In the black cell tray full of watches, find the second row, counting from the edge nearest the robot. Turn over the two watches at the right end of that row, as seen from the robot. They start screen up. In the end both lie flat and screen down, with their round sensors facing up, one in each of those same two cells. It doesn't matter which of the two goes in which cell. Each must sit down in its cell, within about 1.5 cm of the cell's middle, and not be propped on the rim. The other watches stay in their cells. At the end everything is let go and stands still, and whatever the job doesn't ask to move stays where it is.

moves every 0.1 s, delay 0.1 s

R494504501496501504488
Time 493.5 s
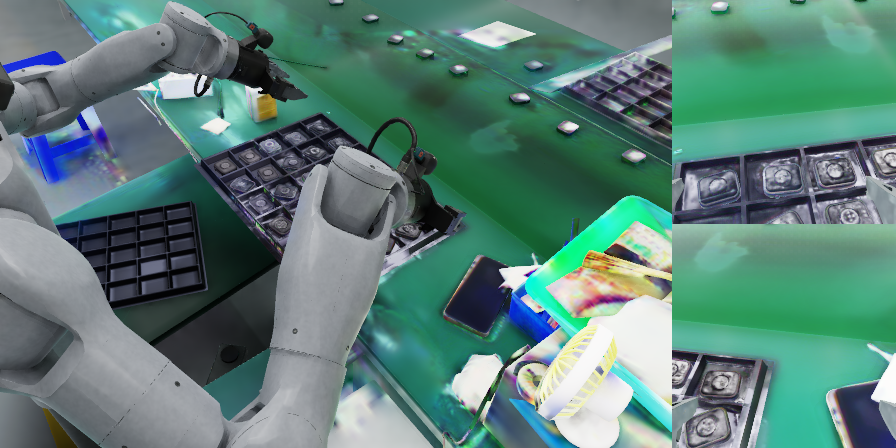C544 R541646410557558557569503428082e482638305 L481645493571558540548502412083e363637469

R487508503492502509488
R479510509491502511493e514489520
R474513510489502513500e517481520
R474513507488502512500
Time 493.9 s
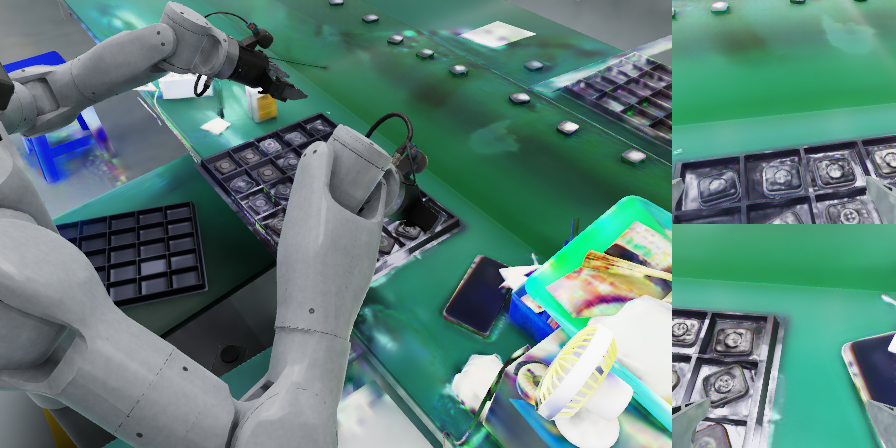C544 R532653410547576545566504425070e485636311 L481645493571558540548502412083e363637469

R474512510489502511500
R481509509493501507500e511482514
R480509509493501507500e513473511
R480511503490502509500
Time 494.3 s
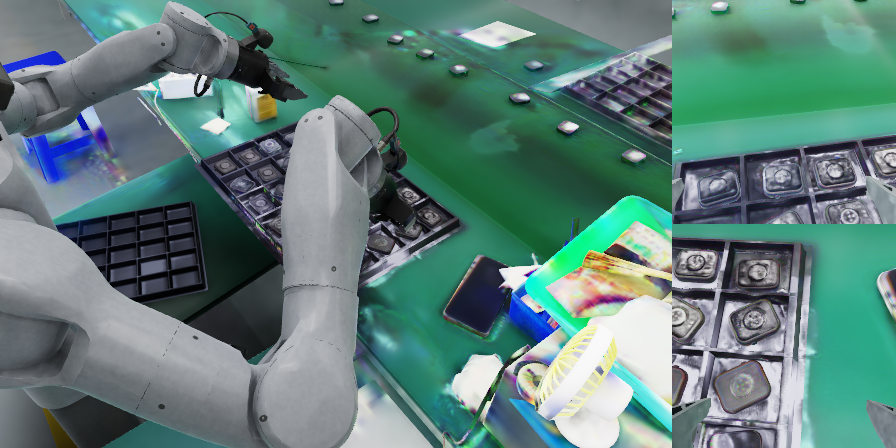C544 R521659414535588533563503423070e490629318 L481645493571558540548502412083e363637469

R485507505493502507500
R488505505494502505500
R487507504493501506500e508473512
R490505504494501505500
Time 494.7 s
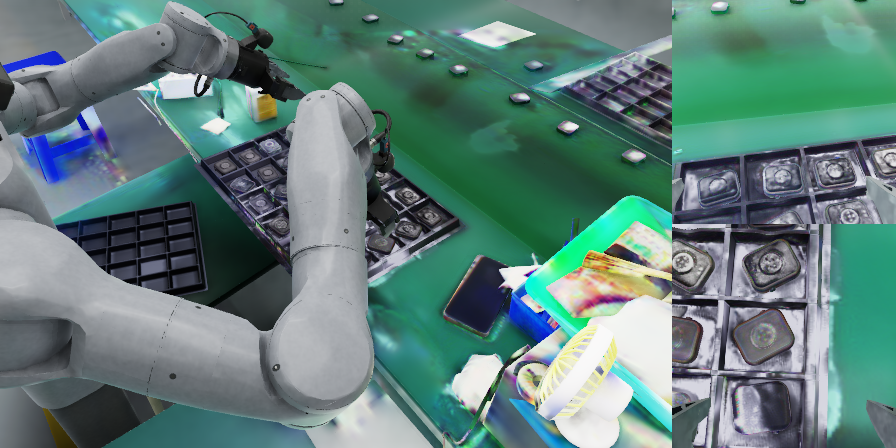C544 R514664415525594522561502421070e494620323 L481645493571558540548502412083e363637469

R494502503495502504500
R493503503497501504500e503484508
R495502503497500503500
R496501502496501503500
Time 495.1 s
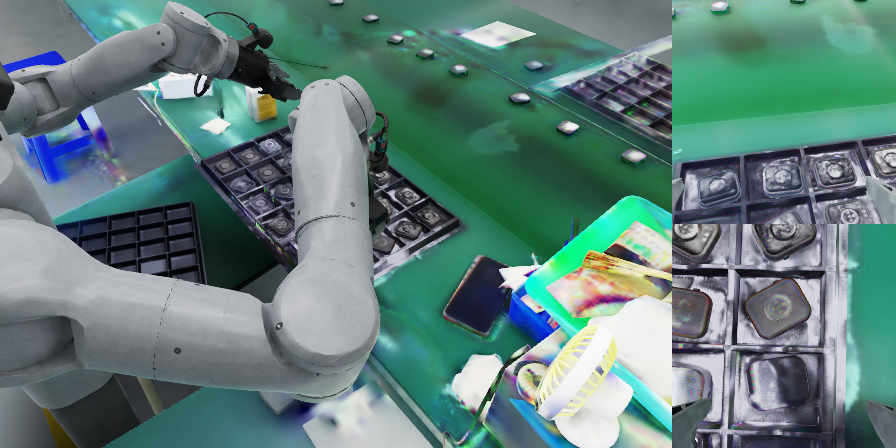C544 R511665416520597516560501420070e496613327 L481645493571558540548502412083e363637469

R495502502496501503500
R494503503497501503500e502482508
R495503502497501503500e502481508
hold
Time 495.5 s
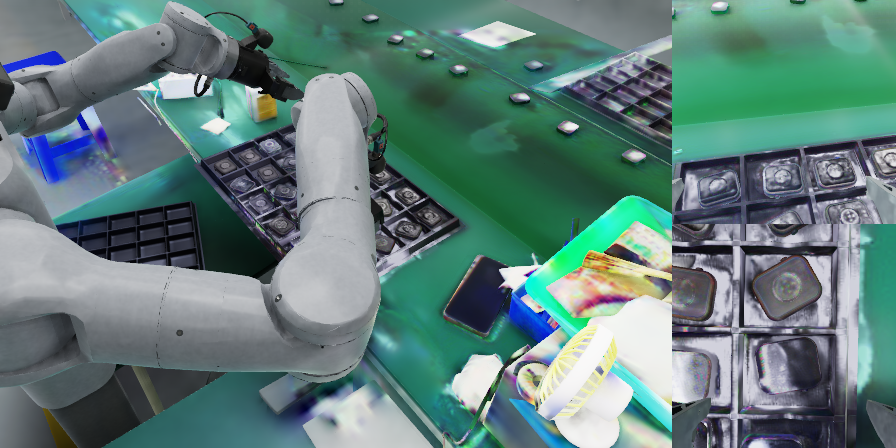C544 R508667416514598511559500419070e496609330 L481645493571558540548502412083e363637469

R501498501
hold
hold
hold
R501510502500495501485
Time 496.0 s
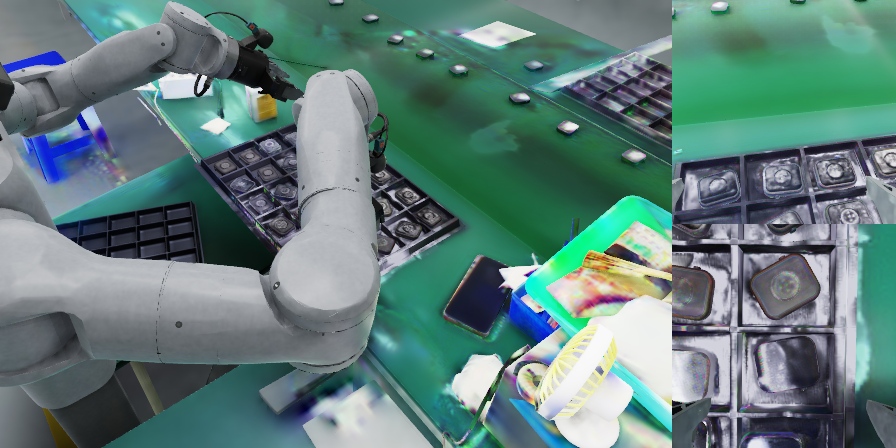C544 R509667416515598510559500419070e496608331 L481645493571558540548502412083e363637469

R502520503500491501485
R502529501499490500492
R501530501499491500500e500498501
R499522499499494501500e501491501
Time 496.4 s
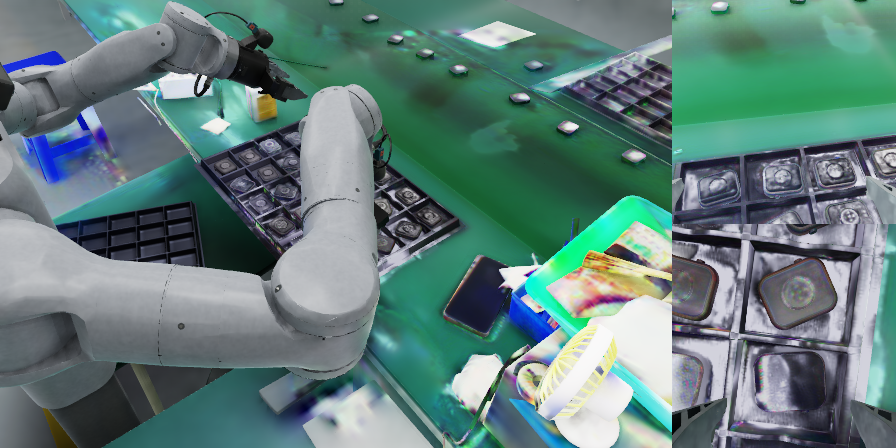C544 R509677418512598513569501428056e496610331 L481645493571558540548502412083e363637469

R503513498
R502513500
R500512499
R499510498
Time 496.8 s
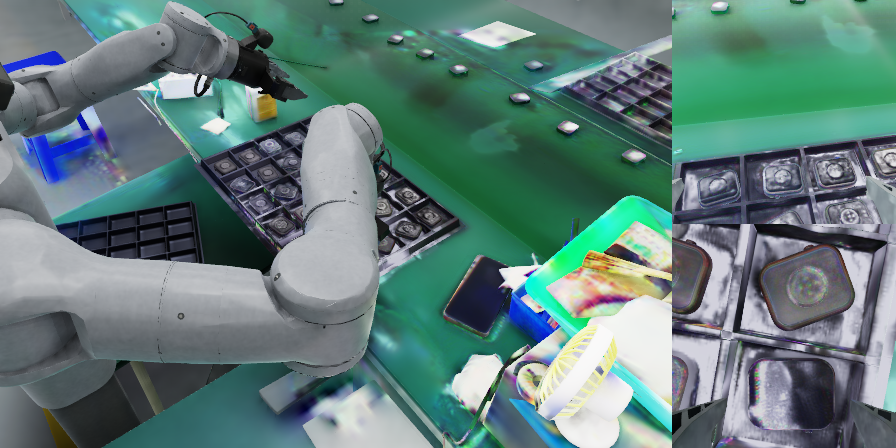C544 R510681418512598513571500430056e496609332 L481645493571558540548502412083e363637469

R500509499e500495501
R499509499e500494502
R502506499
R501506500
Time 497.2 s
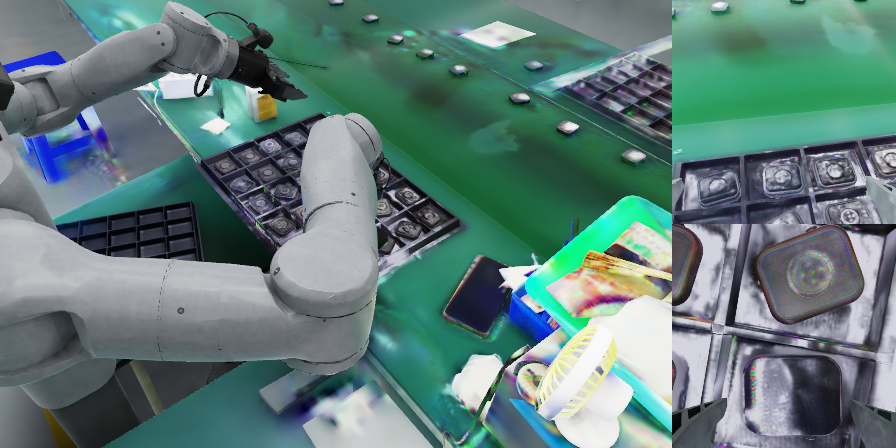C544 R510684418512598513571500430056e496608332 L481645493571558540548502412083e363637469

R500507500
R499508499
R499508499
R499506499500500500480
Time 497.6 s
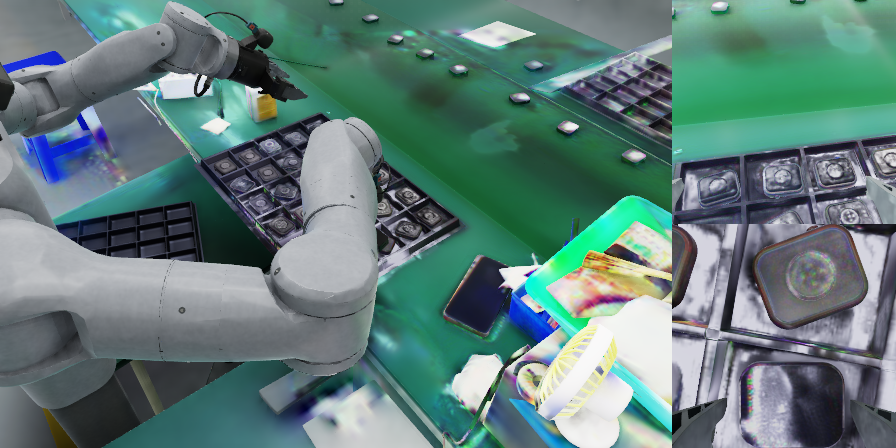C544 R510687418512598513571500430056e496609332 L481645493571558540548502412083e363637469

R499503500500500500480
R499501499500500500489
R499501499500500500489
R499501499499500501489
hold
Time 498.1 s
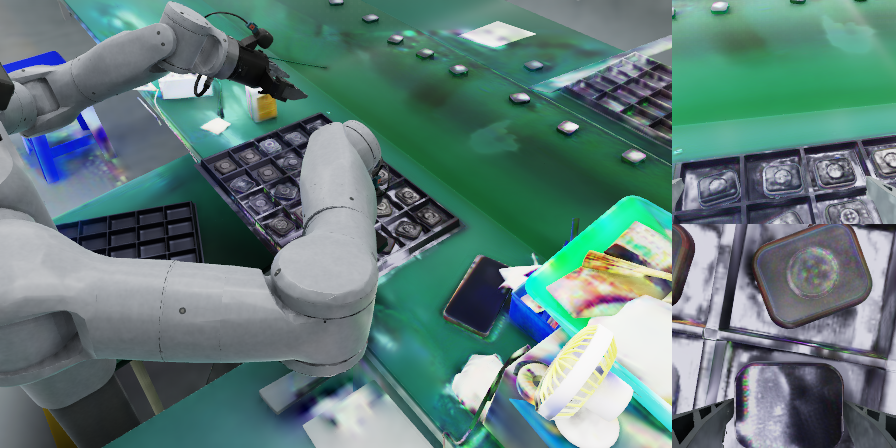C544 R510687418512598513571500429047e496609332 L481645493571558540548502412083e363637469

hold
hold
hold
R500494500 L501501496495501499472
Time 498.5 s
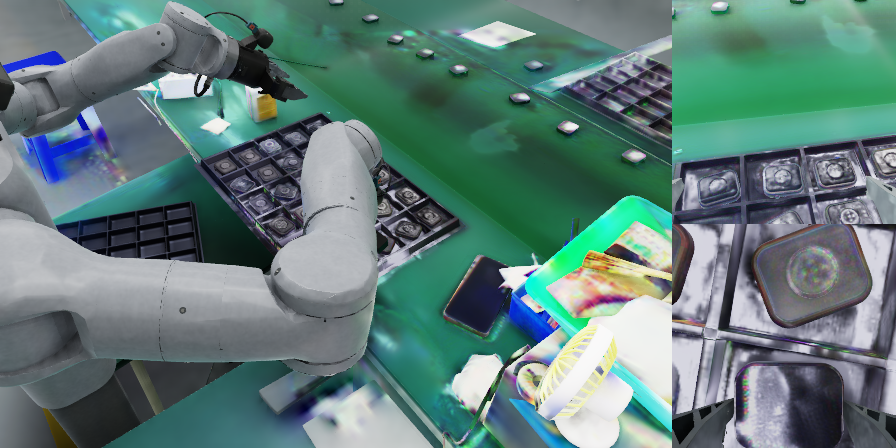C544 R510687418512599512571500429047e496609332 L481645493571558540548502412083e363636469

R500487500 L501502492491503498472
R500483503506497498490 L501503490488504497485e490487506
R500483505511494497490 L501504487485504497500e488483508
R500484503513492498490 L501503488486504498500
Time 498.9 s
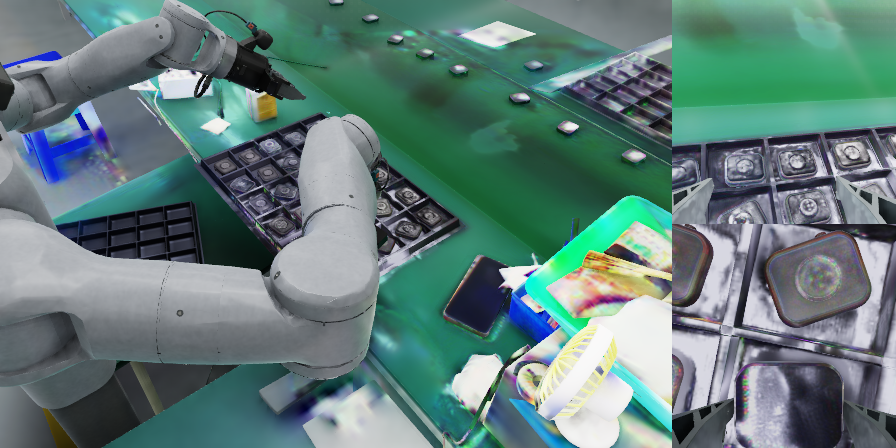C544 R509682419513597520574503433047e496609328 L482646487575561524542484411055e361634470

R499484502515491498490 L502503485486504498500
R498485501516491498490 L502504484485504497500
R498486501515491499490 L502505483485504497500e492491503
R497486501515492499490e495497471 L502505483485504497500e492489504
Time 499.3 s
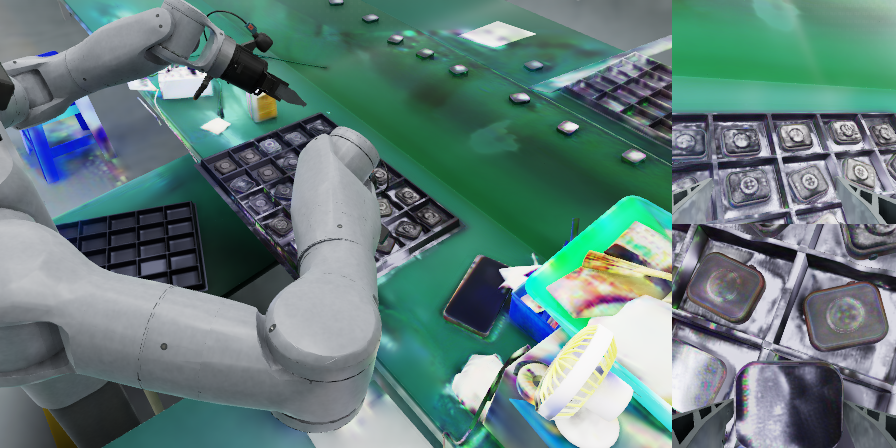C544 R508676421511590543584515447047e495610315 L484647478579561504534462414055e359633471

R498486502515492498490e494496472 L502505485486504498500
R499486502515491497490 L503505484485504497500
R498486503516491497490 L503506482485505497500
R497487503515491498490 L503506482485505498500e498498500
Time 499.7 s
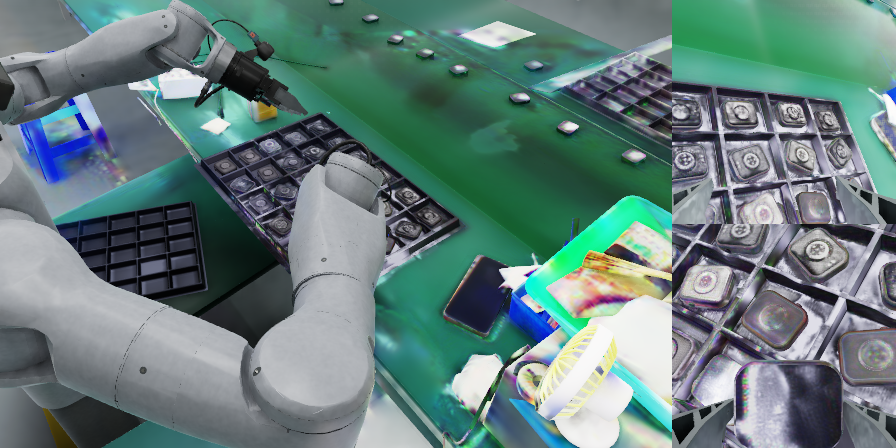C544 R506671423507577564591521464047e492610305 L485649471581556485526443422055e357631471

R497487503515491498490 L503505482484505497500e499497501
R498487504515491498490 L502505484485504497500
R497489503515491498490 L503505484485504498500
R498490503515492498490 L503506481485505498500
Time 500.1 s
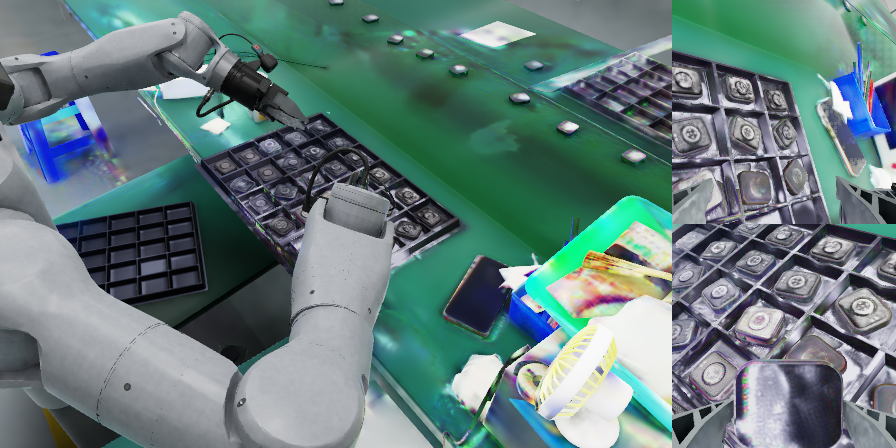C544 R504665426498560580596524484047e490611299 L486650463582547467518425436055e358632471

R499491503514492498490 L504506481484505498500
R499491503514491498490 L504507480484504498500e504503499
R498492504515491498490 L504506480484504497500e504502500
R498493504515492498490 L503506482485505498500
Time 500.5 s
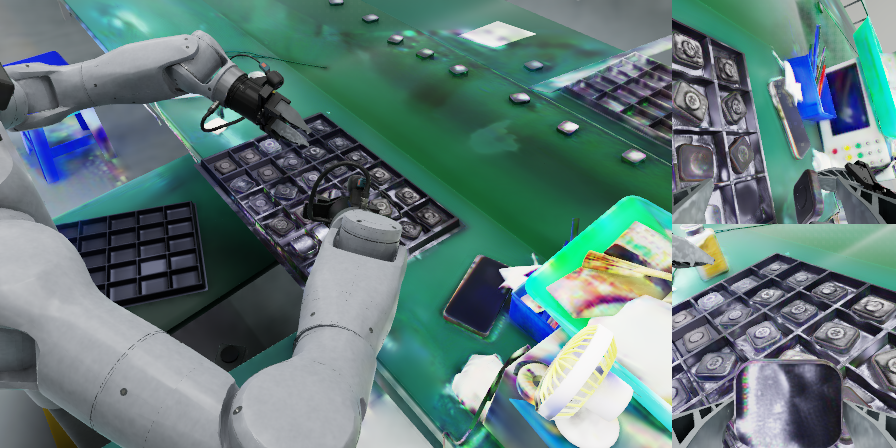C544 R502660428488540591597522503047e489613298 L488651454581534452510412454055e360635469

R496493505515491498490 L504505482485505498500
R496492506515490497490 L504505480485505497500
R497493506514491497490 L504505480484505497500
R496493506514491498490 L504505481485505498500e510505498
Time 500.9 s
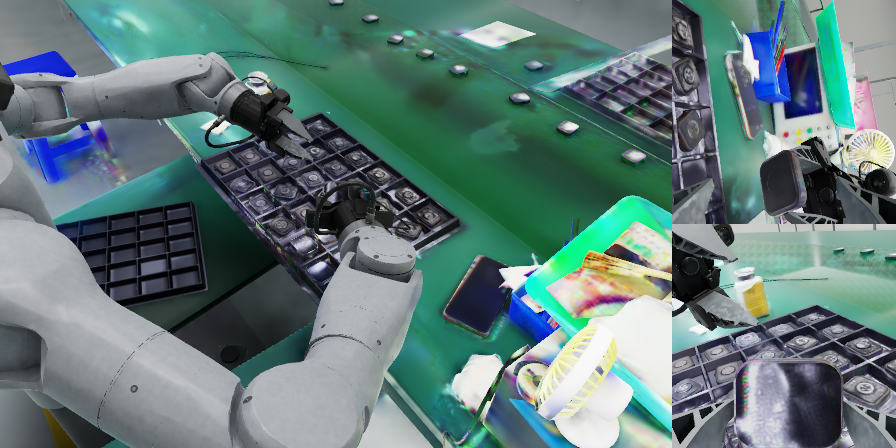C544 R500656430476520595596516521047e489617301 L489652447578518440503403475055e363639468

R496493506513492498490 L504505483487504498500e510501500
R498495506509495499490 L504503489491503499500
R498495505508495499490 L504502491492503499500
R499494504508495498490 L503500491492502498500
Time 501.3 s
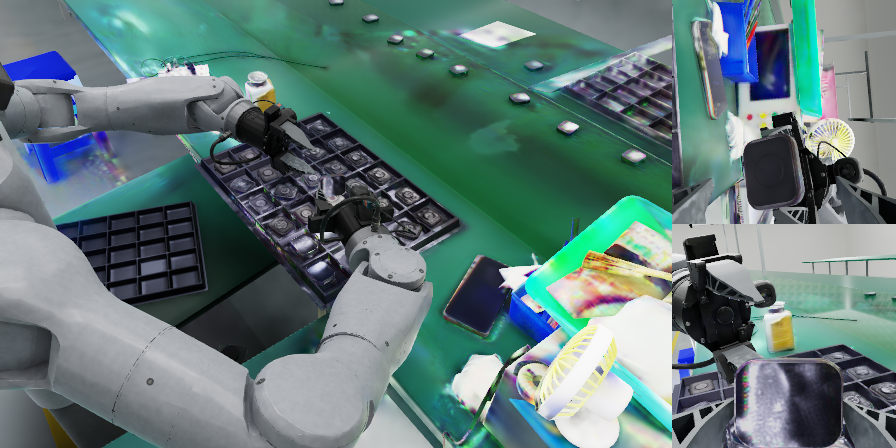C544 R498654431466506594594510533047e490620306 L491653441575506434499400490055e367640467

R499496504507496499490 L503501492493502499500e507499501
R499495504507496499490 L502503492493502499500e507496502
R500497503505497499490 L502502497496501500500
R500497503506497499490 L502501496495502500500
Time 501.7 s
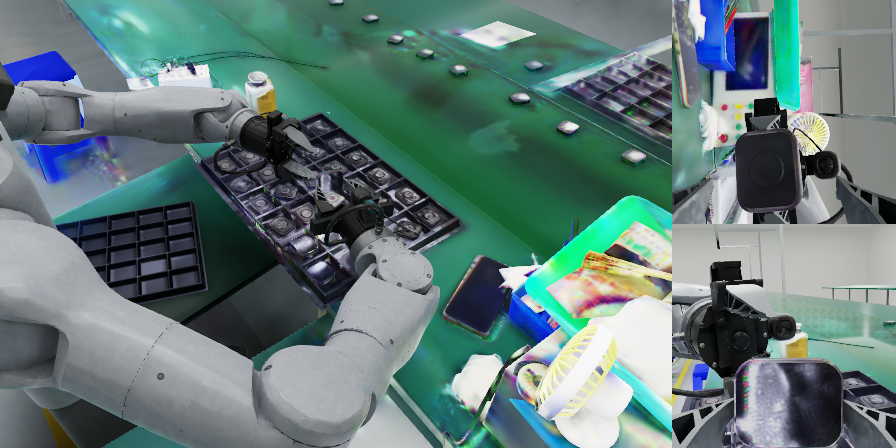C544 R497653432461499592592505539047e491623310 L491653439574499432498400500055e370641466

R499495503508495499490 L503499494493503498500
R499497503507496499490 L503500494493502498500
R500498503504499500490 L501502497497501500500e504495503
R500498502 L500502498e502493505
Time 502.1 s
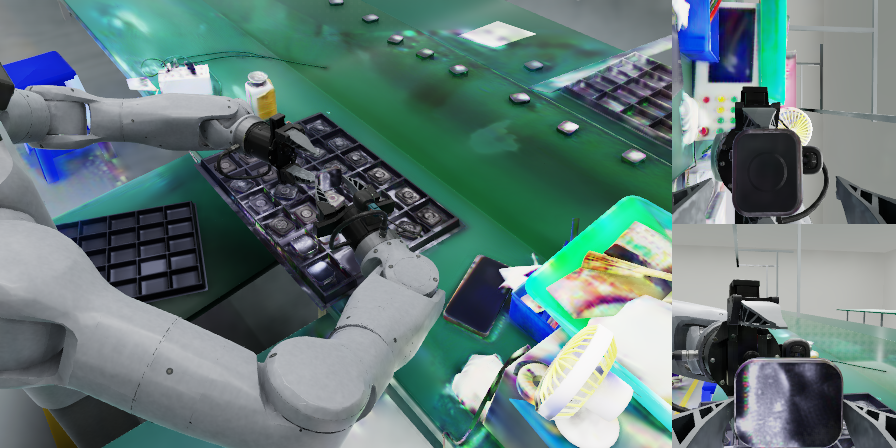C544 R497653433457491590590501543047e491626313 L492653436571491430496400509055e372642466

R501497501
R501497501
R501497501
R501498501
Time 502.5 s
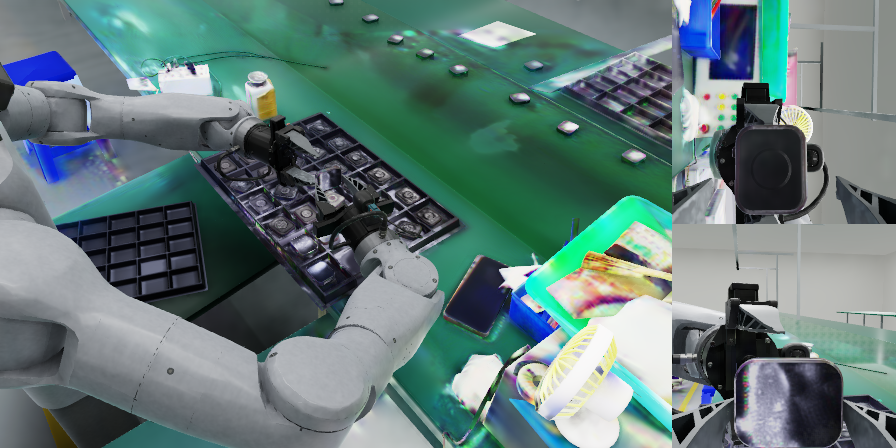C544 R497652433457491590590501543047e491626314 L492653436571492430496400508055e372641466

hold
hold
hold
L505500497
L509501494499500501500
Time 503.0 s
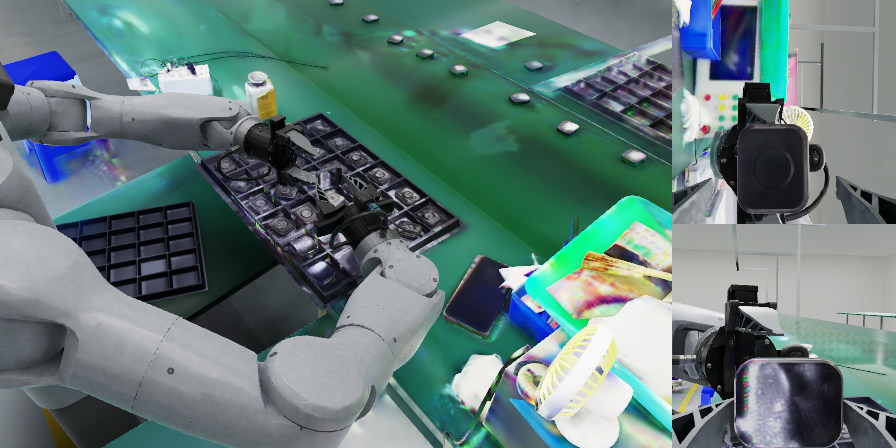C544 R497652433457491590590501543047e491626314 L493653436572492431496400507055e373641467

L508500493
L505500493e505493504
L504499493e504491505
L503500493
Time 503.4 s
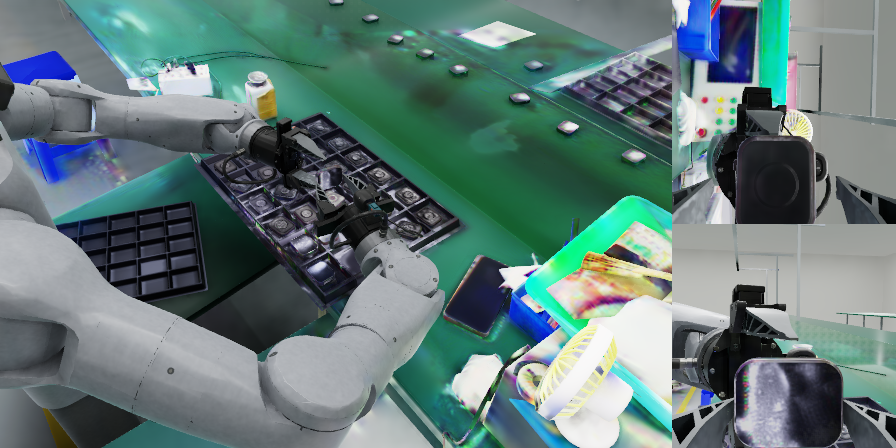C544 R497652433457491590590500543047e491626314 L496653434572492431497400508055e375640467

L502499494
L502499493
L503499492
L502499494500501500472e503495503
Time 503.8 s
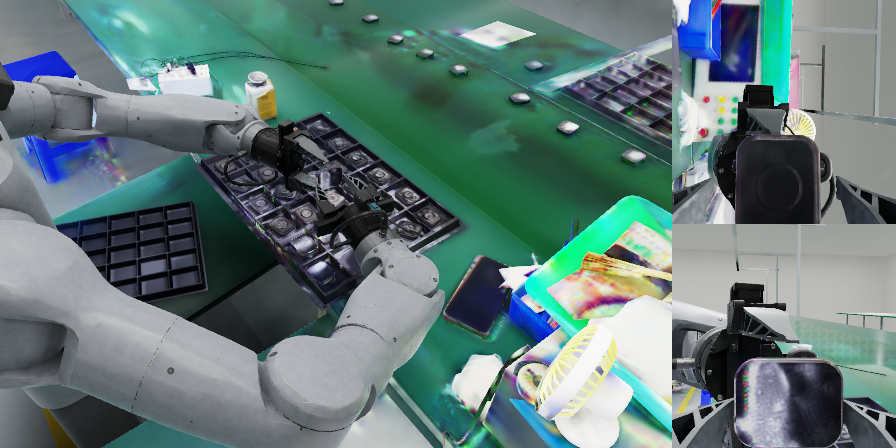C544 R497652433457491590590500543047e491626314 L497653432572492431497400508055e375639467

L501499496500501500472e502495503
L500499499501500500485
L500501499500500501489
L500501499500500500489
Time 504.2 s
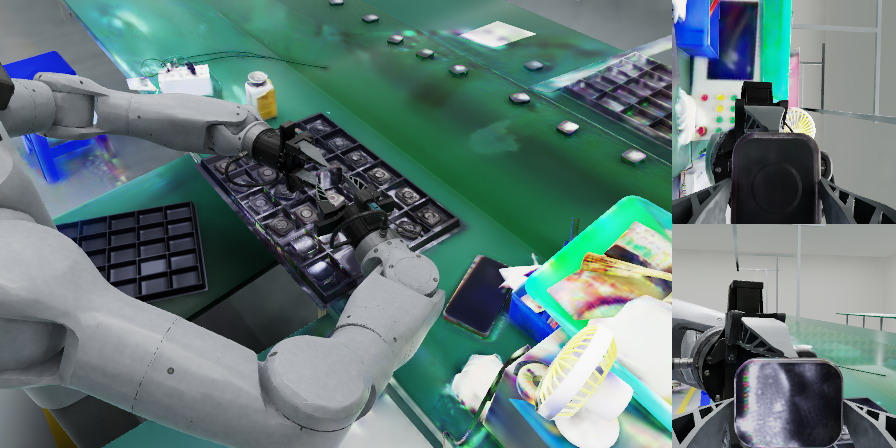C544 R497652433457491590590501543047e491626314 L497652431572493431498400508039e376638468

L499501499500500500489
hold
hold
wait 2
R500500500500500500514
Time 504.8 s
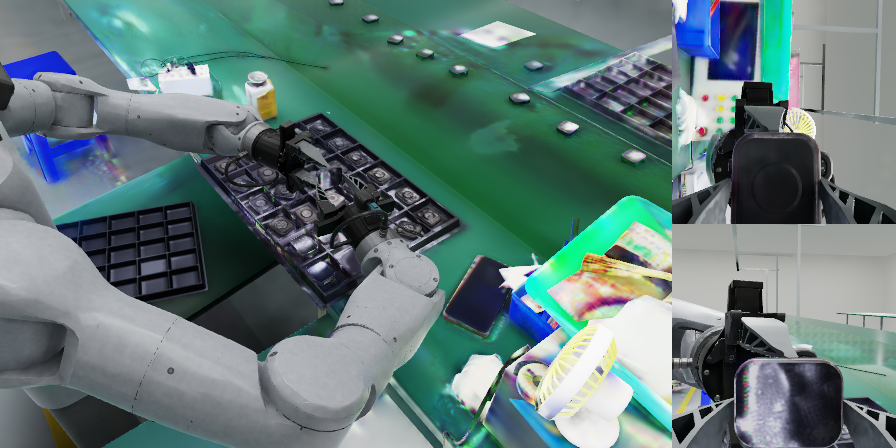C544 R497652433457491590590500543047e491626314 L497653431572492431497400508039e376638468

R500500500500500500514
R500500500500500500509
hold
hold
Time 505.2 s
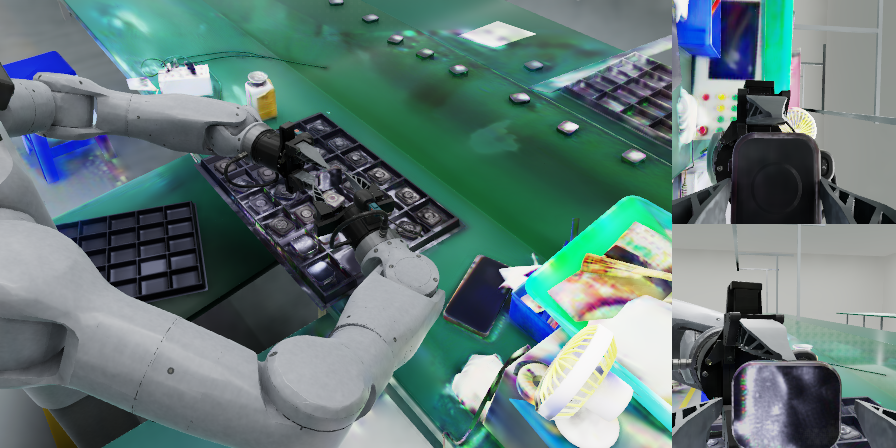C544 R497652433457491590590500543059e491626314 L497653431572493431498400508039e376638468

hold
R503499493
R506498487
R511498480496500498500 L502500499505500503490
R514497477493500496500 L503502497510499506490
R517494474491500495500 L504499496514499507490
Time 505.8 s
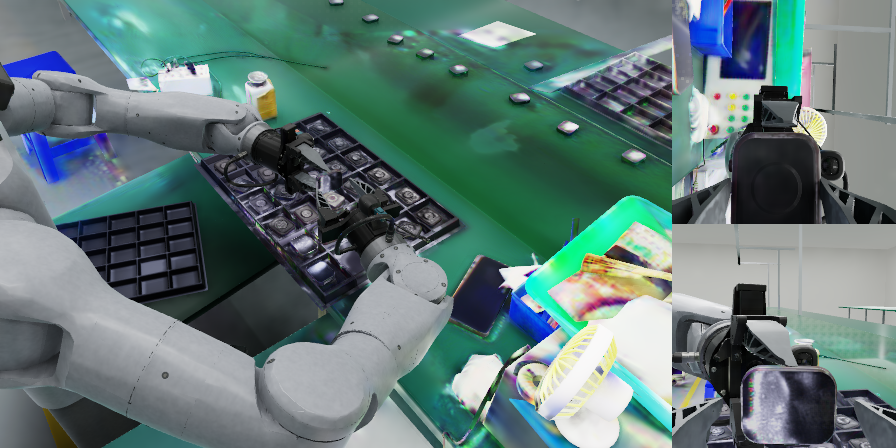C544 R500651426456496590590501544059e491623309 L497654430572501431503400501039e375636469

R517494473490500494500 L504501494516499508490e499478511
R517493473490501494500 L505500493517499508490e502478510
R517493473490501494500 L504501492517499509490
R517492474489500494500 L505500492516499509490
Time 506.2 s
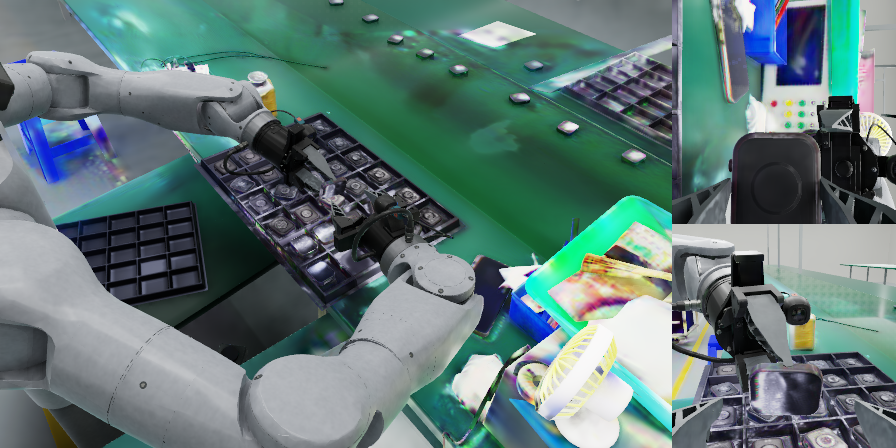C544 R506649416456513589590501544059e490616301 L499657428571528436517404477039e376629473

R517492475489500494500 L506501491517499509490
R517491476490501494500 L507500490517499508490
R516492476490501494500 L506499488516500508490
R515492477490500494500 L506500489516500509490
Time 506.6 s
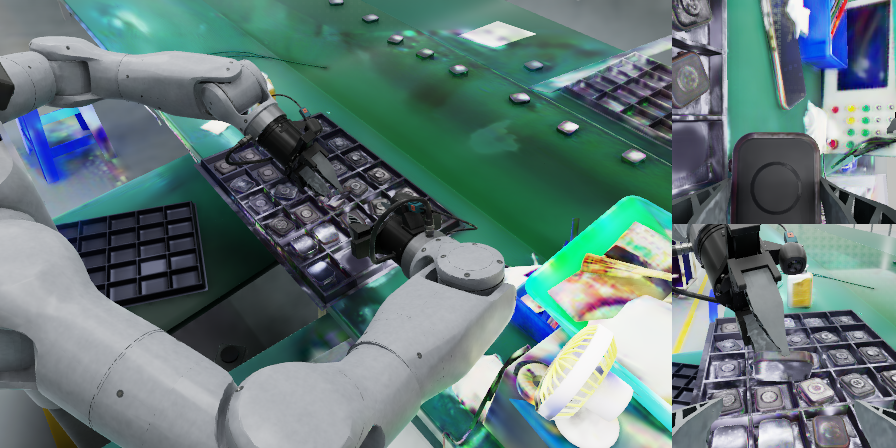C544 R513647406458531585590501544059e489610296 L501659425567553448532417455039e381623474

R515492478490500495500 L507500489516500509490
R517492479490501495500 L507500489516500508490
R517492479490501494500 L507501489517499508490
R515492481490501494500 L506502489517499509490
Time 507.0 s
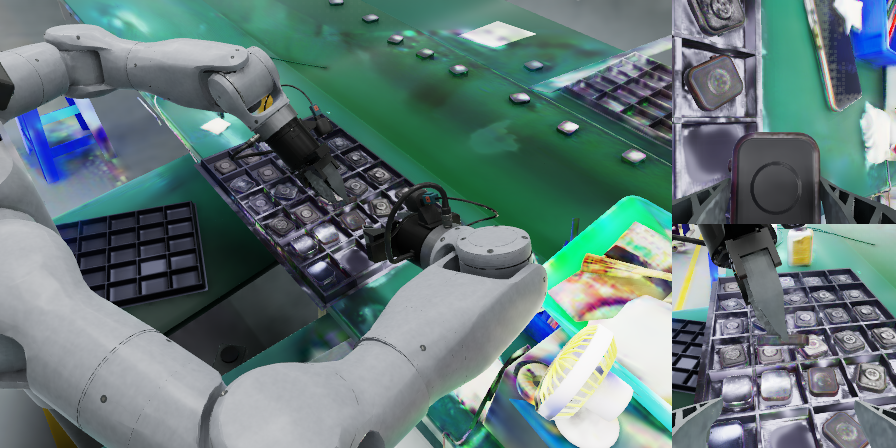C544 R518645397461547579590501544059e488605294 L503661423558573465544436437039e391617472

R513493483490501494500 L506501488516500509490
R508495490494500497500 L506499493509500505490
R506496493495500498500 L506500493509500505490e522497489
R506499492493501497500 L505505495515498508490e530495483
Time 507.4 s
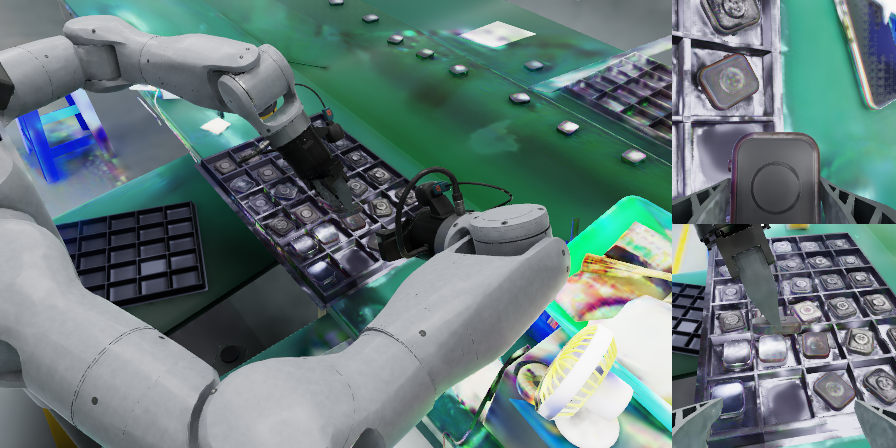C544 R522643392464558573590501544059e488603294 L504663420549585481551454427039e403613468

R504497496496500497500 L507502488515499508490
R500498499 L506502491514500508490
L505501494510500505490
L505502495510499505490
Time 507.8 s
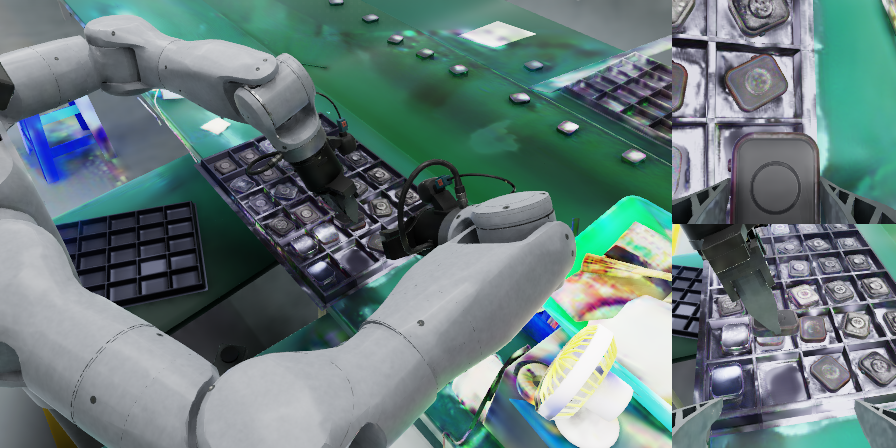C544 R523642391466562571590500544059e488602294 L505665417540592498555475420039e414609460

L504504497512499507490
L504502494510500506490e521479480
L503502496510499506490e519477480
L503501502513499506490
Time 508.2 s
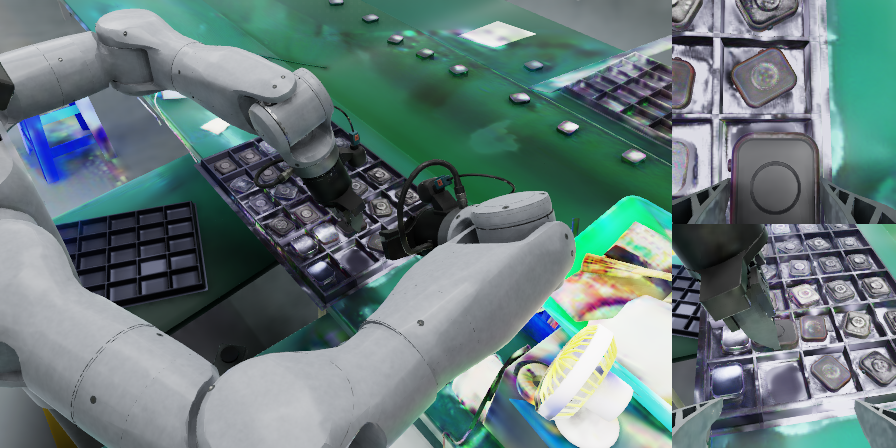C544 R523642391466562571590500544059e488602294 L506667416530594513558493419039e422604453

L502501499507500503490
L502500498
hold
hold
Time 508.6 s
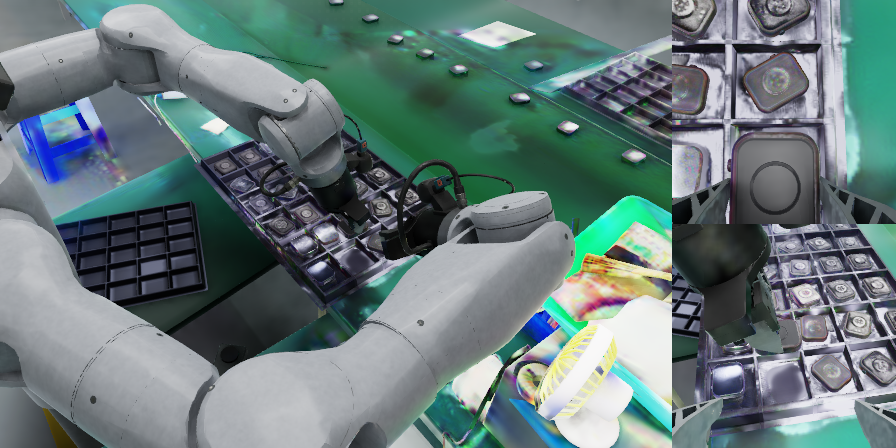C544 R523642391466562571590500544059e488602294 L506667416528594519558499419039e425602449

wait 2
L502508501
L502518501
L501528500501499500490
L501530500e503505496
L500521499e502499497
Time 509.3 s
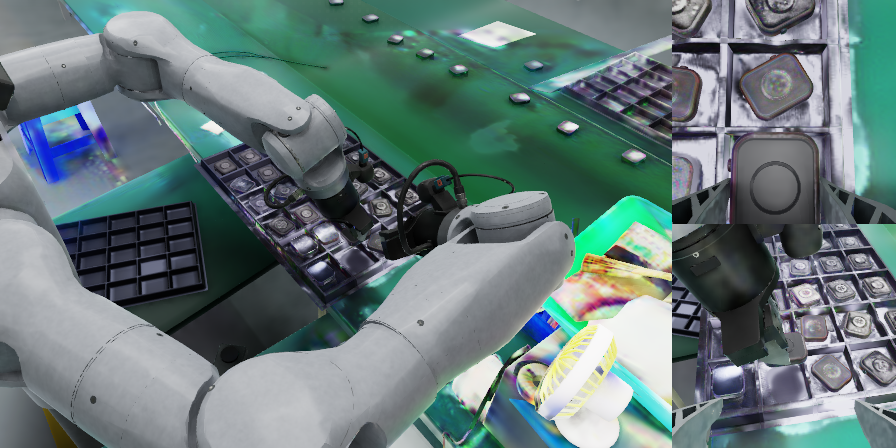C544 R523642391465562571590500544059e488602294 L508676416529594520559499419039e426605448

L500515502
L500514500
L498512499
L499509499
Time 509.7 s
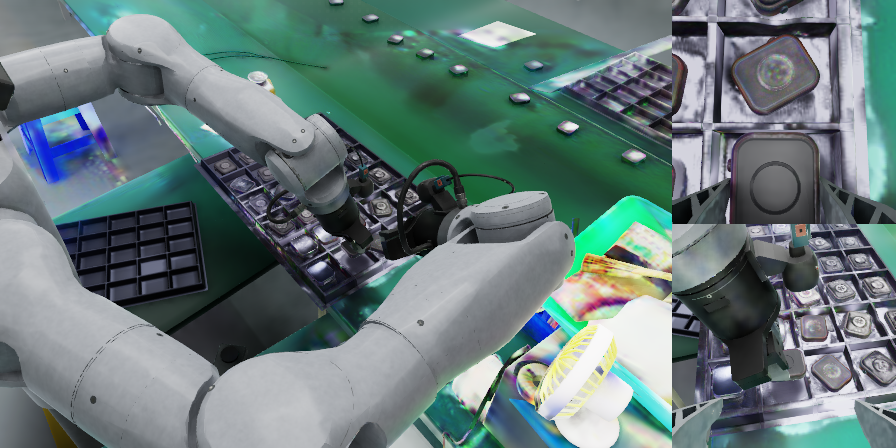C544 R523642391465562571590500544059e488602294 L508681416528594520559500419039e426606448

L500508499
L499510499
L499510499e501498499
L499508499e501497499
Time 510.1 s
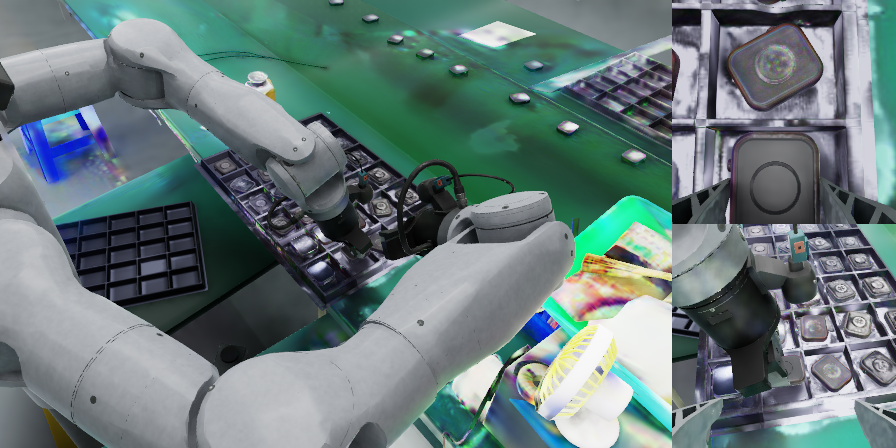C544 R523642391465562571590500544059e488602294 L508685416528594520559499419039e427607447

L500506501
L501506500
L500508500
L499505499
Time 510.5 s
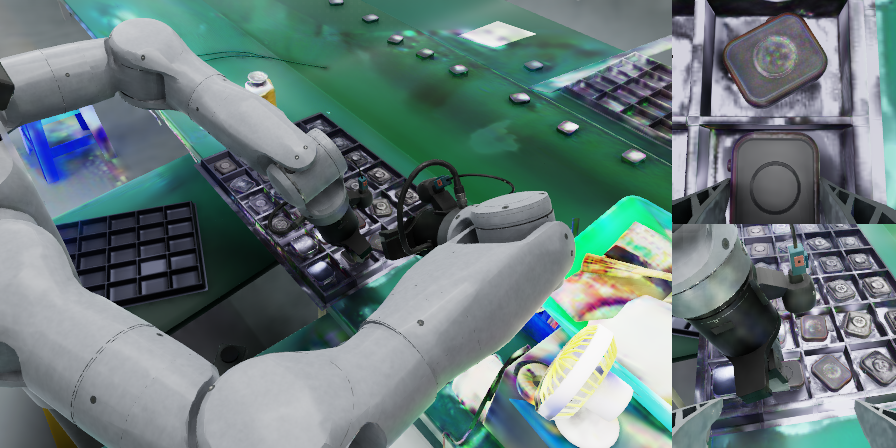C544 R523642391465562571590500544059e488602294 L508687417528594520559500419039e427606447

L499503499
hold
hold
L500501499500500500514
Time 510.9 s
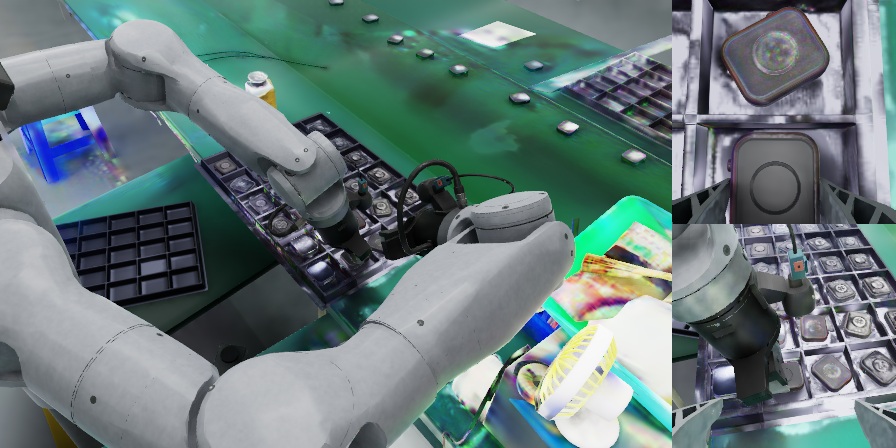C544 R523642391465562571590500544059e488602294 L508687416528594520559500419039e427607446

L500501499500500500511
L500501500500500500506
hold
hold
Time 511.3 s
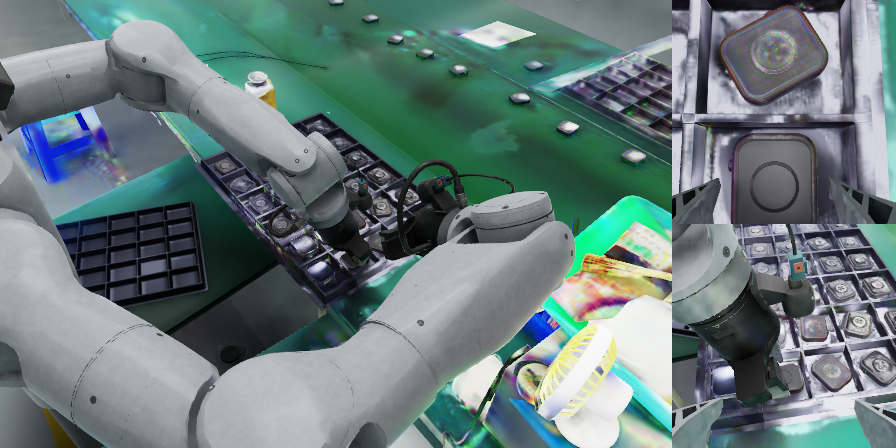C544 R523642391465562571590500544059e488602294 L508688416528594520559500419049e427607447

hold
L500492500
L500484500
L500477501498500501500
L498475503497500503500
L493470513497500504521
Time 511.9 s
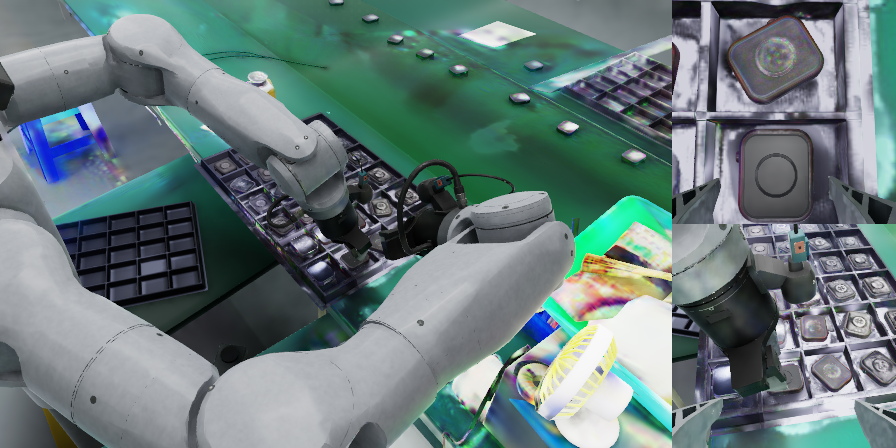C544 R523642391465562571590500544059e488602294 L507681416525595518559500419049e426604448

L488465521496500505521
L487471523497499504511
L489481519498500502500
L490488514498500502500
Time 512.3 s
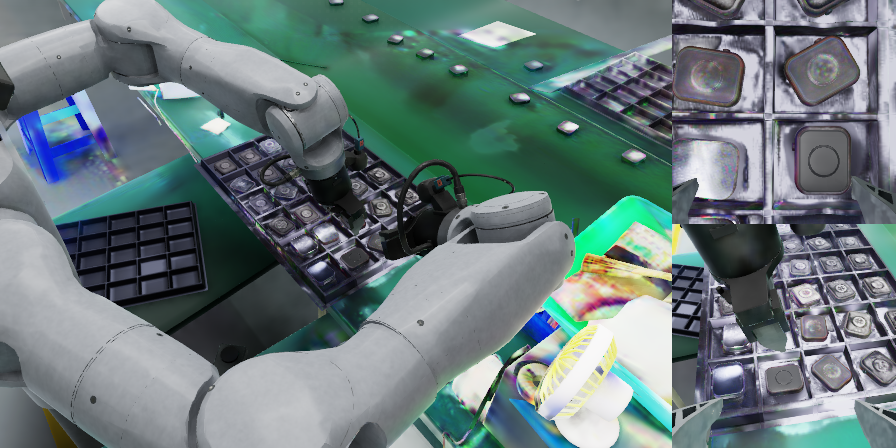C544 R523642391465562571590500544059e488602294 L501671424519597514559500419069e422599453

L492490513
L494491509499500501500
L494493507
L496494507499500501500
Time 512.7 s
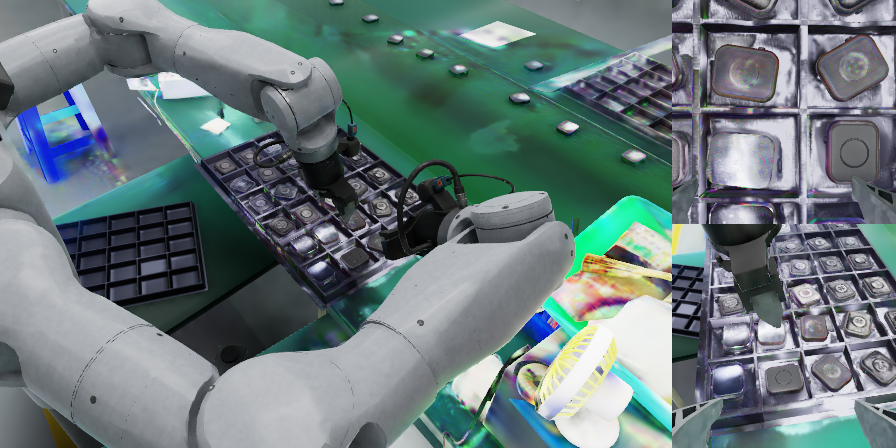C544 R523642391465562571590500544059e488602294 L498669428517598512559500419069e419598456

L496495507
L497495507499500501500
L496495506
L497495506499500501500
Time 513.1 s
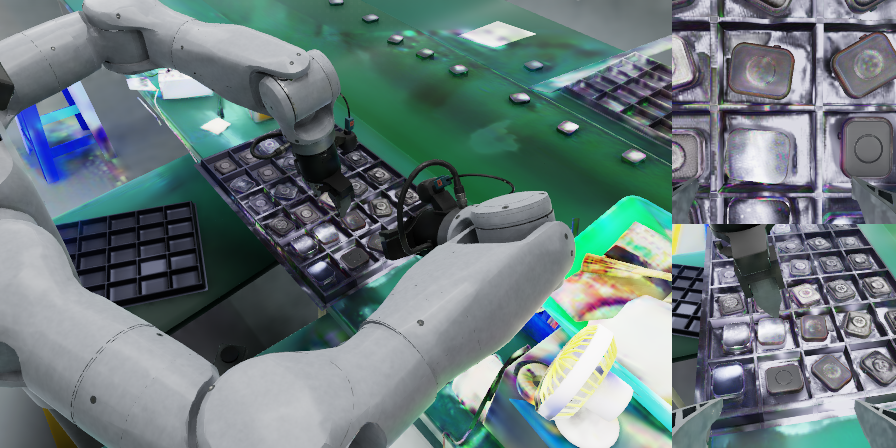C544 R523642391465562571590500544059e488602294 L497668430515598511559500419069e417597458

L498496504
L500496503
L500497501
L500497501
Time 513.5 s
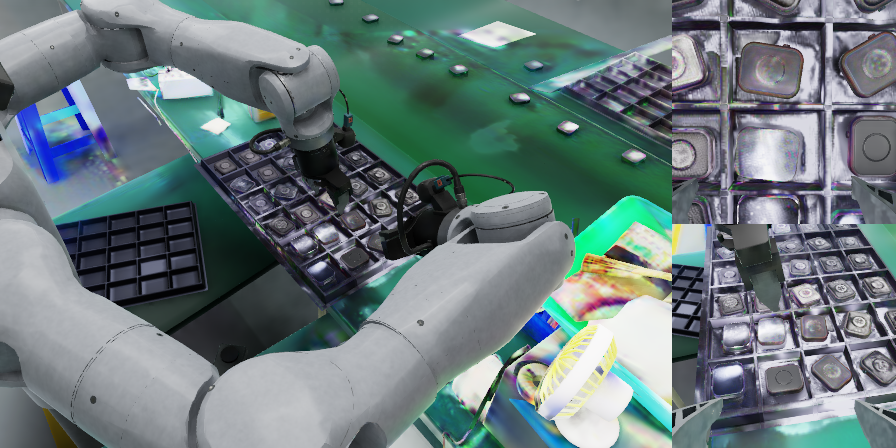C544 R523642391465562571590500544059e488602294 L496667431514599510559500419069e417597459

L500497501
L500498500
L500499500
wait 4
L499509501502504502480
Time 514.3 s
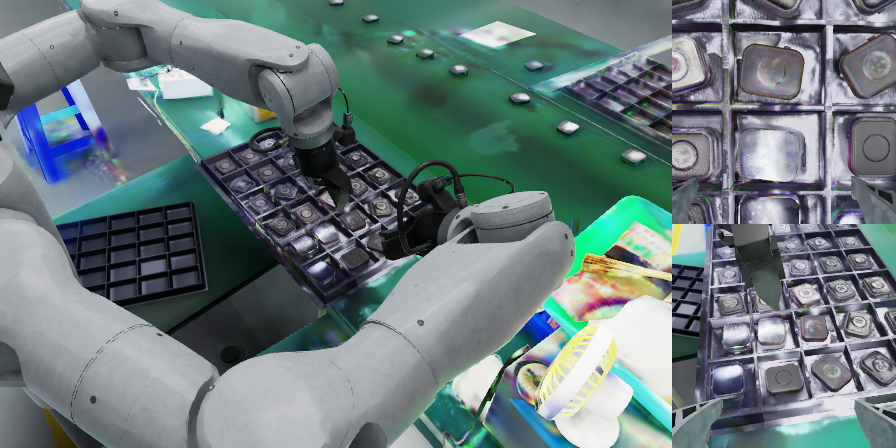C544 R523642391465562571590500544059e488602294 L496667431514598510559500419069e417597458

L498519503505507503480
L497530503506508504490
L496535502506508505500
L497531500503504504500
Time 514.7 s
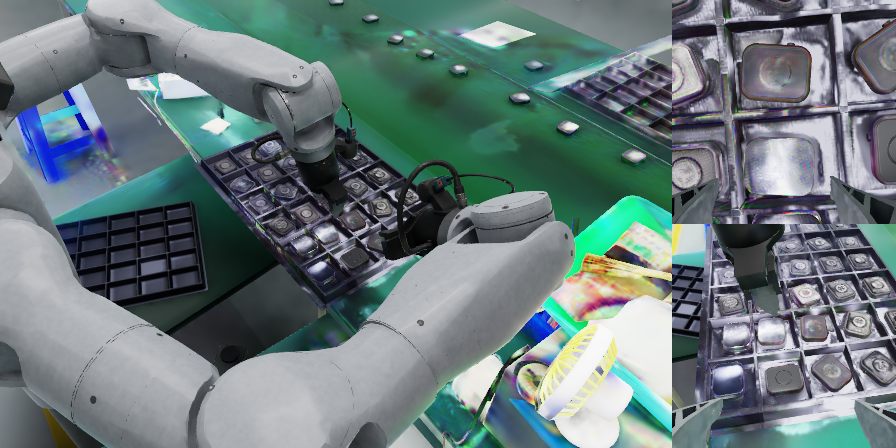C544 R523642391465562571590500544059e488602294 L495676433511598517549509414050e419600457

L498525498
L499517500
L498513500
L499510499
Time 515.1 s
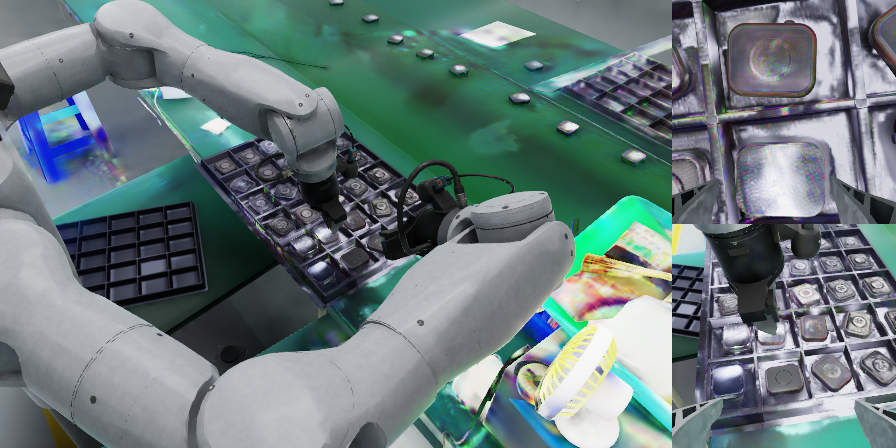C544 R523642391465562571590500544059e488602294 L495683433510598517548510413050e420603456

L499509499
L500509499
L500509500
L499509499
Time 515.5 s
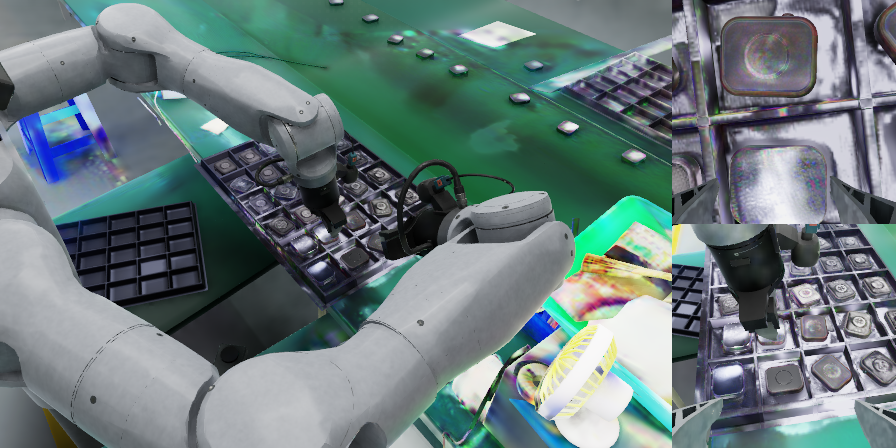C544 R523642391465562571590500544059e488602294 L495685433510598517548510413050e420604455

L499509499
L500507497497500499500e498499502
L501503496495500497500e495499505
L502500497495500496500
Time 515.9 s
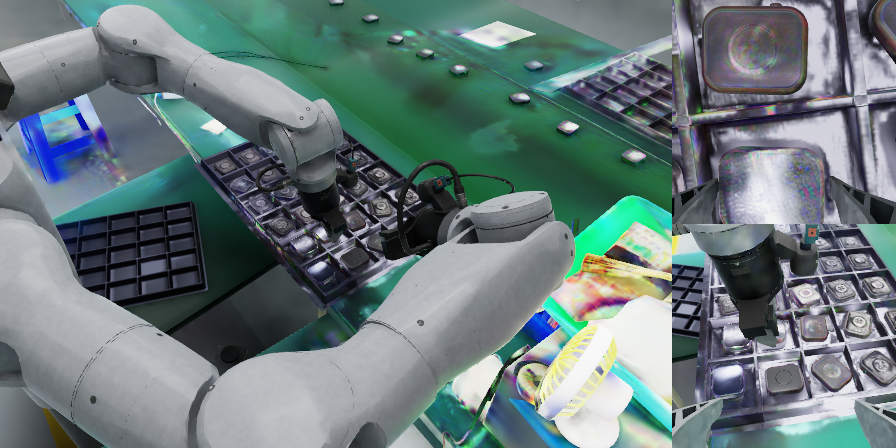C544 R523642391465562571590500544059e488602294 L496687432512598513548506413050e419605456

L502499495494500497500
L500501496496499499500
L499502499
L498502500500500500508
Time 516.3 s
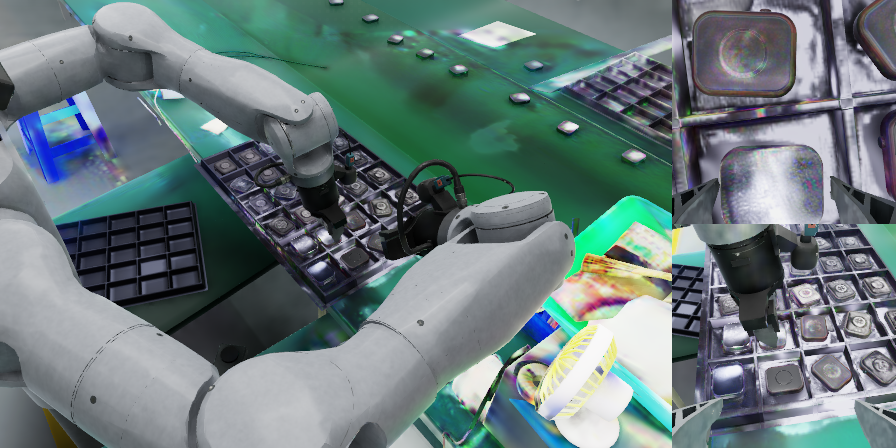C544 R523642391465562571590500544059e488602294 L496687431515599509549500413050e418605458

L497501501500500500508
L497503501
L498506500
L499506499500500500478
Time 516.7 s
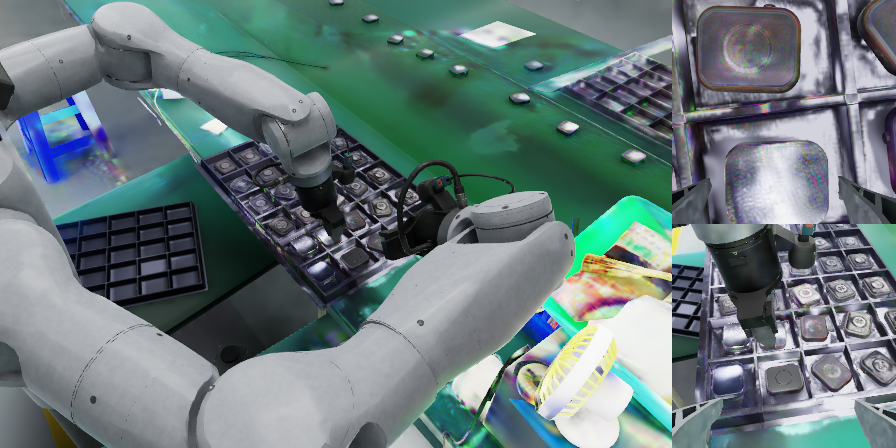C544 R523642391465562571590500544059e488602294 L496687431515598509548500413058e417605459

L499504500500500500478e499507501
L499502500500500500489e499506501
L498503499499500501490
L499503499499500501490
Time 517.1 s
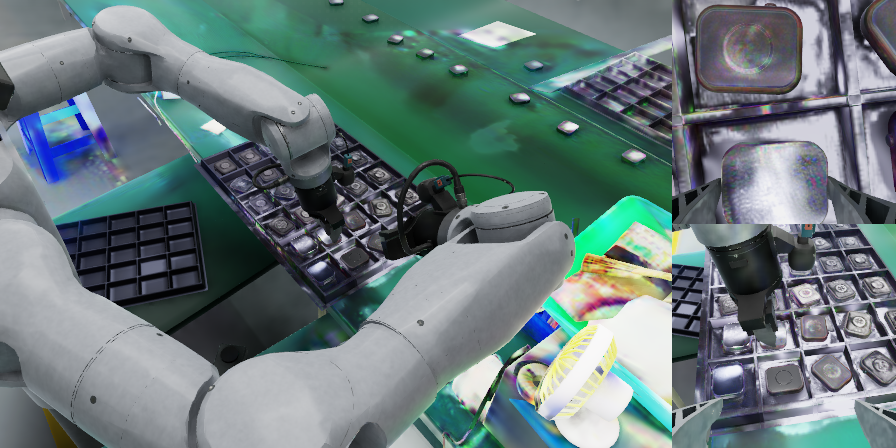C544 R523642391465562571590500544059e488602294 L496687431516598509548500412047e417606459

L499502499
L499502499
L499502499
L499502499
L499502499
L499502499
L499502499
L499502499
L499502499
L499502499
L499502499
L499502499
L499502499
R499501502502500501494 L499495499
R497502505504500502494 L499488499
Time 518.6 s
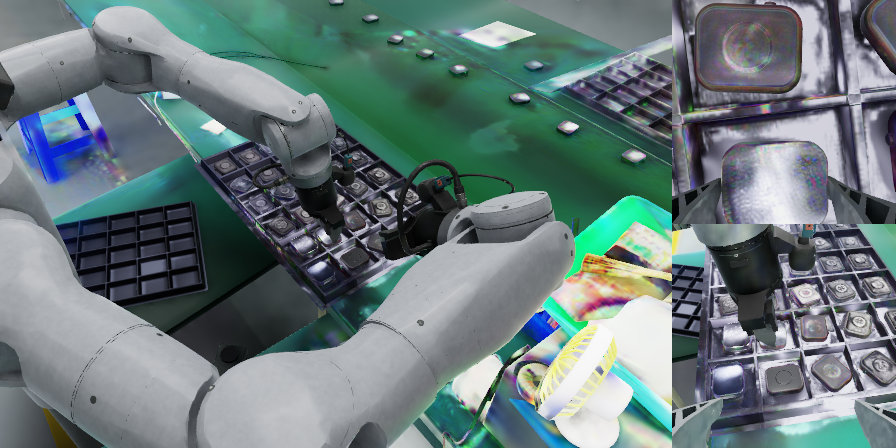C544 R522642392465561571590500544057e488602294 L495687431515599508549500413047e416606459

R494505508505501503500 L501484500495500497490
R492506510506501504500 L503482501491500493490
R490506512506500504500 L502482503487500492490
R490507513506500503500 L502481502485501491490
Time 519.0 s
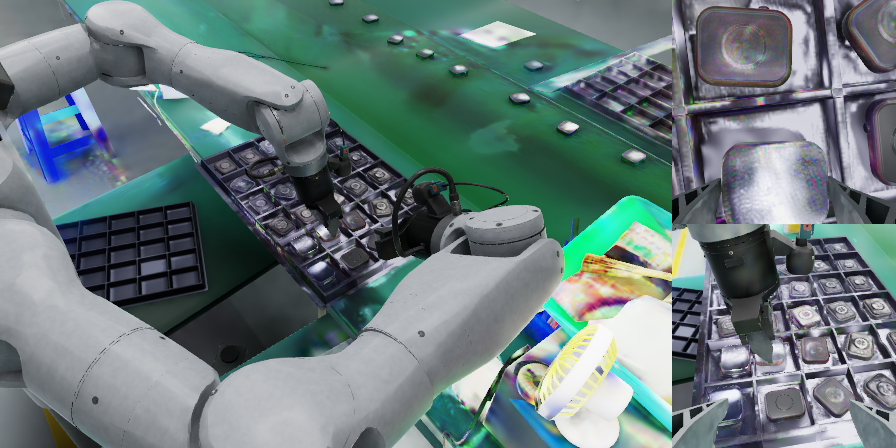C544 R520644396463553577590500543054e488604294 L495681430521598495547486413047e411607464

R489507514507499503500 L501483504484500491490e471514518
R489507514506499504500 L500484503484500492490e472517515
R489507514506500504500 L500484501483499492490
R489507515506500503500 L501484502483500491490
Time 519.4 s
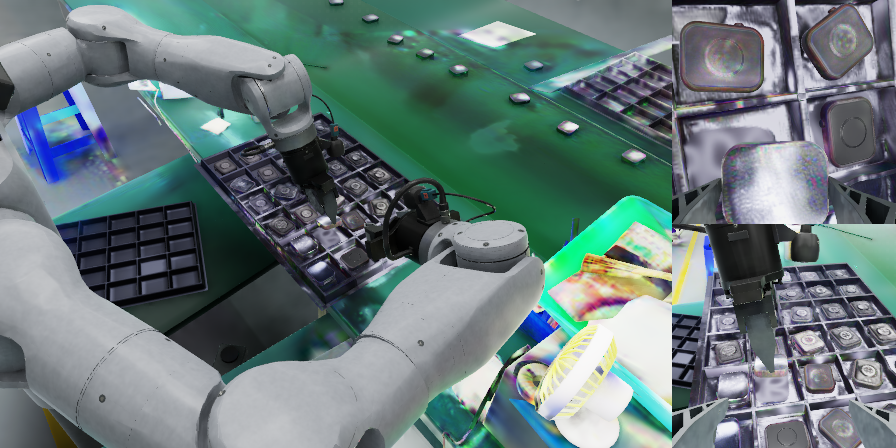C544 R516646402461543582590500543054e488606295 L496675430533590472543460419047e400611470

R489507514506500503500 L500485503484500491490
R488506515507499504500 L500485504484499491490
R488506514506499504500 L500485503484500491490
R490507515506500504500 L500486504484500492490
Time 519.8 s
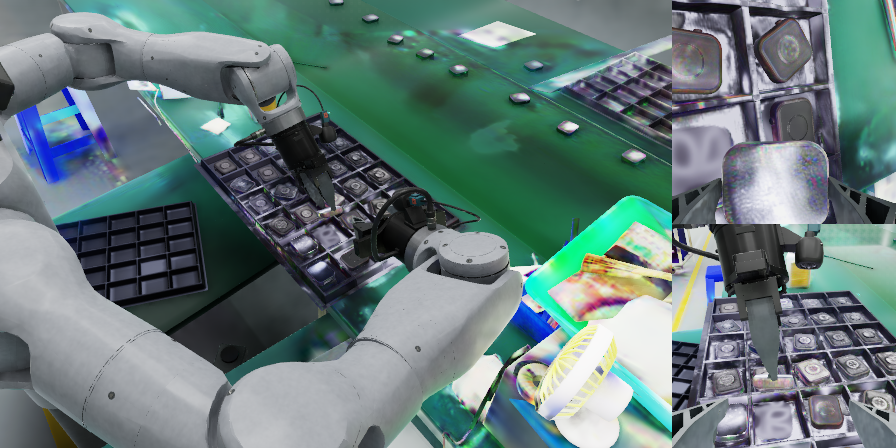C544 R512648407459533585590500543054e489609296 L496669429544576451535436432047e391615473

R490506515506500504500 L501486505484499492490
R489507515506500503500 L501486505484499492490
R490506515506500503500 L500487505484500492490
R488506515506499504500 L501487505484500491490
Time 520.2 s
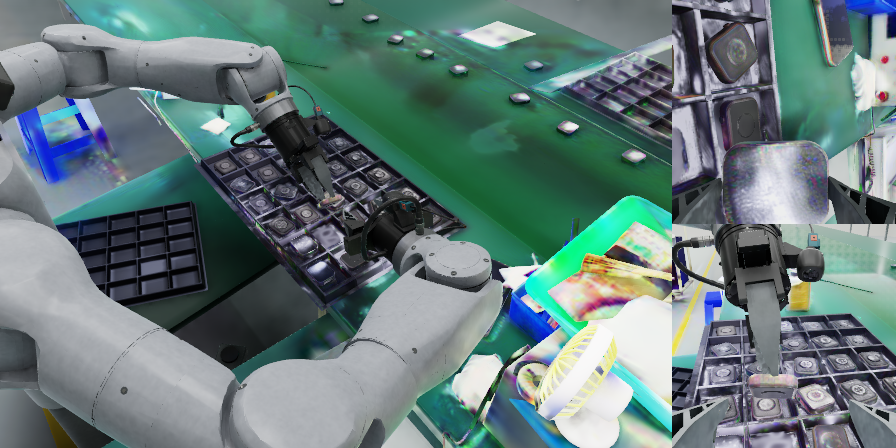C544 R508650413458523588590500543054e490612299 L496663430551556435526418450047e386620473

R489505515507500504500 L501487505484499492490
R491506515506500504500 L501488504483499492490e496508498
R491505514506500503500 L501488504484500492490e498507498
R492504514506500503500 L499493505487500494490
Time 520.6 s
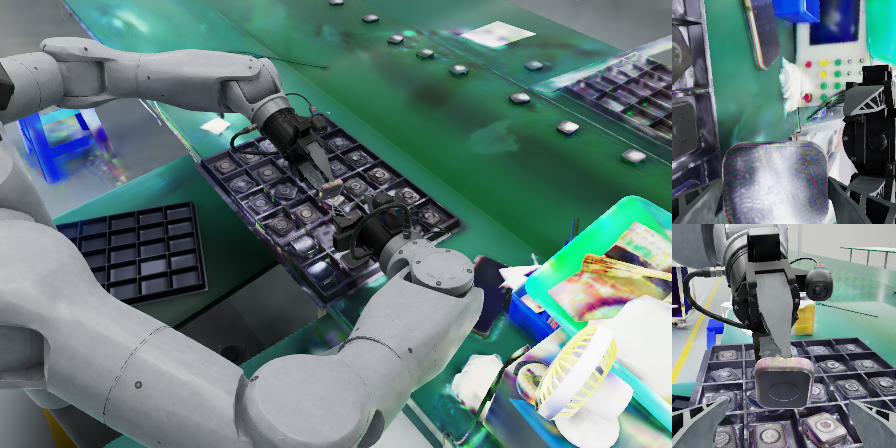C544 R504651419457513589590499543054e490616302 L496657430556532424515405471047e384625473

R494503510504500503500 L501494503491500495490
R496503508503500502500 L501494502492500496490
R497501507503500502500 L501492501491500495490e503500499
R497502507503500502500 L501494502491500496490e504498500
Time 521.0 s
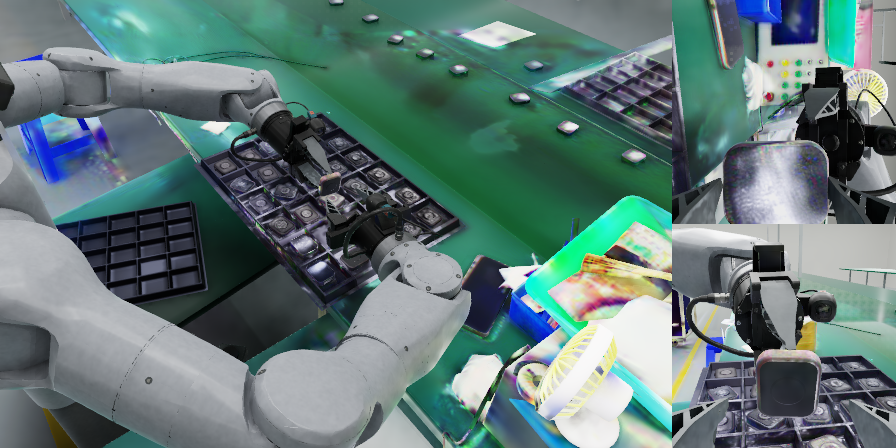C544 R502652423456507590590500544054e491619305 L496654431558516420507401486047e384628471

R497501507503500501500 L501496502494500497490
R497501507503501502500 L501493502492500495490
R497500507504501502500 L501494501490500494490
R498502505503500502500 L501497501493500497490e507498499
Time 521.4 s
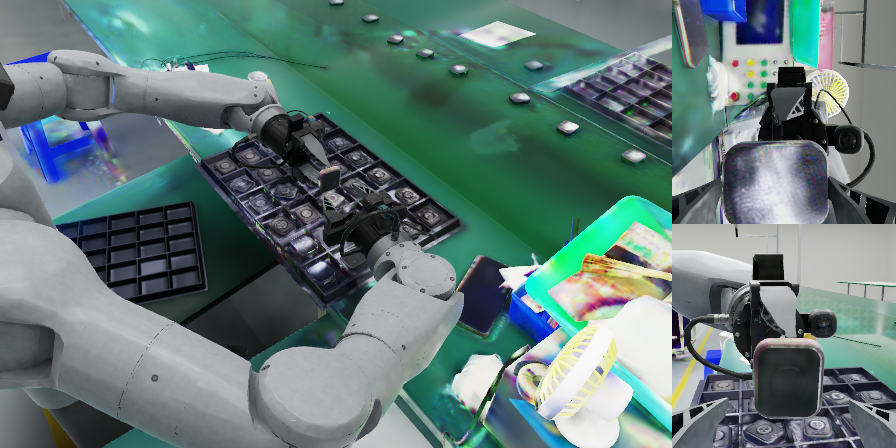C544 R500652425457501590590500543054e491620307 L496653431558502419501400498047e385629471

R500501503 L501498501e505492502
L501499502
L502497502
L502497502
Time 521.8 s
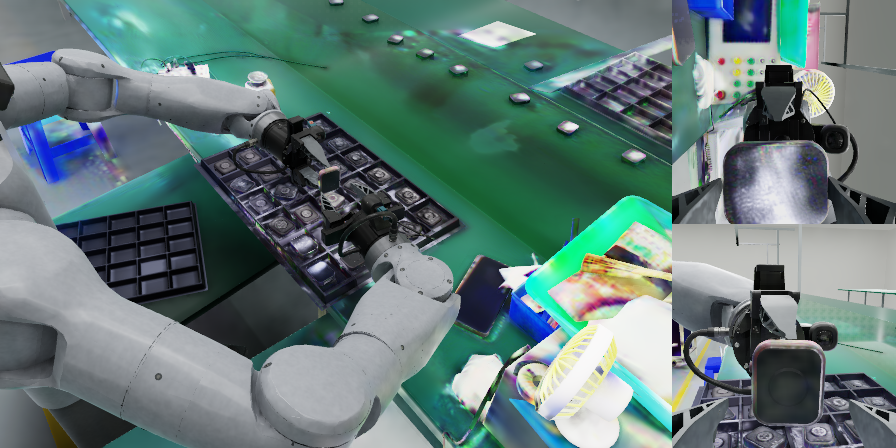C544 R500652426456500590590500544054e491621308 L496653431558500419501400500047e387629470

L501497502
L501498500
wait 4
R498500505
R496499510
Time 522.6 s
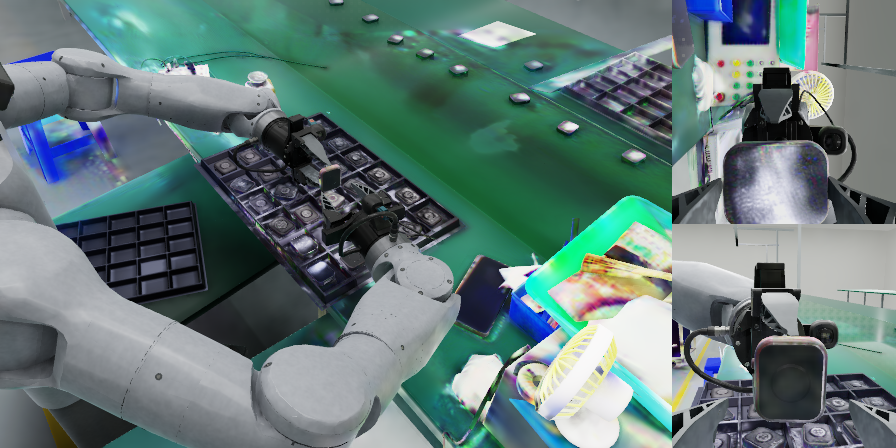C544 R500652427457499590590500543054e491622309 L497653432558500419500400500047e387629470

R496499508
R497499507
R497500507
R496500507
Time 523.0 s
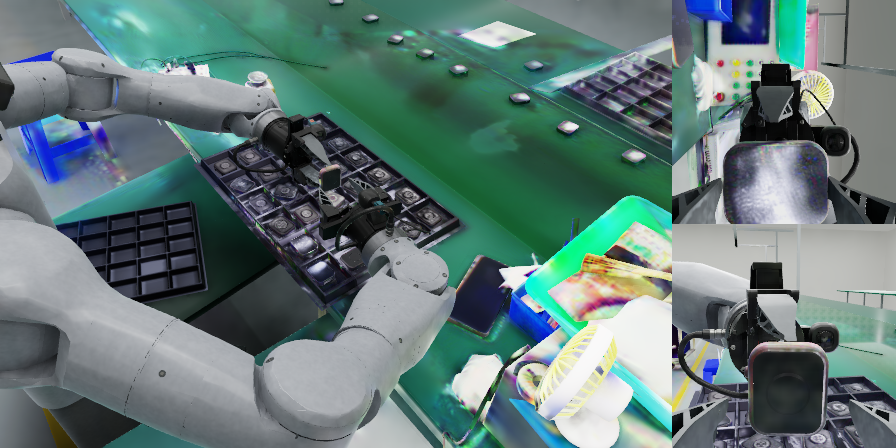C544 R499652430457499590590501543054e491622310 L497653432558500419500400500047e387629470

R497500506
R496500506
R496500507
R497500504499499500473
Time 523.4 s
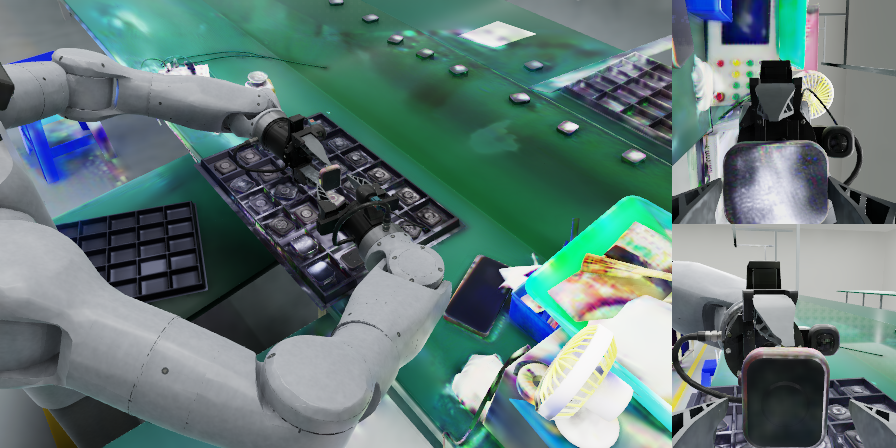C544 R498652432457499590590501543054e492622312 L497653432558500419500400500047e387629470

R498500502500500500473
R500500500500500499486
R500500500500500499489
R499500500500500500489
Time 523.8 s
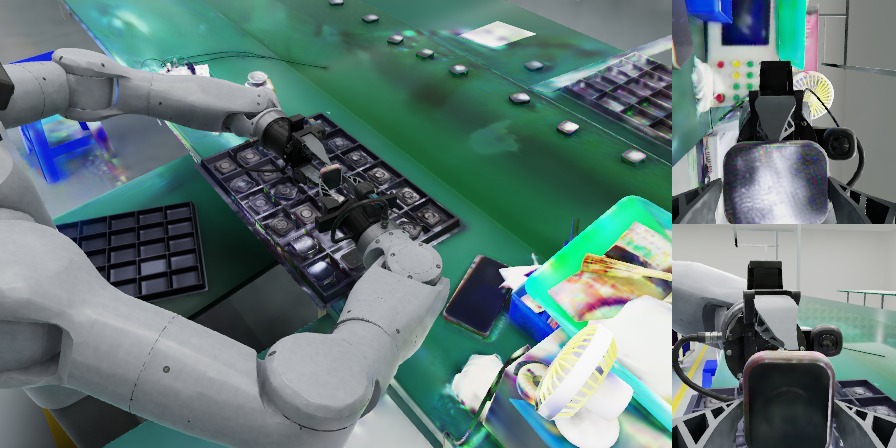C544 R498652433457499590590501543039e492622312 L497652432559500419500400500047e387629470

R499500500500500500489
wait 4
L499500500500500500515
L499500500500500500515
L500500501500500500509
L500501502
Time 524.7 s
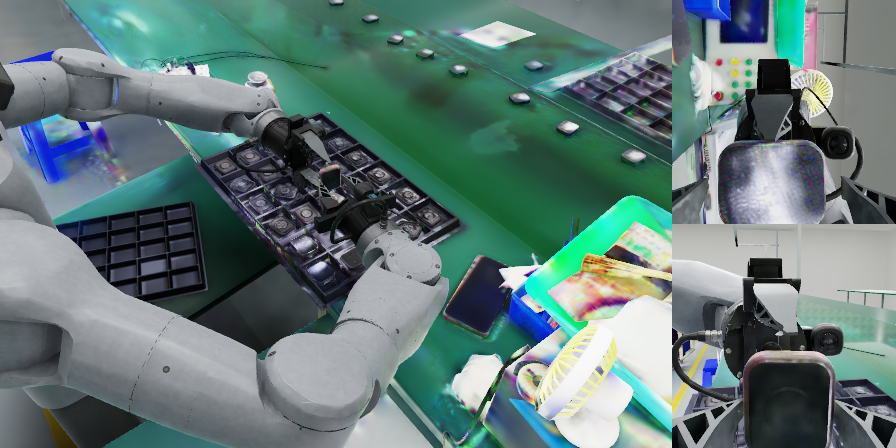C544 R497652433457500590590500543039e492622312 L497652431558500419500400500060e387629470

L500501502
hold
L497500507
L494500513
R500501500495499497490 L492499516
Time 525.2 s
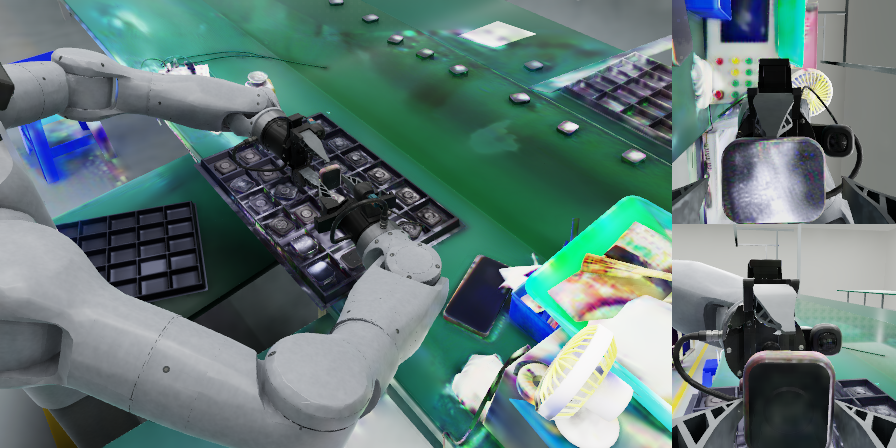C544 R497652433457499590590500543039e492621312 L495652434558500418500400500060e386628471

R500503500490499494490 L491498516e496487506
R501502500487499491490 L489499516
R501503499486499490490 L489499517
R501501500486498490490 L488497516
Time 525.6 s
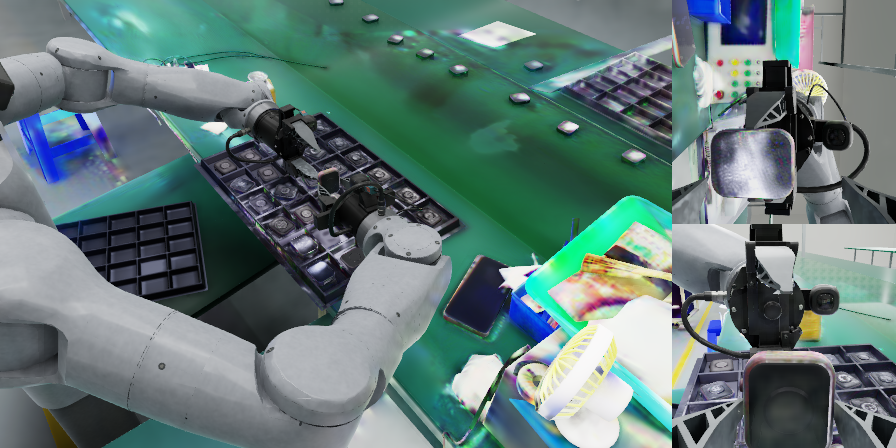C544 R497655433456521587589499545039e493617312 L491651440558499419500400501060e384624473

R501502500485498490490 L488497516
R501502501485498490490 L488497515
R499503502485498490490 L488497514
R498503502485498490490 L488496513
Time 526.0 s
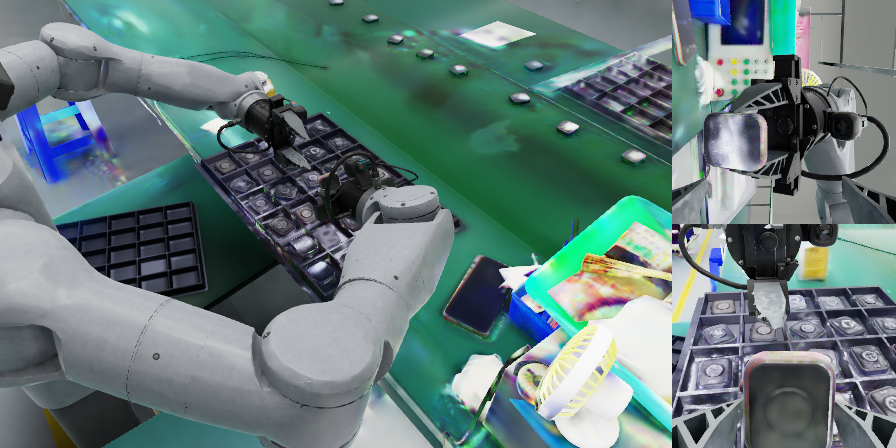C544 R497658433459547578588498547039e494610313 L486650446558499419500400501060e382619475

R498502502486498490490 L488495512
R499502502486497490490 L487495511
R498504502485497490490 L487495510
R499504502485498490490 L488495510
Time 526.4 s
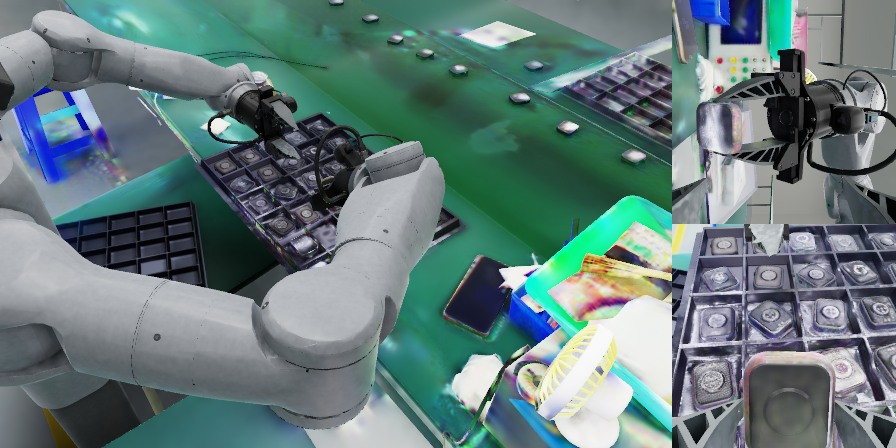C544 R497660433465569563586498550039e496603319 L481648450558500419500400500060e379615476

R500503502485498490490 L488495509
R500503502485498489490 L489496508
R500503503486498490490 L491496507
R499501502491498494490e499494518 L494497504
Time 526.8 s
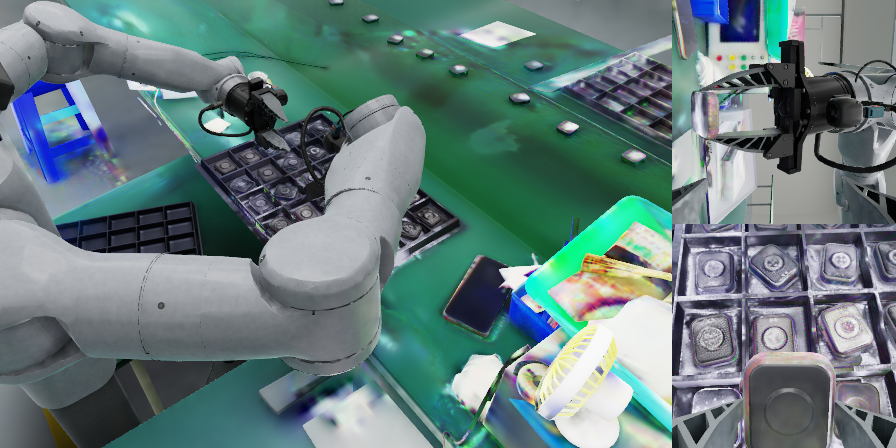C544 R497663432475586545585497553039e496597328 L477646454558500419500400500060e377611477

R500502502490498494490e498494520 L495498503
R501505501486499492490 L495498503e501489501
R499505503485498490490 L497498502e504488501
R499504503485497490490
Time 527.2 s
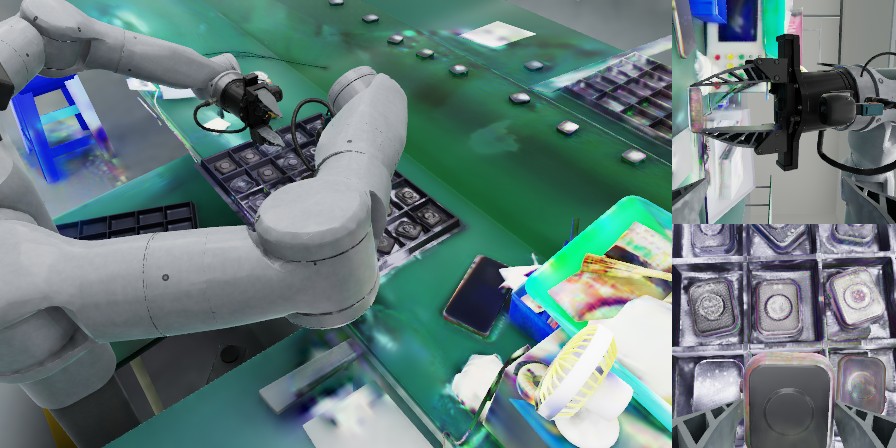C544 R497665432483595528584499555039e495592339 L475645455559500419500400500060e377609477

R500504502484497490490
R501503502484498489490
R501502502487498490490
R500502502489498492490 Le506491500
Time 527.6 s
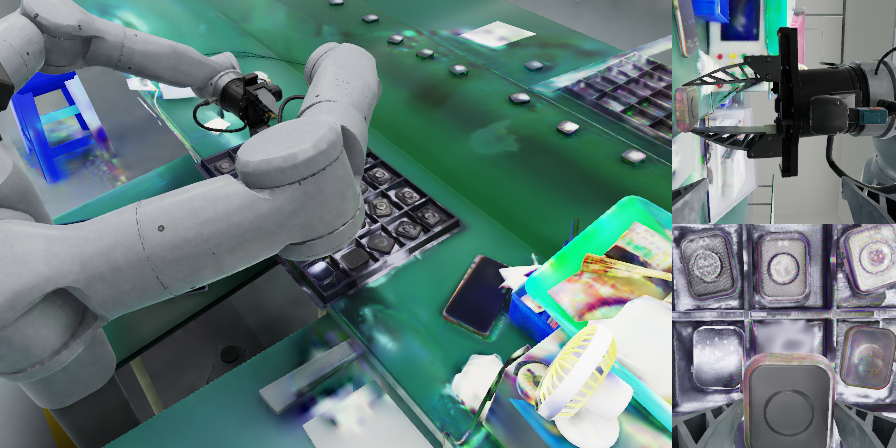C544 R497666432494600508582500557039e491587351 L475645455558500419500400500060e377607477

R501501501494499495490 Le506491500
R501500502e494493508 L500502499
R502499500e497495503
R503499500
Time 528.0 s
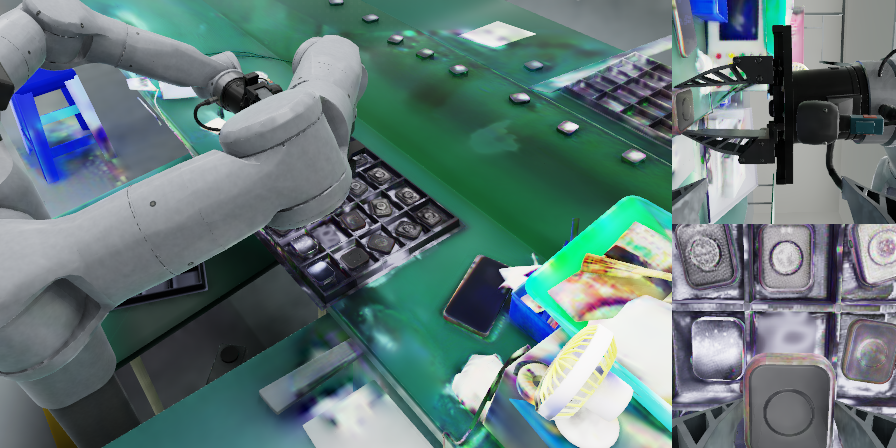C544 R497667432500600501581500558039e488584357 L476645455558500419500400500060e379606477

hold
hold
hold
hold
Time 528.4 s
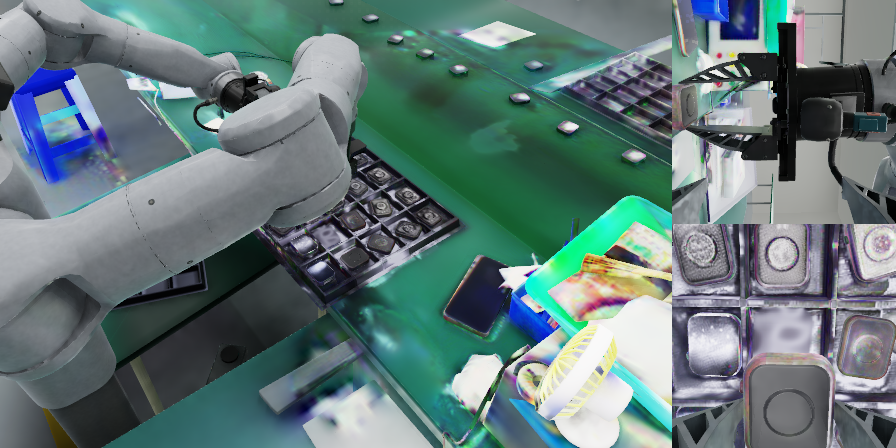C544 R497667432501600500581499558039e487583357 L475645455558500419500400500060e379606477

hold
R499509500
R499519500
R498527499
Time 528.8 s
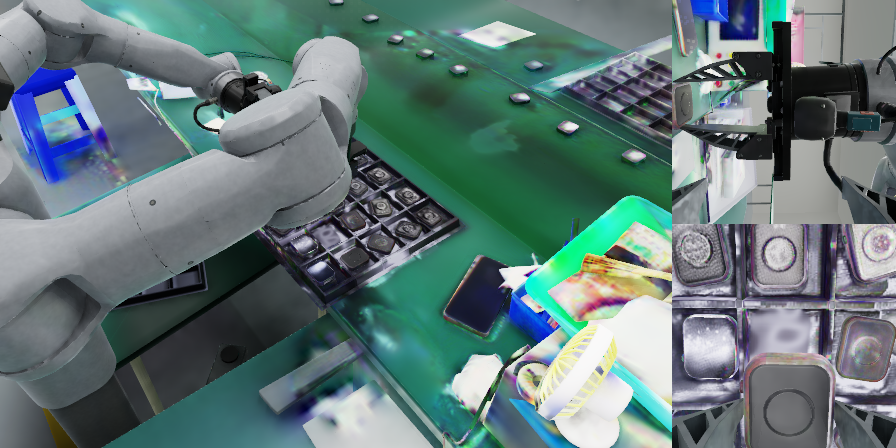C544 R498670432501600501581499558039e488585357 L475645455558500419500400500060e379606477

R498528499
R499519500
R499515500
R500515500e498503505
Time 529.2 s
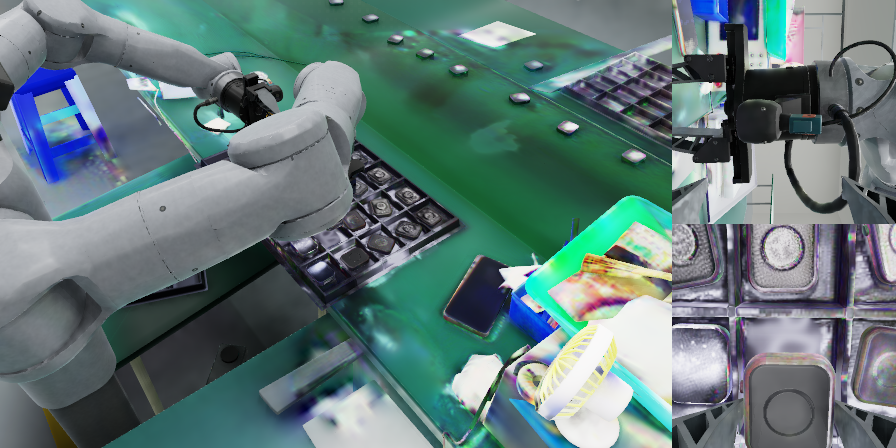C544 R497678432500600501581499558039e488590359 L475645455558500419500400500060e379606477

R500512499e497500505
R502507499
R502505500
R501507500
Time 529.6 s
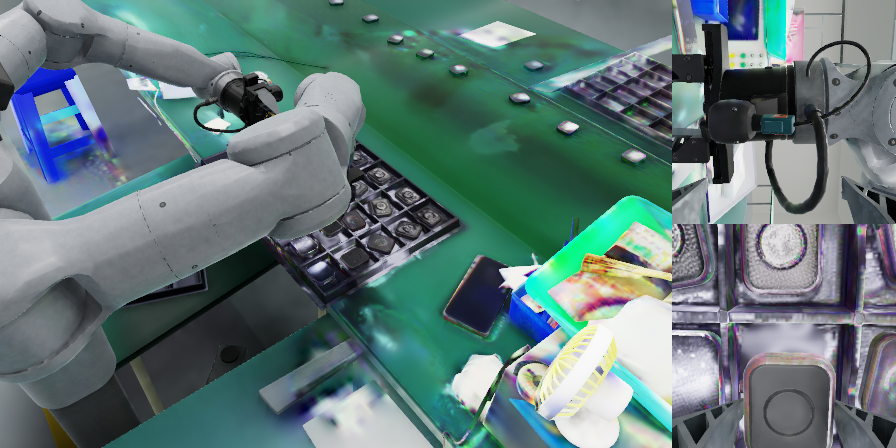C544 R497682432500600501581499558039e488591360 L475645455558500419500400500060e379606477

R500509499
R500509499
R500508499
R500505500
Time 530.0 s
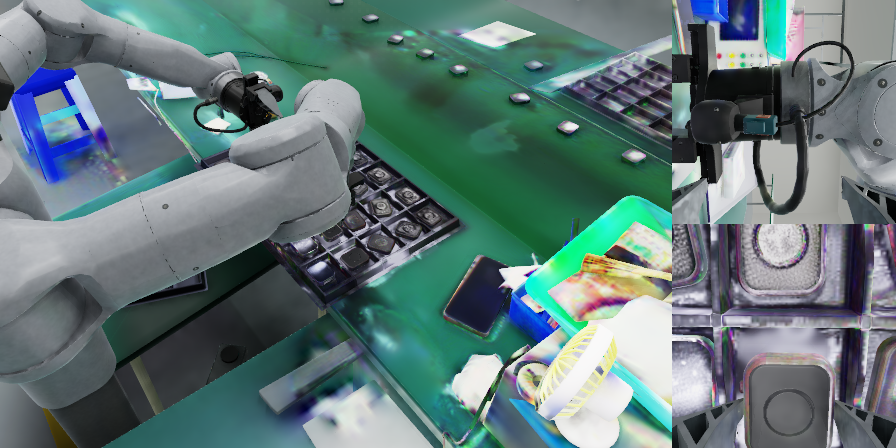C544 R497685432500600501581500558039e488592360 L475645455558500419500400500060e379606477

R501506500e497498505
R501507500e497498505
R503503499
hold
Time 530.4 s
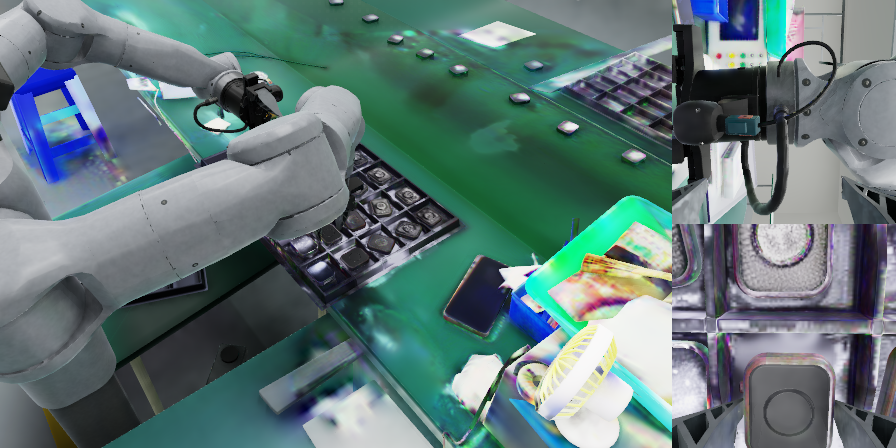C544 R497688432500600500581500558039e487592361 L475645455558500419500400500060e379606477

hold
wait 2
R500500500500500501514
R500500500500500501506
hold
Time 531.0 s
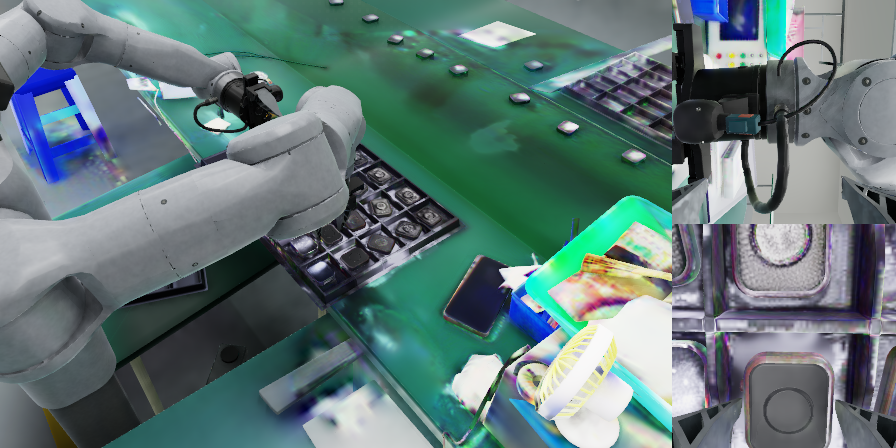C544 R497687432500600501581500558046e487592361 L475645455558500419500400500060e379606477

hold
hold
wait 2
R500492500
R500484500
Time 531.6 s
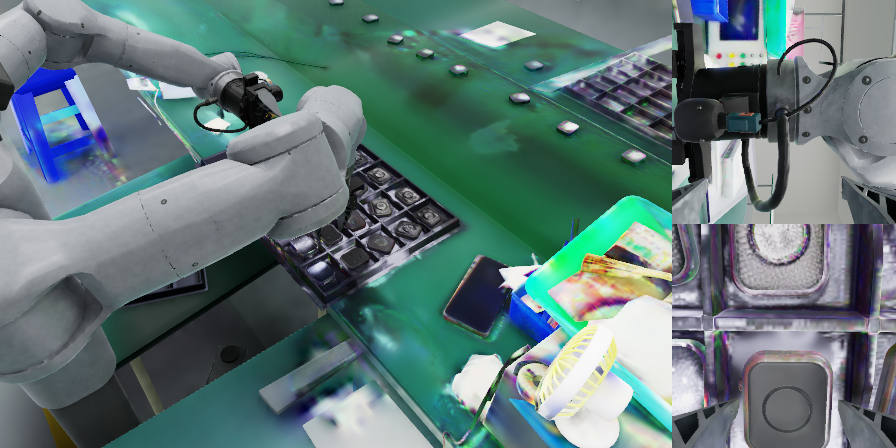C544 R497687432499600500581501558044e487591361 L475645455558500419500400500060e379606477

R501478500
R502476499
R506467494500500500525
R510459489500500500525
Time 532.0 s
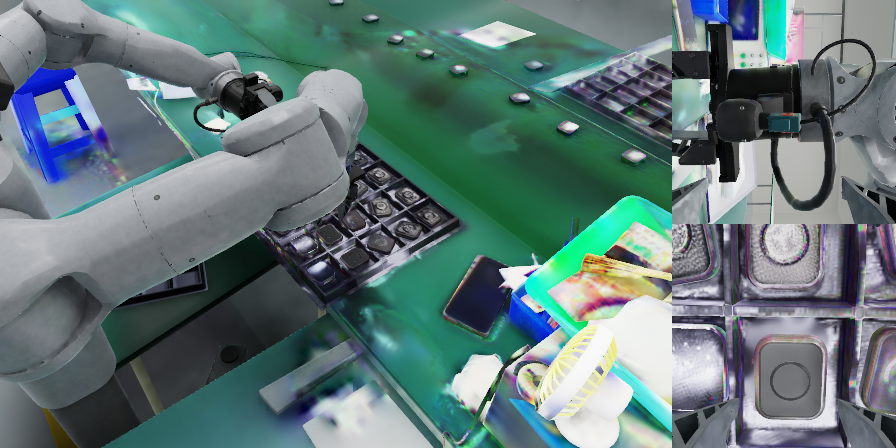C544 R497677431498600499581502559056e487585358 L475645455558500419500400500060e379606477

R516458485501500499514
R517460481
R515469482e498476482
R513477486e497481486
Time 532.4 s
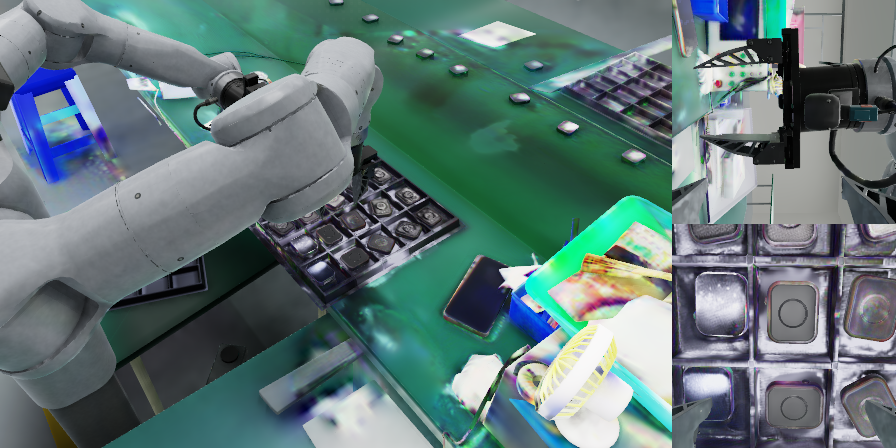C544 R503662424498600500581501559069e487577352 L475645455558500419500400500060e379606477

R508488492
R503495498
hold
hold
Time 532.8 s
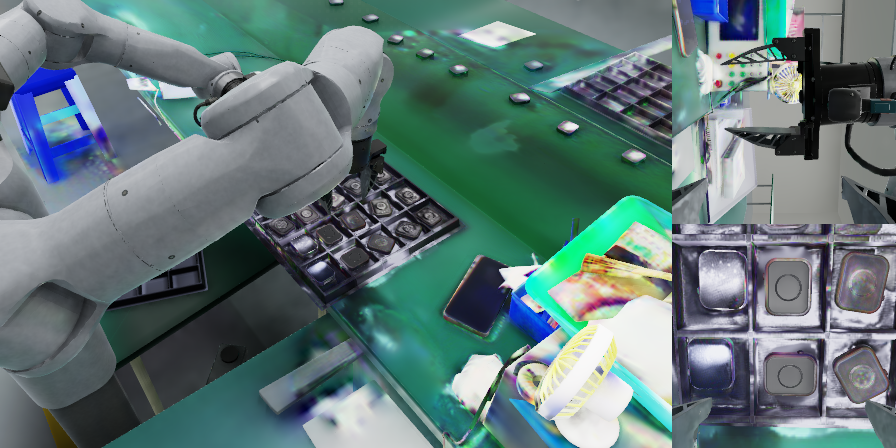C544 R504660422499600500581501559069e487573350 L475645455558500419500400500060e379606477

hold
hold
hold
hold
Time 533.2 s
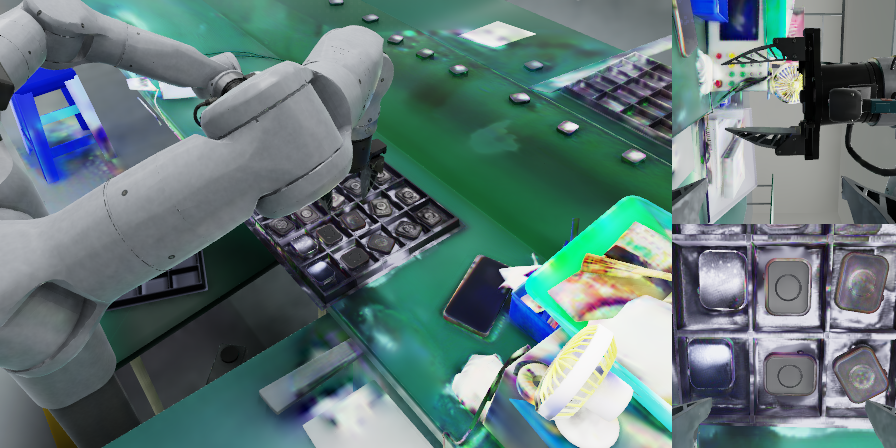C544 R504659422499600500581501559069e487573350 L475645455558500419500400500060e379606477

hold
hold
hold
hold
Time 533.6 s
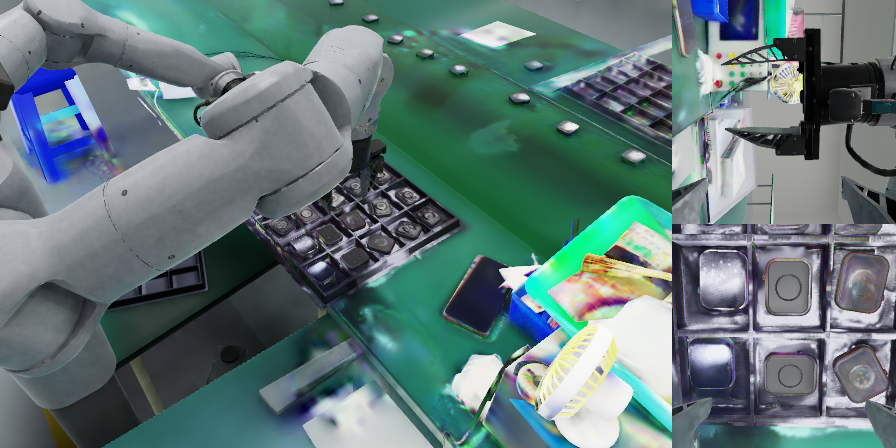C544 R504659422499600500581501559069e487573350 L475645455558500419500400500060e379606477

hold
hold
hold
hold
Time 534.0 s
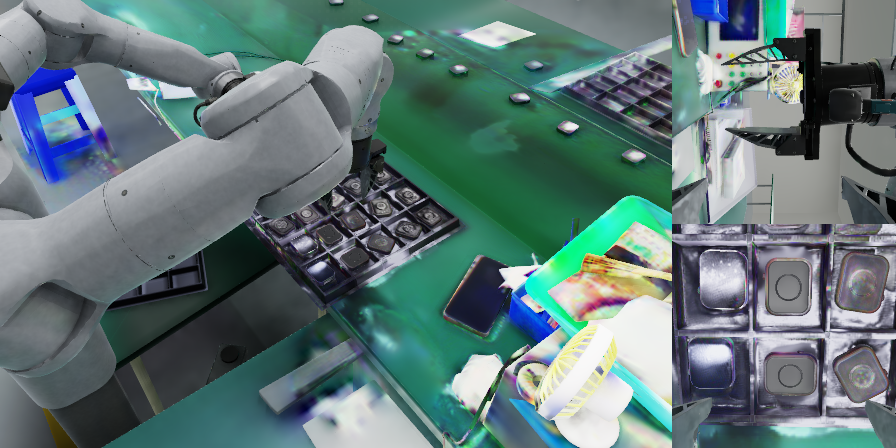C544 R504659422499600500581501559069e487573350 L475645455558500419500400500060e379606477

done
